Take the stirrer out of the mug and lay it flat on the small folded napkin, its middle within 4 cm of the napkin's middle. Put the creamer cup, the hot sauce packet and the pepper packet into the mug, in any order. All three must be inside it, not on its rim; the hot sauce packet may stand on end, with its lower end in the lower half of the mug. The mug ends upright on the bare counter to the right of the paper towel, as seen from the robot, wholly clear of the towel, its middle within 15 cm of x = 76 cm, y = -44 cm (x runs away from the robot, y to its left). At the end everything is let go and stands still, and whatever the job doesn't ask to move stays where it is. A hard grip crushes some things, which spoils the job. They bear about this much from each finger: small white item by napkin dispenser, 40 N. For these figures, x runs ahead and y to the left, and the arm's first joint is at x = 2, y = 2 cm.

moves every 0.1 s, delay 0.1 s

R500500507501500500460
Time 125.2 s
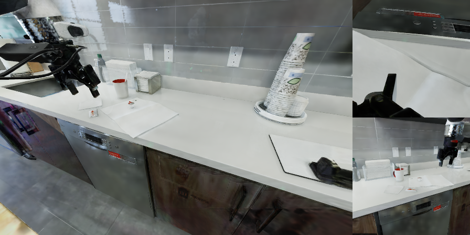C532 R422549358506599515404502528087e371446245

R499500513501500500460
R498499532503500500460
R496498551505500499466
R495497574508501499476
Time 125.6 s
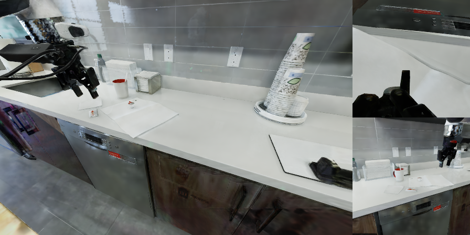C532 R422549361507598517404502528059e372446247

R493498589510501500486
R493499597512501500500
R495500601513501500500
R496500602514501500500
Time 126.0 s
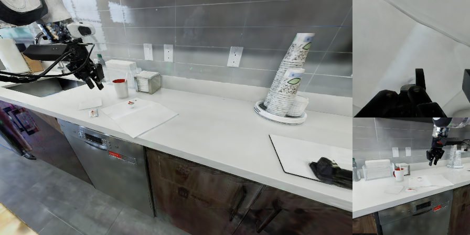C532 R420548383509596527404501528040e376445260

R496500602515501500500
R495499602515501500500
R495498602515501500500
R496498600514501500500
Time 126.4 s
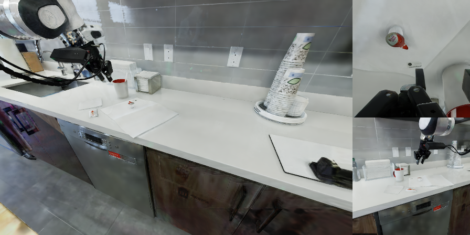C532 R418547410511590542404498528040e382448278

R497498599513501499500
R499498588510501499500
R499499579508500499500
R501498561506500499500
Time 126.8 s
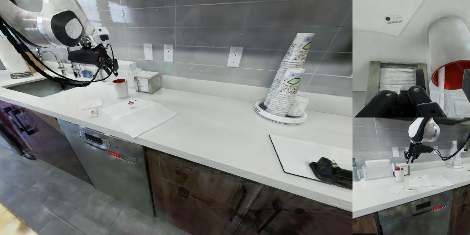C532 R416547436511584552404495528040e386455295

R502497547505500499500
R503497531503501499500
R503496519
R503496512
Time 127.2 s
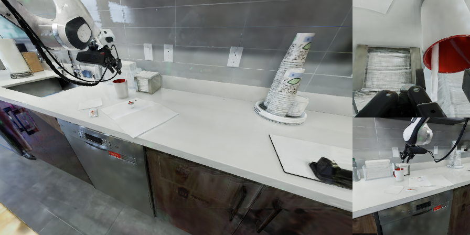C532 R415548445510583555404494528040e387459302

R503496508
R503496507
R503497506
R502498505
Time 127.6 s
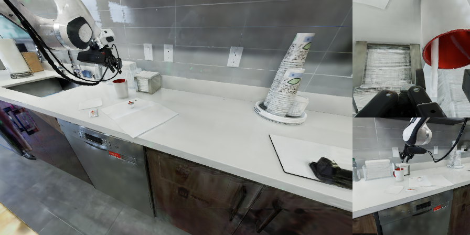C532 R416547447511582555404494528040e388460303

R502499504
R501500502
hold
hold
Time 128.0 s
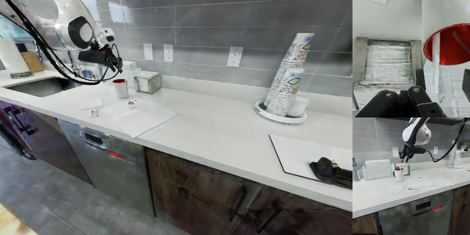C532 R416547448512582556404494528040e388460304

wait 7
R501502505
R502504512501500500500
R505510530504502500500
R508517547507503501500
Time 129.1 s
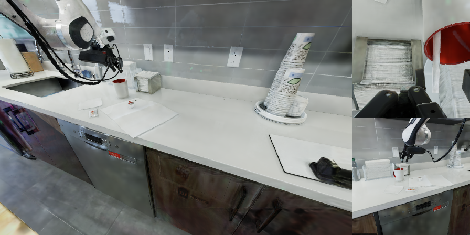C532 R417547449512582556404494529040e388461305

R509523556508503501500
R510527560509503501500
R509527552508502500500
R508524543506502500500
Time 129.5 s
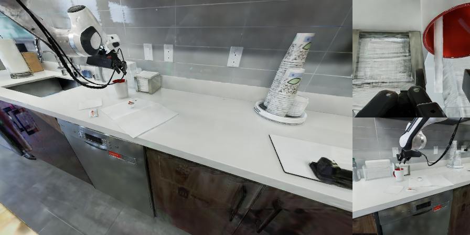C532 R418553461512580559405492531040e389469314

R507517533505501500500
R506511526504500500500
R505505519504500499500
R504501513504500499500
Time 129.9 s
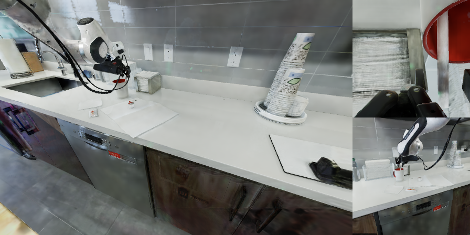C532 R420559468513579560406491532040e390477321

R503499509503500500500
R503498507503500500500
R503499506503500500460
R503500506503500500460
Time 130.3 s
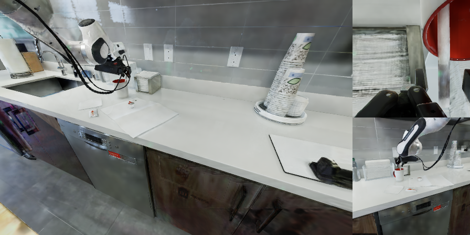C532 R420560470513578561406491532039e391479322

R502501505503500500463
R502501504502500500473
R502500502501500500483
R502499502501500500492
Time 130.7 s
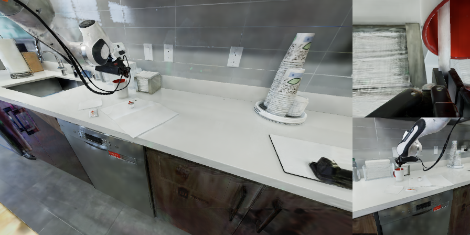C532 R420560471513577562406491531008e391479323

R502499501501500500492
R502500501501500500492
hold
hold
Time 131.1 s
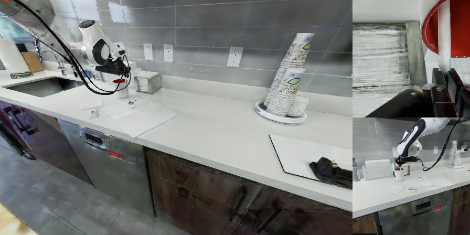C532 R420560471513577563406491531008e391479323

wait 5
R499493500
R500486501
R501465503
R502446504
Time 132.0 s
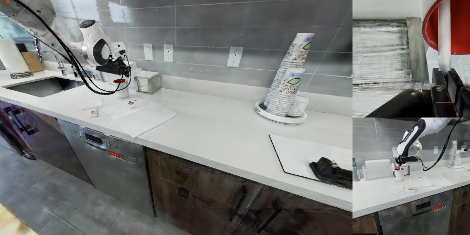C532 R421558472514576564406491532008e391479323

R498428502
R493415498497500501492
R475426486497499501492
R459443475496499501492
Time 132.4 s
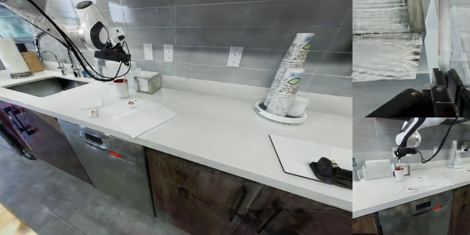C532 R422539475515575565406491532008e390476320

R439479461493495499492
R426508449490491497492
R425532440482480491492
R428544434476470486492
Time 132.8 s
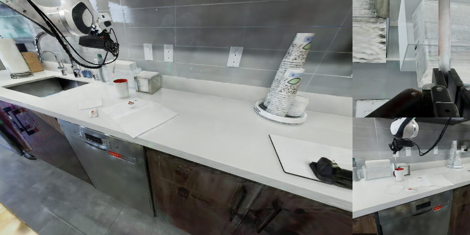C532 R406530471511576563403493525008e385469315

R436547435471460481492
R444545438469455478492
R450543444468452477492
R454543449468451477492
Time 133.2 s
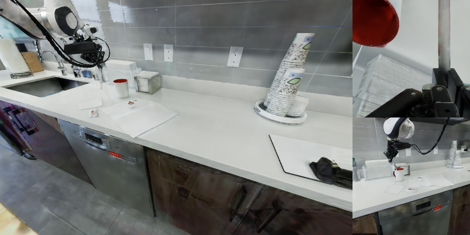C532 R385545457505590544402512487008e382466312

R457544456468451477492
R458546464469450478492
R458552469469450478492
R458556472469450478492
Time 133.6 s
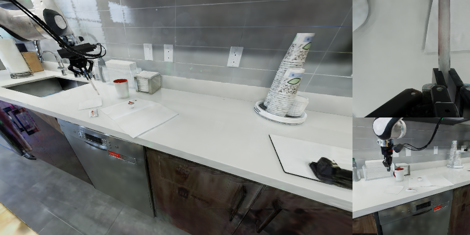C532 R371559443511598516425519436008e378469316

R462560476472455480492
R465561479474459481492
R477553486480469486492
R487543493486478489492
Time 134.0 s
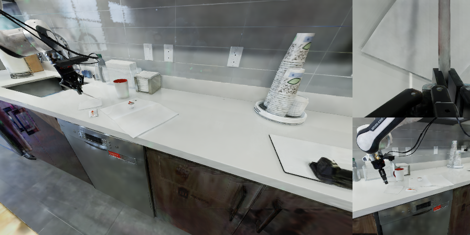C532 R358579434526596497464507407008e371480324

R497528498492487493492
R503516501495493495492
R505503501497497497492
R504497501498498497492
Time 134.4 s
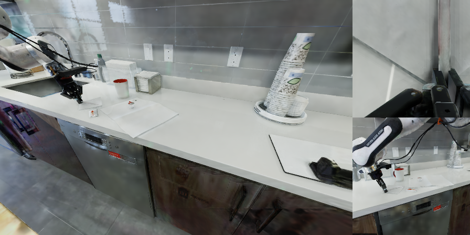C532 R355590433532595493478501403008e368488329

R504498499498498497492
R504498498498498497492
R503498498499499497516
R503498498499499497516
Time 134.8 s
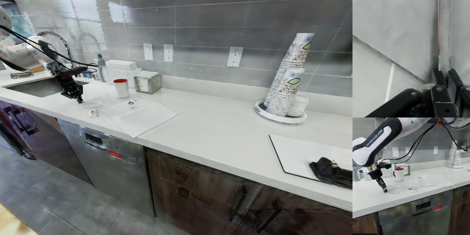C532 R356590434532594493478500402008e367488329

R503498498499499498516
R502499499499499498506
hold
hold
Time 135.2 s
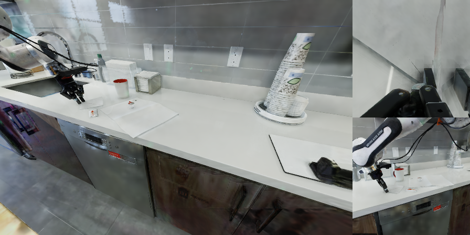C532 R357590433534594493479500402024e367488329

hold
hold
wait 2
R499493499
R499487499
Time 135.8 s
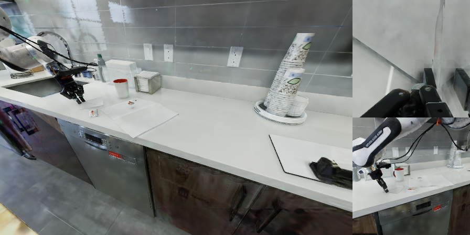C532 R357590433535593492479500402024e367489329

R504474496500506500500
R509463491499512500500
R524458480499527499534
R535458470499541499534
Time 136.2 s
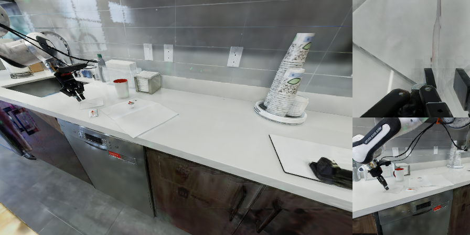C532 R359584433536593490474499403026e367488329

R544465464498550498531
R547472462498554498521
R544480465499548499512
R539485467499542499500
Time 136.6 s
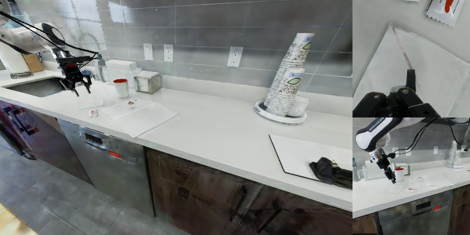C532 R373574424531591472434499425057e370485328

R527489473500530500500
R516491477500521500500
R505494483500513500500
R498496485500508501500
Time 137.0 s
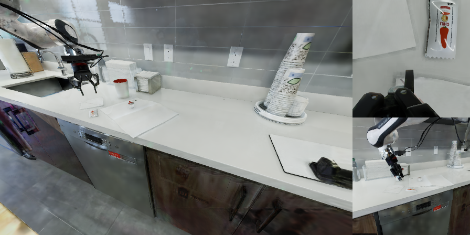C532 R383571419524590464416500446058e375484327

R495497487500506501500
R495497488500505501500
R496497488500504501500
R496497488500504501500
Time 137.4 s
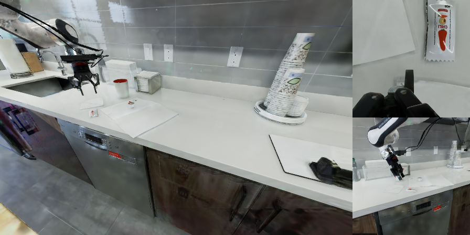C532 R383571418523590463414501449058e376483327

R497497489500503501500
R499499491
R500502494
R501505497
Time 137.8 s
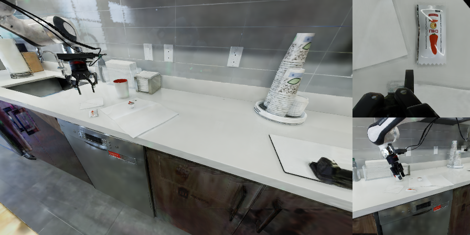C532 R382569416521590463413500451058e376481325

R501506501
R500505503
R500503504
R499501504
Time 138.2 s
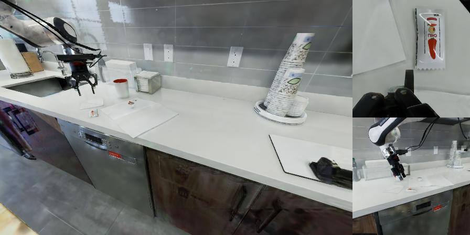C532 R382570415521590462413500451058e376480325

R499500503
R499499503
R499499502
R500499502
R500499502
R500499502
R500499502
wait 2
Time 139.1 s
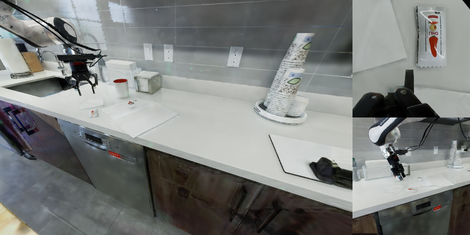C532 R382570415521590463413500451058e376480325

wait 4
R502508497
R504514493
R508531486
R512546479
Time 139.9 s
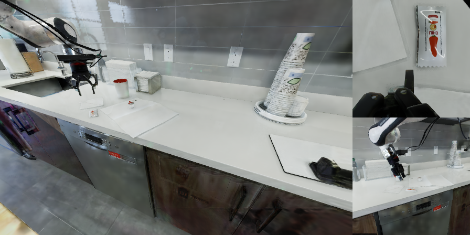C532 R383572415521590463413500451058e376480325

R512551478
R511549478
R508537484
R505527489
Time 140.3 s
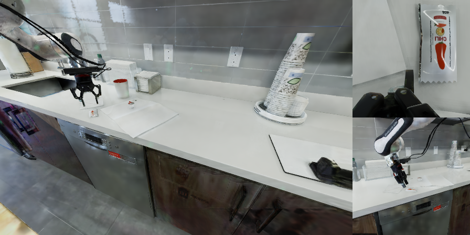C532 R385587410519590462413498451058e378480325

R504517493
R504512496
R504508497
R505506497
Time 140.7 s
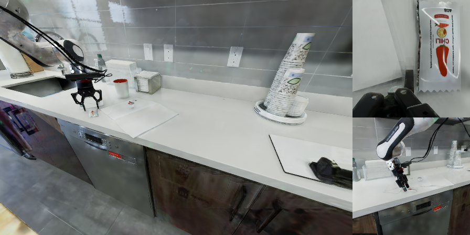C532 R385591409519590462413498451058e378481325

R505505497501500498460
R505504497501500498460
R505504497501500498460
R504505496501500498460
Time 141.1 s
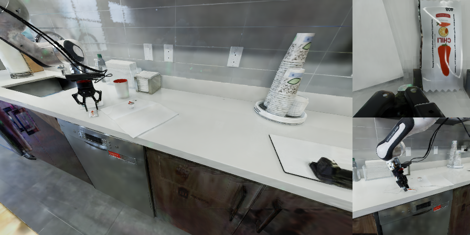C532 R385591409519591462413498451042e378481325

R503501496501500498460
R503498496501500498460
R503498496500500499460
R503498496
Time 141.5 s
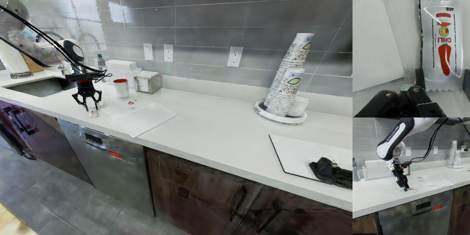C532 R385591409519591463413499451041e378480325

R503498496
R503498496
R503498496
R503498496
R503498496
R502498498
R501498499
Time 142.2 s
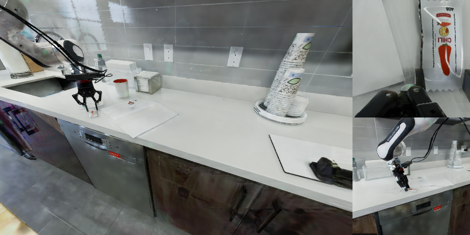C532 R386591408520590462413499451041e378480325

R500498501
R499498501
R499498502
R499498502
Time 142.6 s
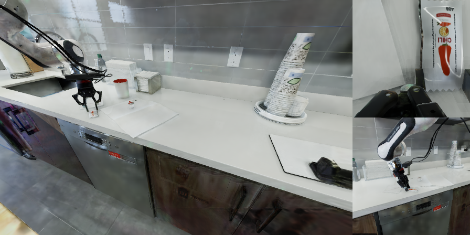C532 R386591408520590462413499451041e378479324

R499498502
R499498502
R499498502
R499498501
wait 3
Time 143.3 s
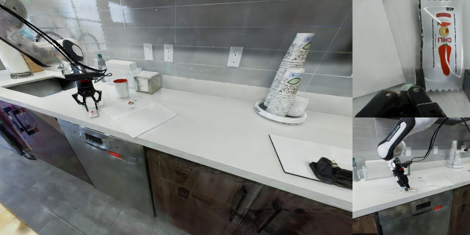C532 R386590408520590463413499451041e378479324

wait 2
R500494500
R500487500
R501468503504502500490
R502451506508504501490
R506433515515508502490
R510422521521512504490
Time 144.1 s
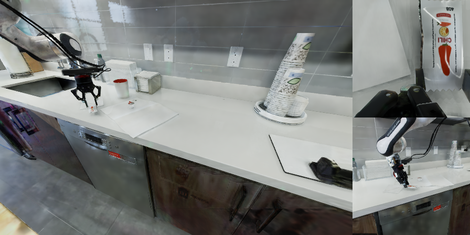C532 R387582411521592467412503453041e378475321

R514422529527515507490
R517425535531517508490
R521433541534518509490
R522440546535519509490
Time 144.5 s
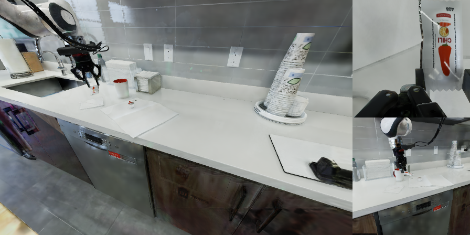C532 R392557424515599493406512467041e380465311

R523448552536520509490
R524454557536520509490
R527466563536519509490
R529476568535518509490
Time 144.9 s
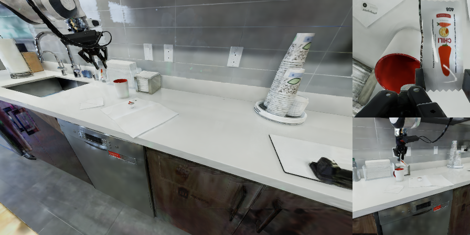C532 R400539442511595530401514491041e383460304

R528501563530516508490
R527524559526515508490
R519550544522512507490
R513567532520511506490
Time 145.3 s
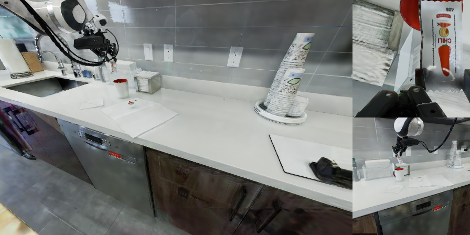C532 R409535459513581557401508511041e384463308

R507566517515508505490
R502558507510505503490
R500546502505503501490
R501537499
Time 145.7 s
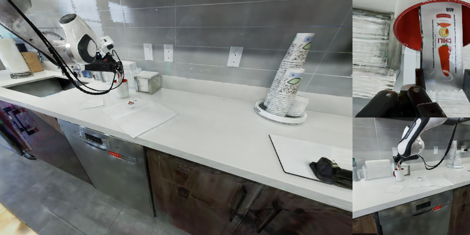C532 R411554464514572568402500520041e385470316

R502529499
R502525500
R503518501
R503512502
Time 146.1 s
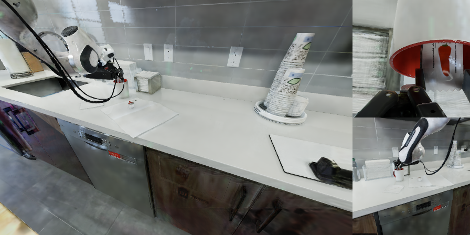C532 R410561463514571569402500521041e384472318

R503509502
R503507502
R503508502500500500514
R502508502500500500510
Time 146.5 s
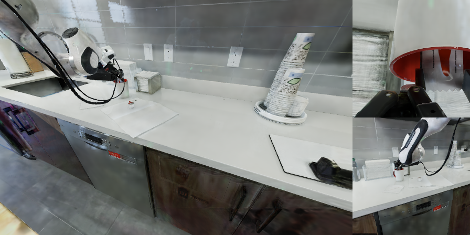C532 R410562463515571569402500521041e384473319

R502507502500500500510
R502506502
R503506502
R503505502
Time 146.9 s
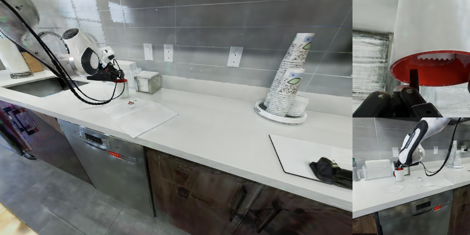C532 R410563463514571569402500521050e384473319

R503503502
R502502502
R500500503
R499499503
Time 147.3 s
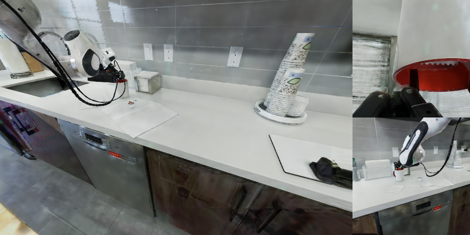C532 R411565462515571569402500521050e384474320

R499498503
R499499502
R499499502
hold
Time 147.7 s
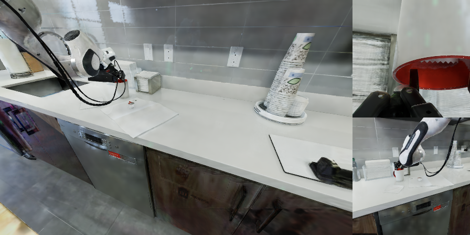C532 R411564463515571569402500521050e385474320

hold
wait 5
R500494499
R500487499
R503478493496500500500
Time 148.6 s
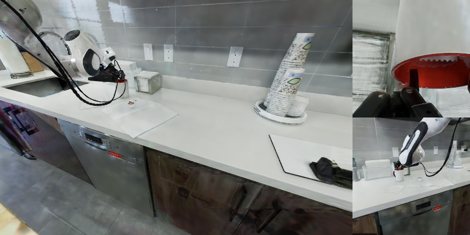C532 R411564464515570570402500521050e385474320

R507470486493500501500
R519474465483499502500
R529480447475497503500
R537492432467496505500
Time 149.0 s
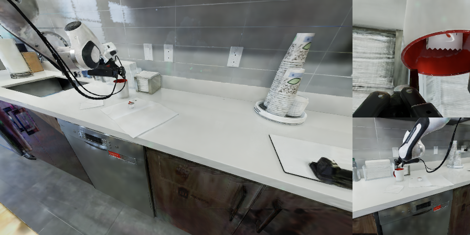C532 R416559459514579560402500522050e388470315

R538501425462495507500
R534509425460495508500
R530515429461494509500
R524517440468494509500
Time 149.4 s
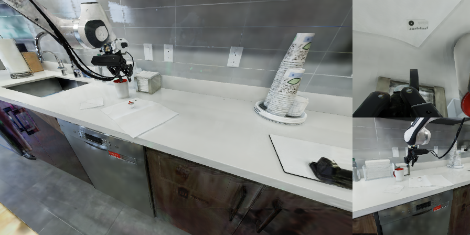C532 R429559439509595529402503520050e393466310

R520518452474495508500
R513517469483496507500
R507514480489497505500
R501509491494497504500
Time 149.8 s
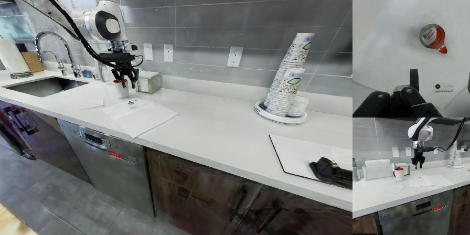C532 R437564423503600503402502518050e397468310

R496504496497497503500
R494500499499497502500
R494499500499497502500
R494499499499498502500
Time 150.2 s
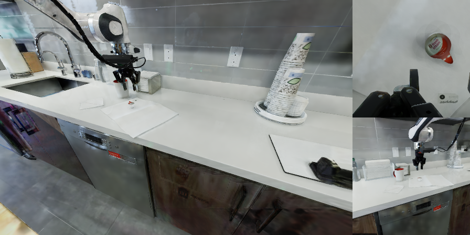C532 R438566422502600500401502517050e398469312

R494499499499498502500
R494500500
R496500500
R498500500
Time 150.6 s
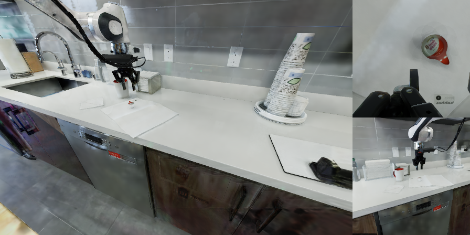C532 R437565422501600500401501515050e398469312

hold
hold
hold
hold
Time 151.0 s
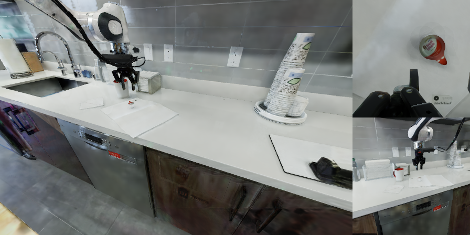C532 R437565422500600499401500515050e398470312

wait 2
R500508499
R500516498500502500500
R499534496500505500500
R499550495501508500500
R499553496502508499500
R499549496502507499500
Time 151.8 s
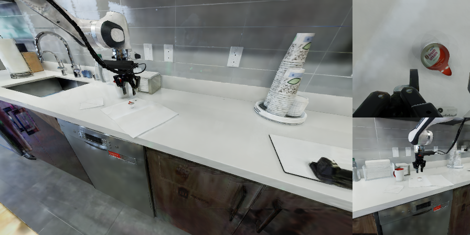C532 R437574421499600498402499518050e398472314

R499536497502505499500
R499524499502504499500
R499512500503503499500
R498505500503503499500
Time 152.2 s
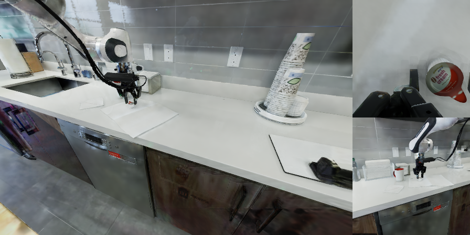C532 R437586420499600497402499521050e400475316

R498501500503503499500
R498501499502503499500
R498501499502503499460
R498501499502503499460
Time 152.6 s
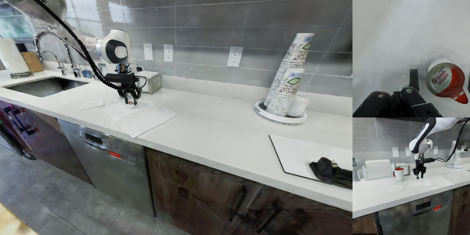C532 R437586420499600498402499521049e400475317

R498501498502502499460
R498500497501501499463
R499498496501500499473
R499499496500500499474
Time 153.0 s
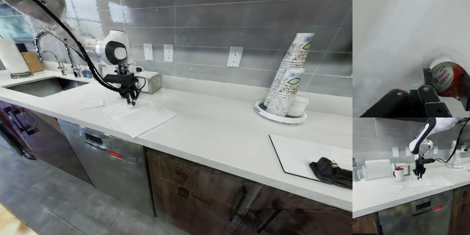C532 R437587421499600500403499523026e400475317

R499499496500500499474
R500499497
R501499499
R502499500
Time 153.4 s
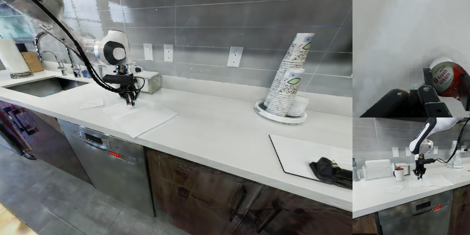C532 R436587420499600500403499524026e399474316

R502499501
R502499501
R502499501
R501499501
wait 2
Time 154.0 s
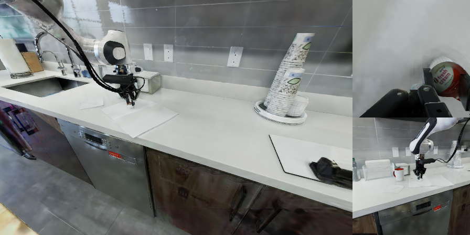C532 R436587419500600500403500523026e399474316

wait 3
R501493501
R501486501
R495468507501500500490
R490452512502500500490
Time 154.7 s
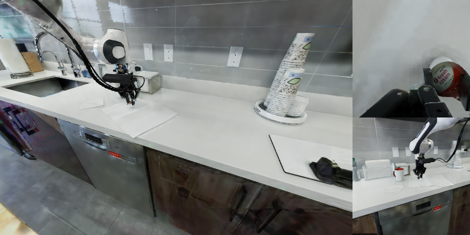C532 R436585420501600501403500523026e398473315

R477439524505499500490
R467431533507499500490
R457434544509499500490
R453440550510499500490
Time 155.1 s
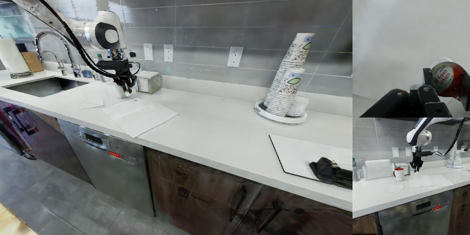C532 R431568428503600509403501523026e395469313

R451454557510499500490
R452466562509499500490
R461493562508499500490
R470516562506499500490
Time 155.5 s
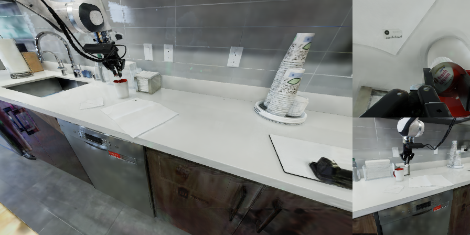C532 R416551444504598521402500521026e390469314

R486537551504499500490
R497548542504500500490
R504548533
R507544526
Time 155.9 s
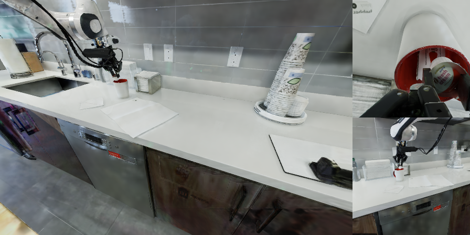C532 R409558456505596526402500520026e388476321

R506533521
R505525518
R505516514
R504509512
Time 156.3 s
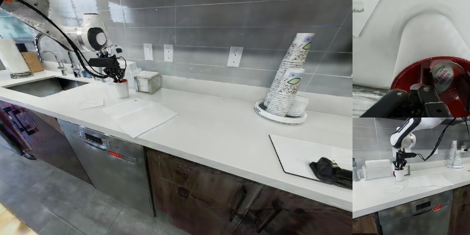C532 R410568459505596526402499521026e389482325

R504506510
R503505509
R503506508500500501514
R503507507500500501507
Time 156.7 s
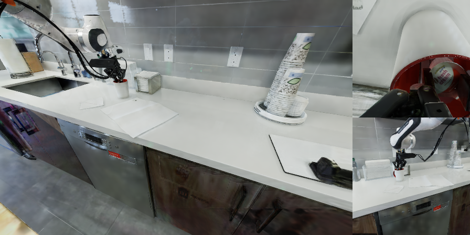C532 R410568460505596527402499521026e389484326

R503507506500500501507
R502506504
R502503502
hold
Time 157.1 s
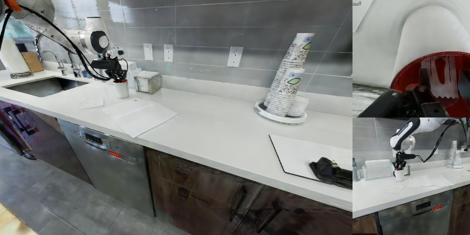C532 R411570462505596527402499521033e390486327

R499498499
R498498497
R497499497
R498499496
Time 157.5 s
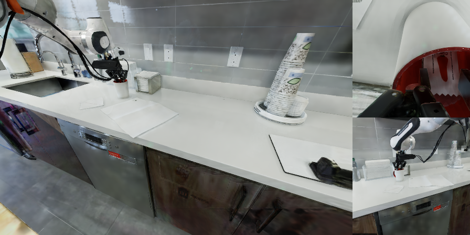C532 R411570463505596528402499521033e390487328

R499499497
R499499497
R499499497
R499499498
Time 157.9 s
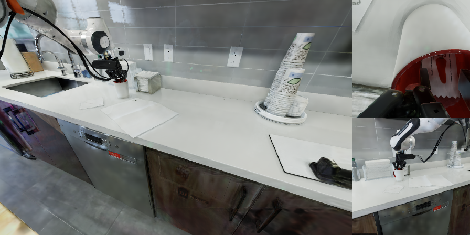C532 R411570462504596527402499521033e390487328

R499499498
R500499498
R500499498
R500499498
R499499498
R499499498
R499500498
R499500498
R499501498
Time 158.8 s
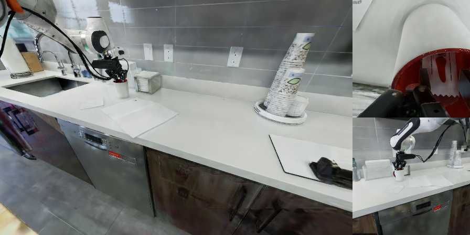C532 R411570462504596527402499521033e390487327

R499501498
hold
hold
hold
hold
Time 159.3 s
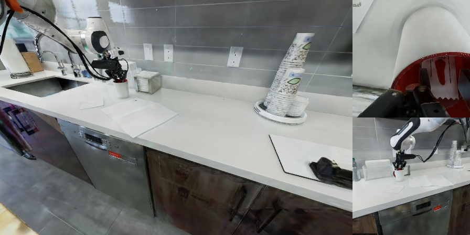C532 R411570462504596527402498521033e390486327

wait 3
R500493499
R500486497
R500471493
R500460488
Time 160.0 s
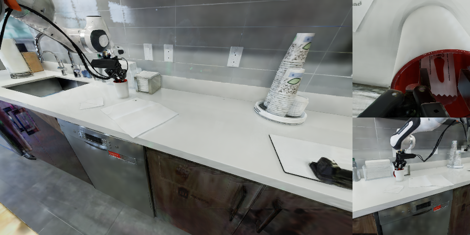C532 R411567462504596528402498521033e390484326

R517460476497498500515
R533464466495497500515
R553487458492495500512
R565508454491494500500
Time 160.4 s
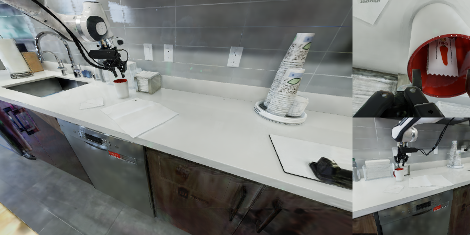C532 R416556456504596526402499519047e391479322

R554531463492494501500
R538546474493494501500
R516543487495495501500
R503536499498497501500
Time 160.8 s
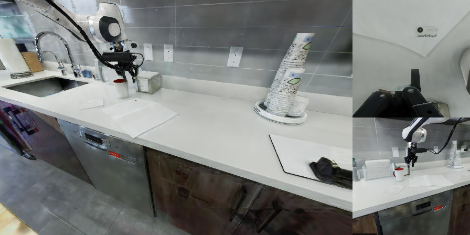C532 R433563444503598518401500513048e397476319

R497522507
R498512510
R500505510
R502503510
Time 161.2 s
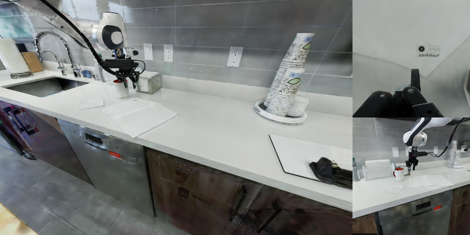C532 R432569442501599515401499511048e398478319

R502503510
R502504509
R502504507
R502503506
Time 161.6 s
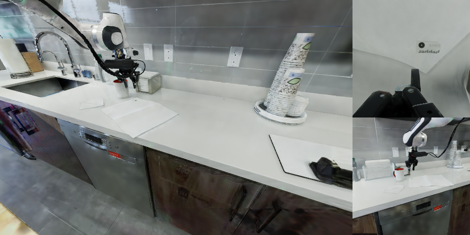C532 R433570443501599517401500511048e398478320

R502500505
R501499504
R501498502
hold
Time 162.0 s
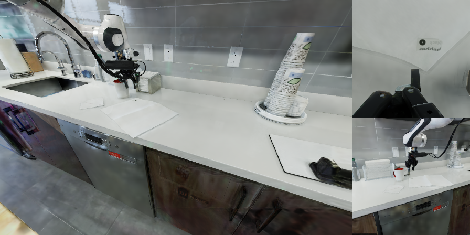C532 R433570444501598517401499511048e398479320

hold
hold
hold
hold
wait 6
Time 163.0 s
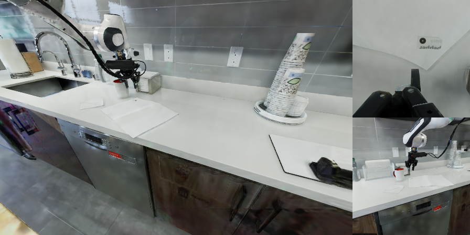C532 R433570444501598517401499511048e399480321

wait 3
R501506501
R501513502498500499500
R502532504495501500500
R503548506493501500500
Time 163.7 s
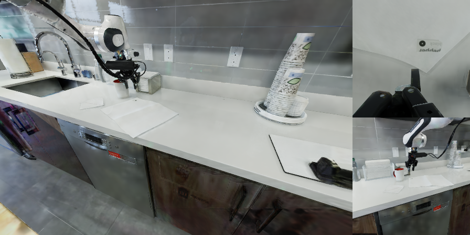C532 R433572444501599516401499511048e399481321

R504553509493501500500
R504553511494501499500
R504541510497501498500
R504529509499501497500
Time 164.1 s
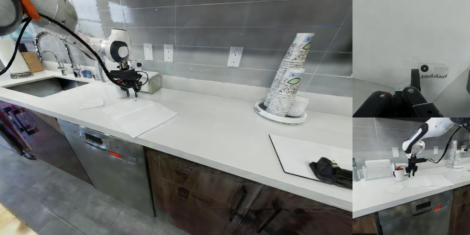C532 R433586444498600509401497512048e400489326

R504516508500501497500
R505508507500501496500
R504505506500502496500
R504506505500502497500
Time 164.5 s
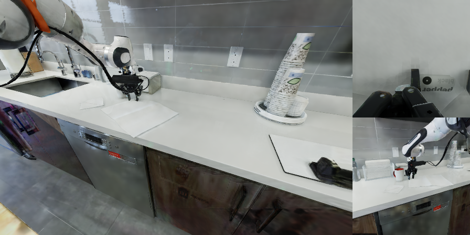C532 R433591445498600508401497511048e401494328

R503506504500502497460
R503506503500502497460
R503507502500502497460
R502508501499502497465
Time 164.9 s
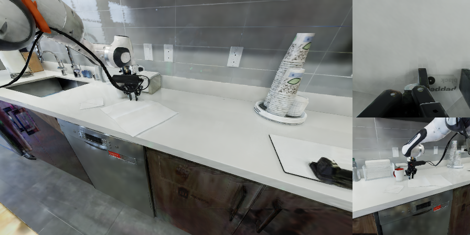C532 R433591446498600509401497512030e401494328

R500506500499501497475
R498502501499501498485
R498502500500500499495
hold
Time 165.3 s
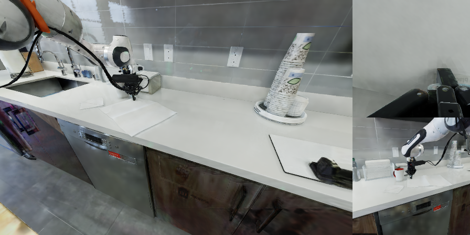C532 R434591446501600508401500512000e400494329

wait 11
R500501494
R500500489
R499501485
R499501481
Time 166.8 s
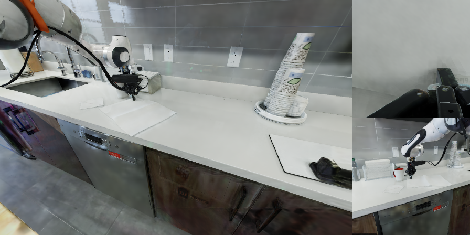C532 R433591446502600510401500512000e400493328

R499504480
R498506480
R499506480497500501500
R499506481497500501500
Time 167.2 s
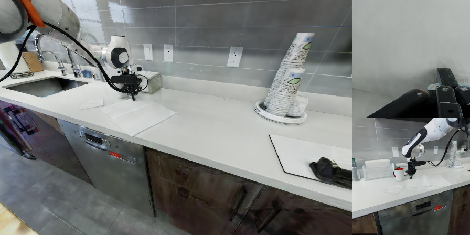C532 R434591445502599511401501512000e400491327

R502506479497500501500
R504506477497500501500
R505506476497500501500
R506506475497500502500
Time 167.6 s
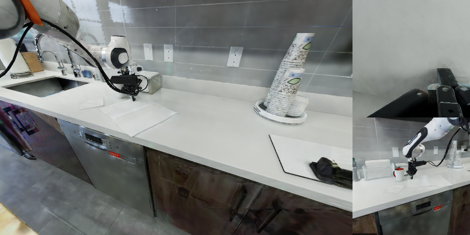C532 R434591444502599511401501513000e400490326

R505506477497500502500
R503506480497499502500
R501506483497499501500
R499506485497499501500
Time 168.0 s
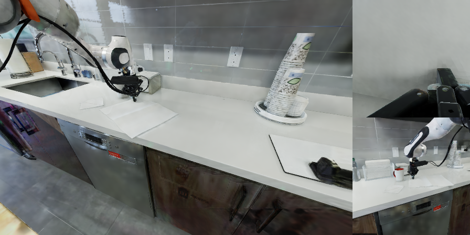C532 R436591441502599511401501514000e400488325

R499506486497498501500
R499506486497498501500
R499506486497498501500
R499506486497498501500
R499506486497498501500
R499506486497498501500
R499506486497498501500
R499506486497498501500
R499506486497498501500
R499506486497498501500
R499506486497498501500
R499498491497498501500
R500490497497498501500
R500485497497497501500
R500479497497496501500
R500473498497481501500
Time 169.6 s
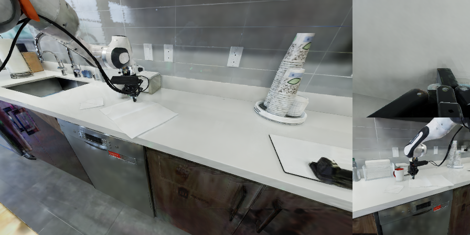C532 R436591440502600510401501514000e401488325

R499467499497468500500
R499462501497452499500
R498460501496443499500
R498459502496437499532
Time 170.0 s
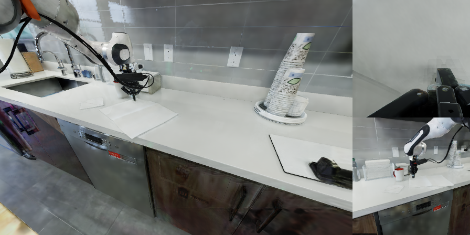C532 R436587440501600507402503483000e402488325

R498460503496434500532
R496463505497436500529
R496467508497438500519
R495479511498446500510
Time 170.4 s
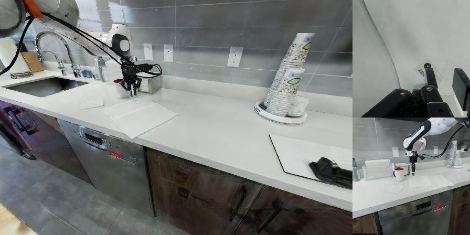C532 R435578439501600502437502422031e403489324

R494490512498452500500
R495496511498464501500
R497497510499473501500
R500493508500484502500
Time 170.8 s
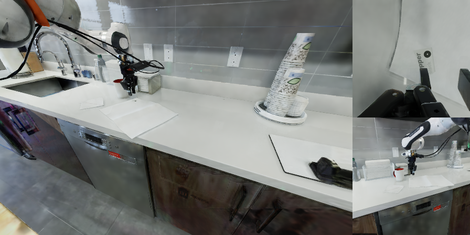C532 R434579441502600500470500405032e404491326

R501488507500490502500
R500484505500494502500
R500482505500496502500
R499482505501497502500
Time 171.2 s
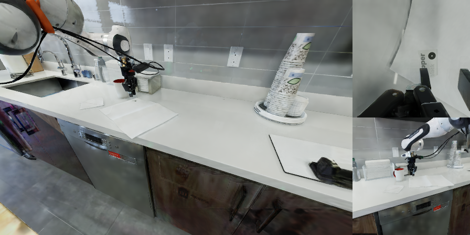C532 R434581441501600499479499402032e404494327

R499483504501498502500
R500486504
R501490502
R501496501
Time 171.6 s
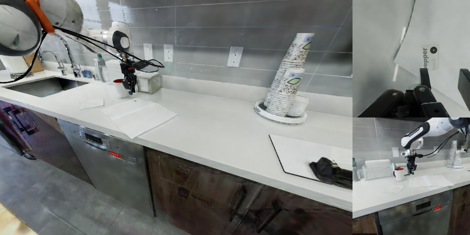C532 R434577442500600500480500402032e404494327

hold
R499502500
R498502500
hold
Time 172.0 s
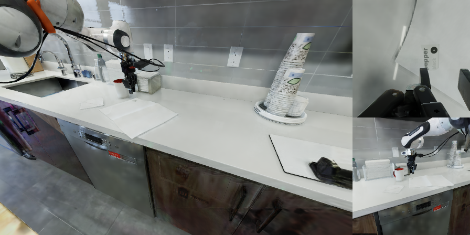C532 R434577443500600500481500402032e405494327

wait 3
R500507502500498500500
R500516503500497500500
R500529505499495500500
R501540507499493500500
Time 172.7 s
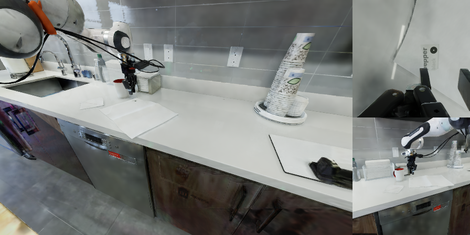C532 R434579442499600499482499402032e405496327

R501539508500494499500
R502534508501496499500
R503522508502498498500
R504513507502498498500
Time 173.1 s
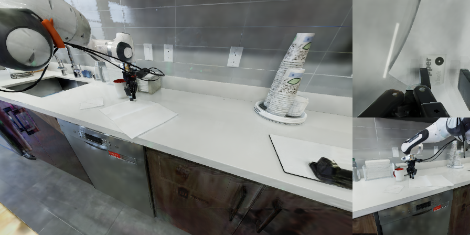C532 R433591442497600497487497401032e405501329

R504506507502499497500
R503506506502499498500
R503506506502499498468
R503507505502499498468
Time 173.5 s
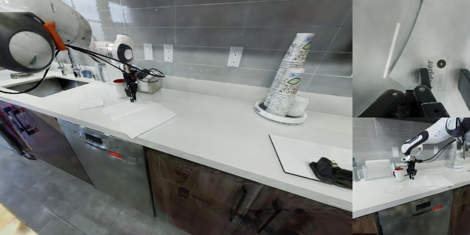C532 R433591443498600497487497401031e405502330

R503507505501499498471
R502507504501499498481
R502503502500499498491
R502499501
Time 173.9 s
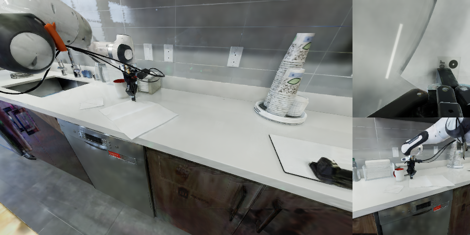C532 R433591444498600499488498401000e405503330

R502499500
hold
hold
hold
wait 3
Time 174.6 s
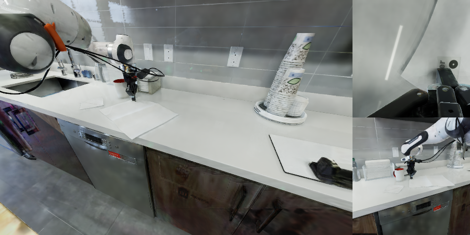C532 R434591444499600498488498401000e405503330

hold
hold
hold
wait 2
R500498499501500500533
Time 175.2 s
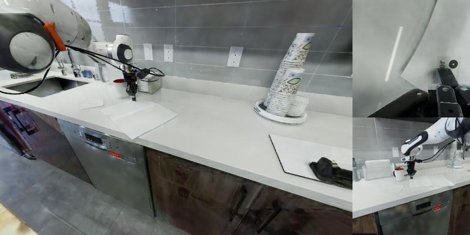C532 R434591444500600498488498401000e405503330

R500497498501500500533
R501497496501500500530
R501497494501500500520
R501497494501500500511
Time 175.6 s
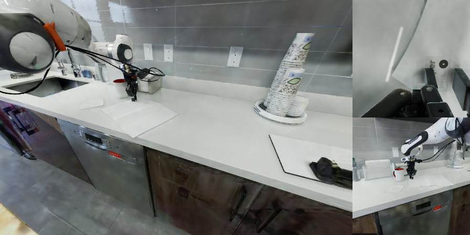C532 R434590444500600499488499401027e405503330

R500496494
R499499493
R499502493
R499504493
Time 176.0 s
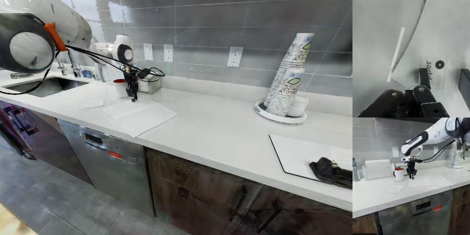C532 R435591445500600500488500401033e405503330

R499507493
R499506493
R498506492
R498506492
R498506492
R498506492
R498506492
R498506491
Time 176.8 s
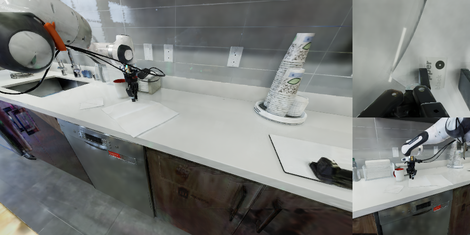C532 R435591445501600500488501401033e405502330

R498506491
R498506491
R498506491
R497506492
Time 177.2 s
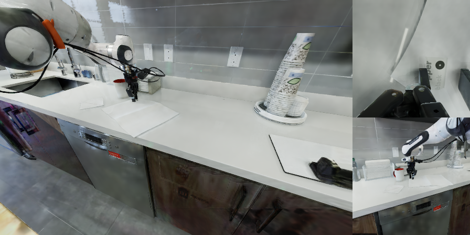C532 R435591445501600502489502401033e406501329

R497506493
R497506494
R496506495
R496506496
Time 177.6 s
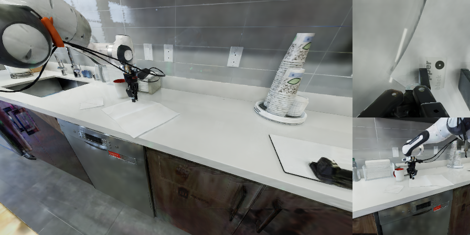C532 R435591444501600501489501401033e406500329

R496506496
R496506496
R496506496
R496506496
R496506496
R496506496
R496506497
R496506497
R498500498
R500493500
R501494502
R501494503
R502494505498500501508
R503495507498500501508
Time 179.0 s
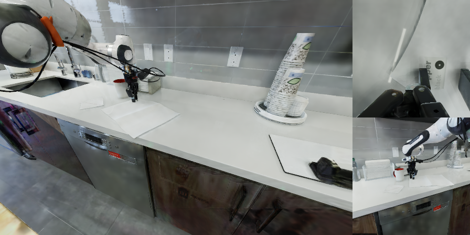C532 R435591443501600500488500401034e406500329

R502496509499500501505
R502496511
R500499511
R499501511
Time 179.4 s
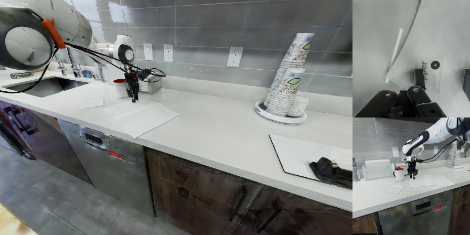C532 R436591443500600499488499401041e406501329

R499503510
R499506510
R498506509
R498506509
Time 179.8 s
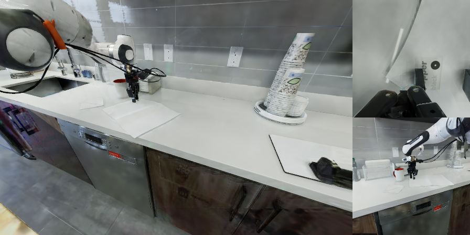C532 R436591443500600499488499401041e406501329

R498506509
R498506509
R498506509
R498506509
R498506509
R498506509
R498505509
R498505509
R498505509
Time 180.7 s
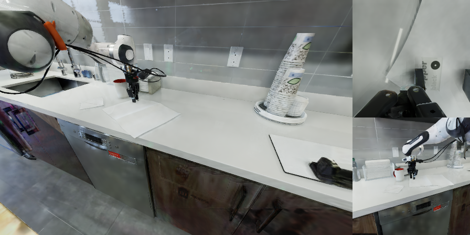C532 R436591443500600499488499401041e406502329

R498505509
R498506509
R496504502
R493502495
R492500493
R491498492
R492493493
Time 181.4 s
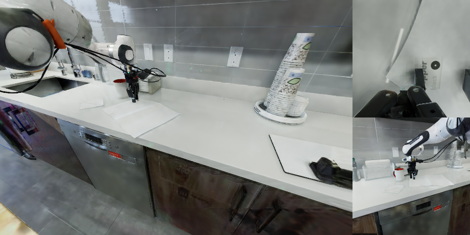C532 R436591443500600499489499401041e406501329

R494488495
R496482499
R499476502
R500475505
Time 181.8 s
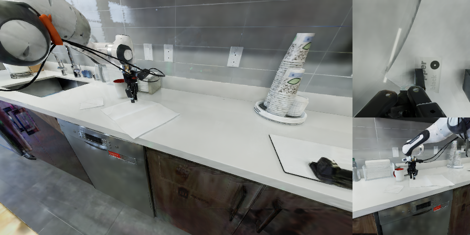C532 R435591441501600498489498401041e406499328

R501474508
R502477510
R502481513
R501487514
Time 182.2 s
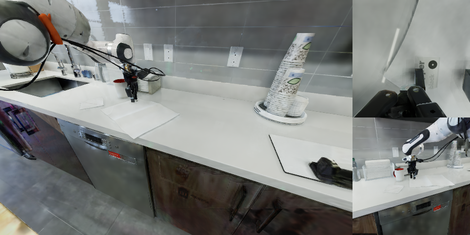C532 R435590441501600497489497401041e406499328

R501492515
R501492514
R502490513
R502486513
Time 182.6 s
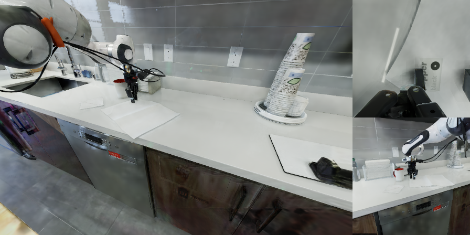C532 R435591441500600497489497401041e406500329

R502487512
R501487511
R501487511
R501487511
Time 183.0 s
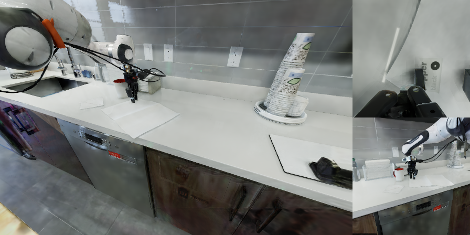C532 R435591442500600497489497401041e406501329

R502487511
R503487509
R504489507
R503492504
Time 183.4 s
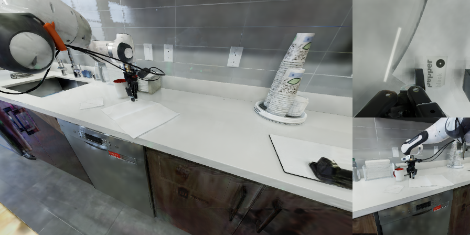C532 R435589444500600498489498401041e405503330

R502496501
hold
hold
R500501498
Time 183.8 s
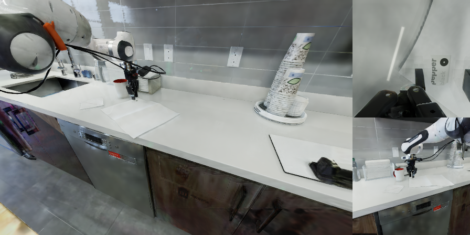C532 R436587445500600499488499401041e405503330

hold
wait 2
R500501500500498500506
R499503502500496500506
R499505502500497500505
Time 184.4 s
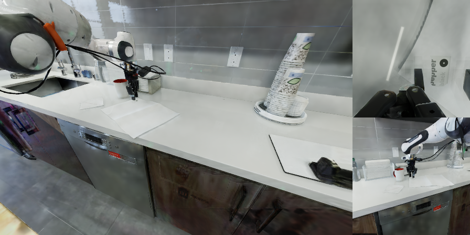C532 R436588445500600499489499401045e405503330

R499507502
R499508502
R500507503
R500507503
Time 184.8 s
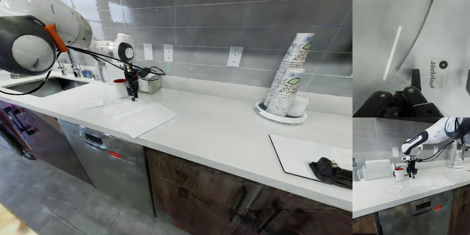C532 R435589444499600498491498400047e405504330

R500506504
R500507505
R501507505
R501505505
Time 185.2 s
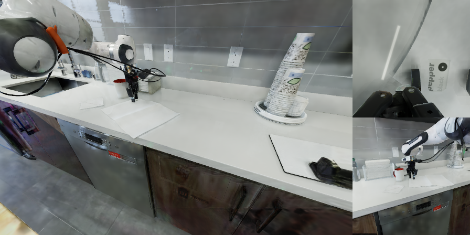C532 R435591444499600497491497400047e405505331

R501504506
R501503506
R501503506
R501503506
R501503506
R501503505
R501503504
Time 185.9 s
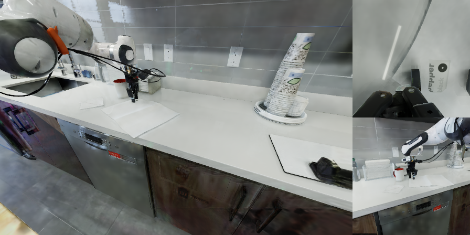C532 R435591444499600498491498400047e405505331

R501503502
R501503501
R501503501
R501502500
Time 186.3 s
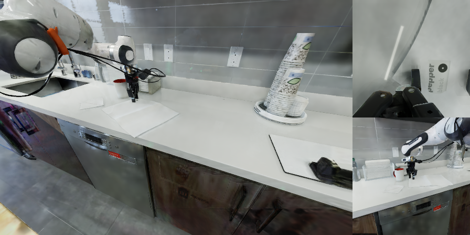C532 R435592445499600499491499400047e405505331

R501502500
R501502500
R501502500
R500502499
R500502499
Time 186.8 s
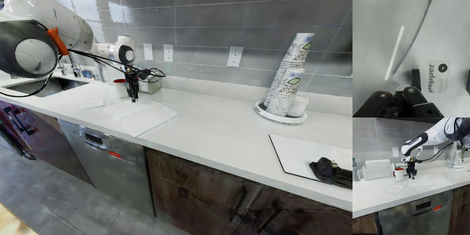C532 R435592445499600500491499400047e405505331

R500502499
R500502499
R500502499499500500460
R500502499499500500460
R500503498499500500460
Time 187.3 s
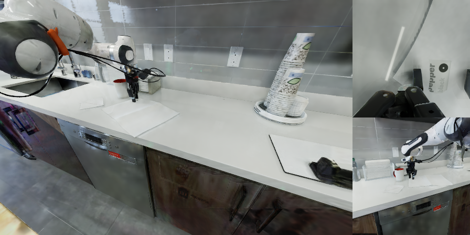C532 R436591446500600500491500400039e405506331

R500504496499500500466
R500505495498500500476
R500505495498500500480
R499505495498500501480
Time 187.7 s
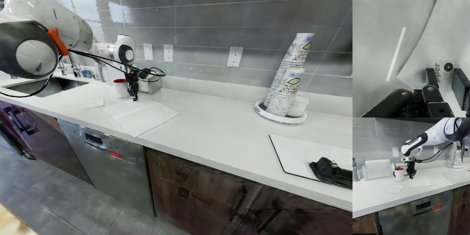C532 R436591446500600500492500400020e405506331

R500505495498500501480
R499505495
R499505495
R500505495
R499505495
R499505495
R499505495
R499502495
R499499495
R500499495
R499499495
R499499495
R499499495
R499499495
R499499495
R499499495
R499499495
R499499495
R499499495
R499499495
R499499495
R499499495
R499492495
R500484495
R498463496500512502490
R497442497502523503490
R490425500505541506490
R484414500507555508490
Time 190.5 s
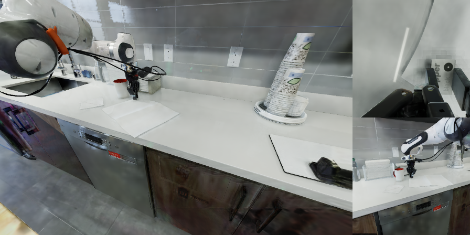C532 R436587447500600502479502402020e405504331

R476417500508563509490
R470426499508567510490
R461440502509569509490
R455451504509570509490
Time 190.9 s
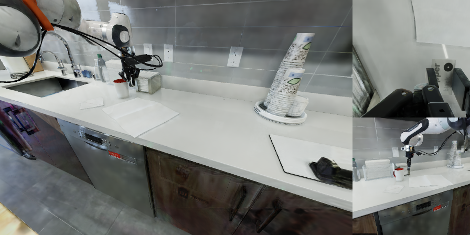C532 R431567453496599514427507432020e402494328

R450466507508568509490
R447477509508566509490
R458495508507553508490
R470509507506542507490
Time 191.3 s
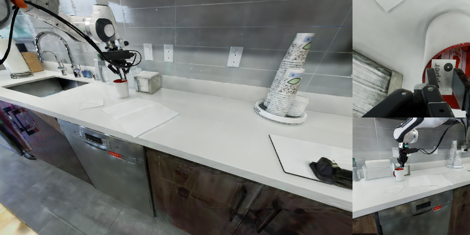C532 R416560460502597524401504491020e394486326

R487518503504527505490
R499521502502516504490
R504518501501509503490
R505512502501506503490
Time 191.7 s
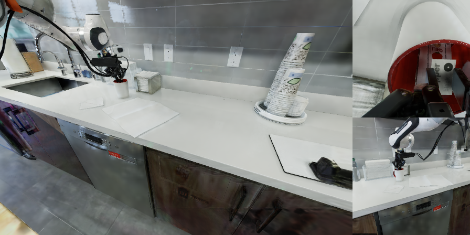C532 R410569463505597526401501516020e389487328

R502501502502504502490
R500492502502504502490
R500489501502503502490
R500490500502503502490
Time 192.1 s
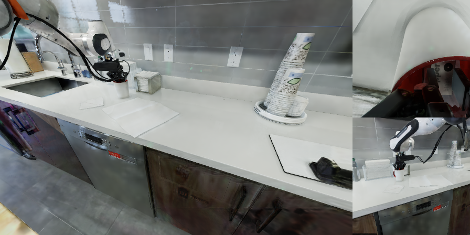C532 R411573463506596526402501518020e390490329

R500490500501503502514
R500490500501503502508
R500490500501503502508
R499491499501502502500
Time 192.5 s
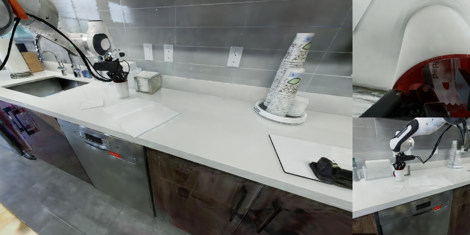C532 R411573463506596526402501519028e390490329

R499485496
R499480493
R497466487499499500500
R494454481498497500500
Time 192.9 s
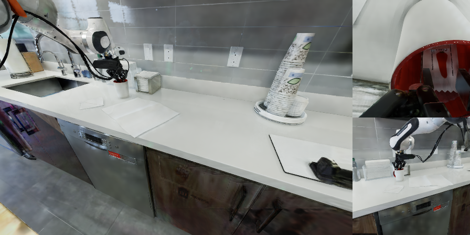C532 R411569464505596528402499521028e390488328

R479456478496490497500
R465461476494483495500
R461477478494483495500
R465490480494486495500
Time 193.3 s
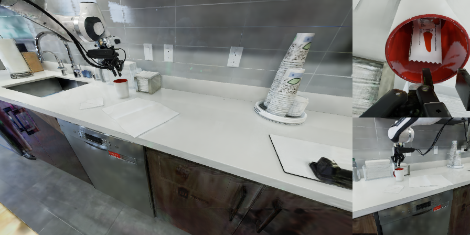C532 R407555463505596529401500514028e388483325

R480500483495491496500
R493504484496494497500
R500504485496495497500
R503502487496496497500
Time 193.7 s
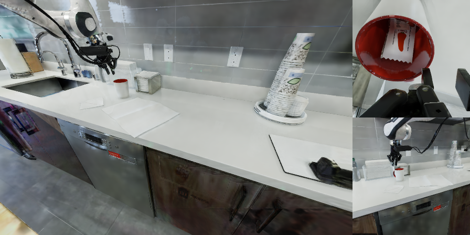C532 R399554462504596528400502507028e385480324

R502501488497496497500
R502500488497497497500
R501500489497497498500
R500499491
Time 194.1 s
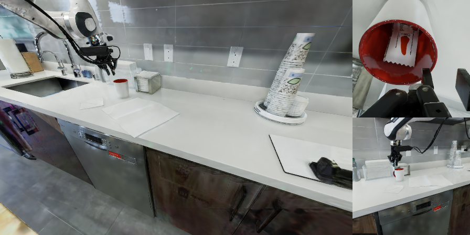C532 R400554460505596527400504505028e385479324

R500499494
R500500498
hold
hold
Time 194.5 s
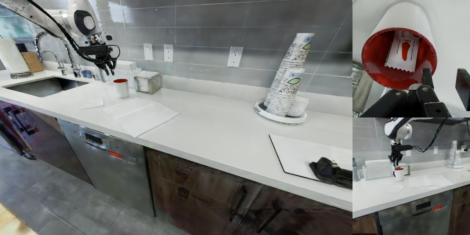C532 R400554458506597525400505503028e385478323

R500501502
R500501502
R500500502
R500500502
R500500502
R500500502
R500500502
R500507504
R501513505
R502526509
R503537513
R503539515
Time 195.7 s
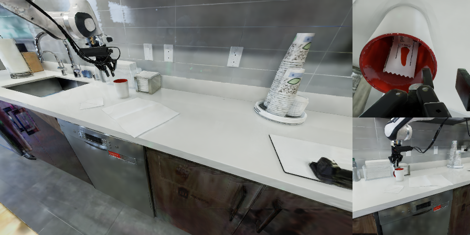C532 R400557458505597524400505503028e386479323

R504536518
R504527518503501500500
R503519517503501500500
R503510516504501499500
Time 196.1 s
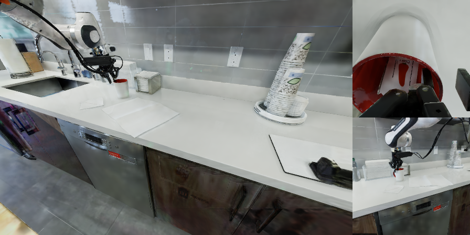C532 R400568459505597522400504503028e386483326

R502505514504501499500
R502502513503501499500
R502501512503501499500
R502502512503501499472
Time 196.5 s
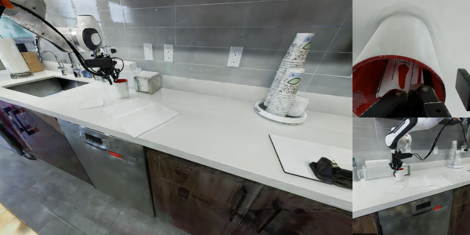C532 R400569460505597523400504503028e386485327

R502503511503501499472
R502503510502501500476
R501503507501501500485
R500502504501501500493
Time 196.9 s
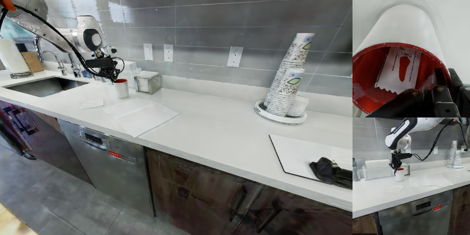C532 R401569462505597525400504503007e386486328

R499502502500500500494
R499502500500500500494
R500502500
R500502499
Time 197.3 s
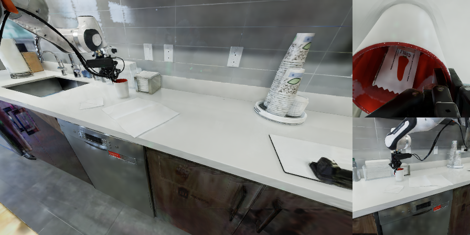C532 R401569463505597526400505503006e387487328

R500502499
R500502499
R500502499
R500502499
R500502499
R500502499
R500502499
R500502499
R500496499
R500489499
R512482492500501500494
R523475485500503500494
R542471472500505500494
R556467461500506501494
R564465452500507501494
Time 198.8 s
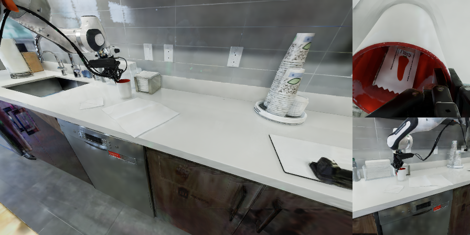C532 R408569461507597525400505507007e388485327

R565464446500507501494
R563465444501507500494
R559468443501507500494
R557471444501508500494
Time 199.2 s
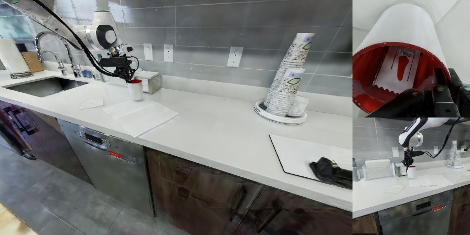C532 R431566449510597523402505518007e394478321

R555473444501509501494
R555474446501509501494
R556474447502509501494
R556475448502509500494
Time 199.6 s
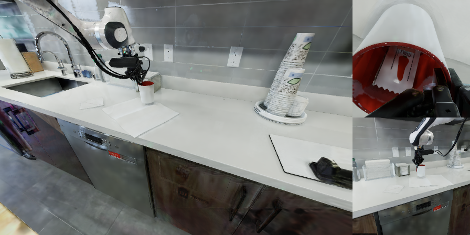C532 R451564435512597521405505530007e399472314

R556476449502509500494
R555477450502509500494
R555477451502509501494
R555478452502509501494
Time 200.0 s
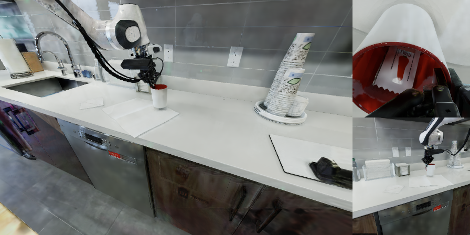C532 R472564421515597519410506542007e404470309

R556479453502509500494
R556480454502509500494
R556481456502509500494
R556483458502508500494
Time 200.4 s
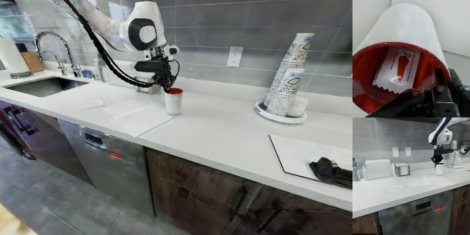C532 R492564407518597517416506554007e409469306

R558485460502507500494
R560489462502506500494
R563491465502506500494
R560494470502505500494
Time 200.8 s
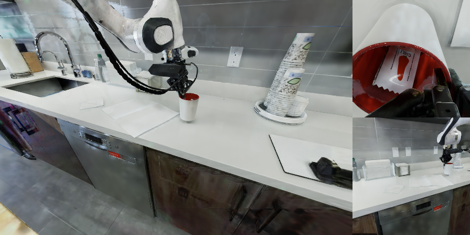C532 R511565392520597515422506563007e414470303

R557497474502504500494
R541500484
R528501493
R514499502
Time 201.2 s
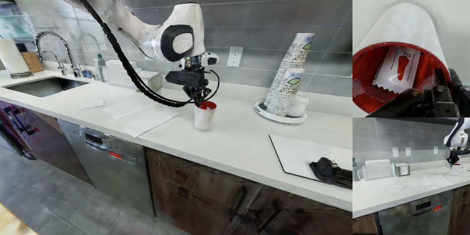C532 R527569381521597514427506568006e421475302

R505500506502498501494
R500500506501497501494
R499500505501497501494
R499500504501497501494
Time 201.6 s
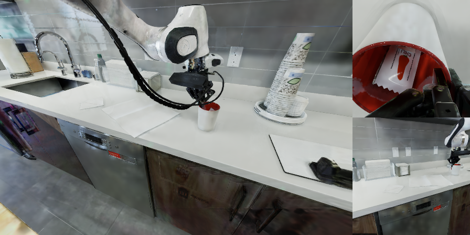C532 R530569381522597514427506568006e423477302

R499500504
R499500504501498501522
R499501504501498501522
R499500503501498501520
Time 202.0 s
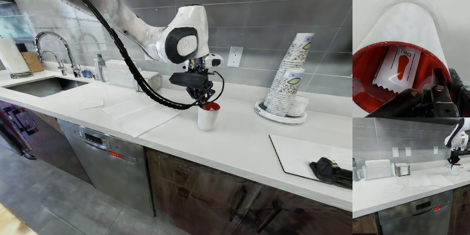C532 R530570381521597515427506568013e423477303

R499496503501498501511
R499487502
R498481499
R493467495
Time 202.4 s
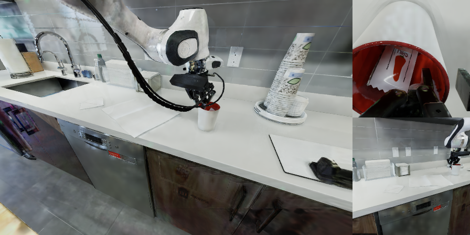C532 R530570383521597516426505567028e423478303

R488456491
R486447490
R486444490
R489454490
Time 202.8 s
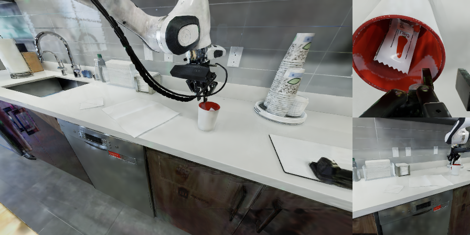C532 R530560383522596518426505567028e422475301

R491466490
R493482490498501502500
R493492490497501501500
R493496490497501501500
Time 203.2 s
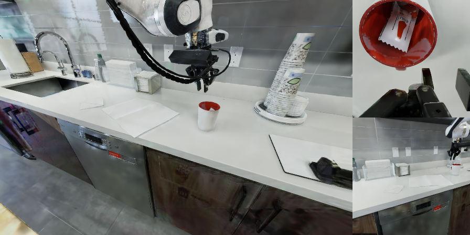C532 R530551383522596518425504566028e420472300

R493497490497501501500
R493497490497501501500
R493497490497501501500
R493496491497501501500
R495496491
R496497493
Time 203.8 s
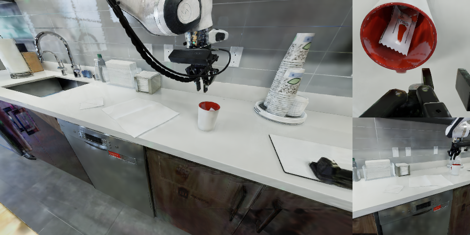C532 R529550382521596517425504566028e420472299

R497499495
R497501497
R498502499
hold
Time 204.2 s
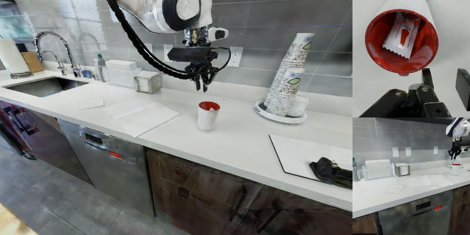C532 R528549381520597516426505567028e419471299

hold
R501500502
R502499502
R502499502
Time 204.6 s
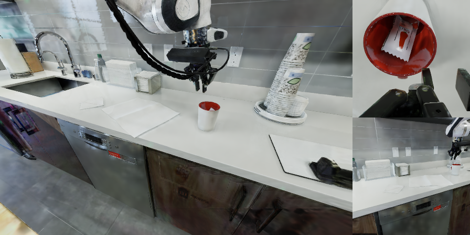C532 R527550381520597515426505567028e419471299

R502499501
R502499501
R502499502
R502500502
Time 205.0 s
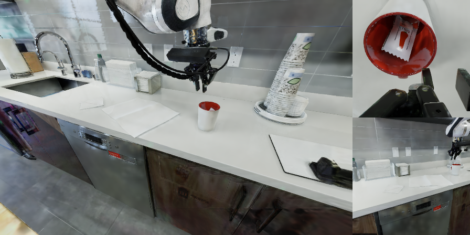C532 R527550381520597515426505567028e419471299

R502500502
R502500502
R502500502
hold
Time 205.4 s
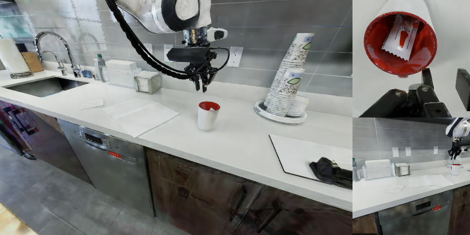C532 R528550381520597515426505567028e419471299

hold
hold
hold
hold
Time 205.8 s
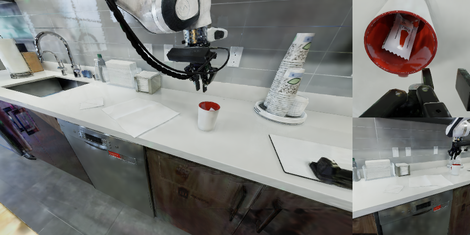C532 R528550381521597516426505567028e419471299

done
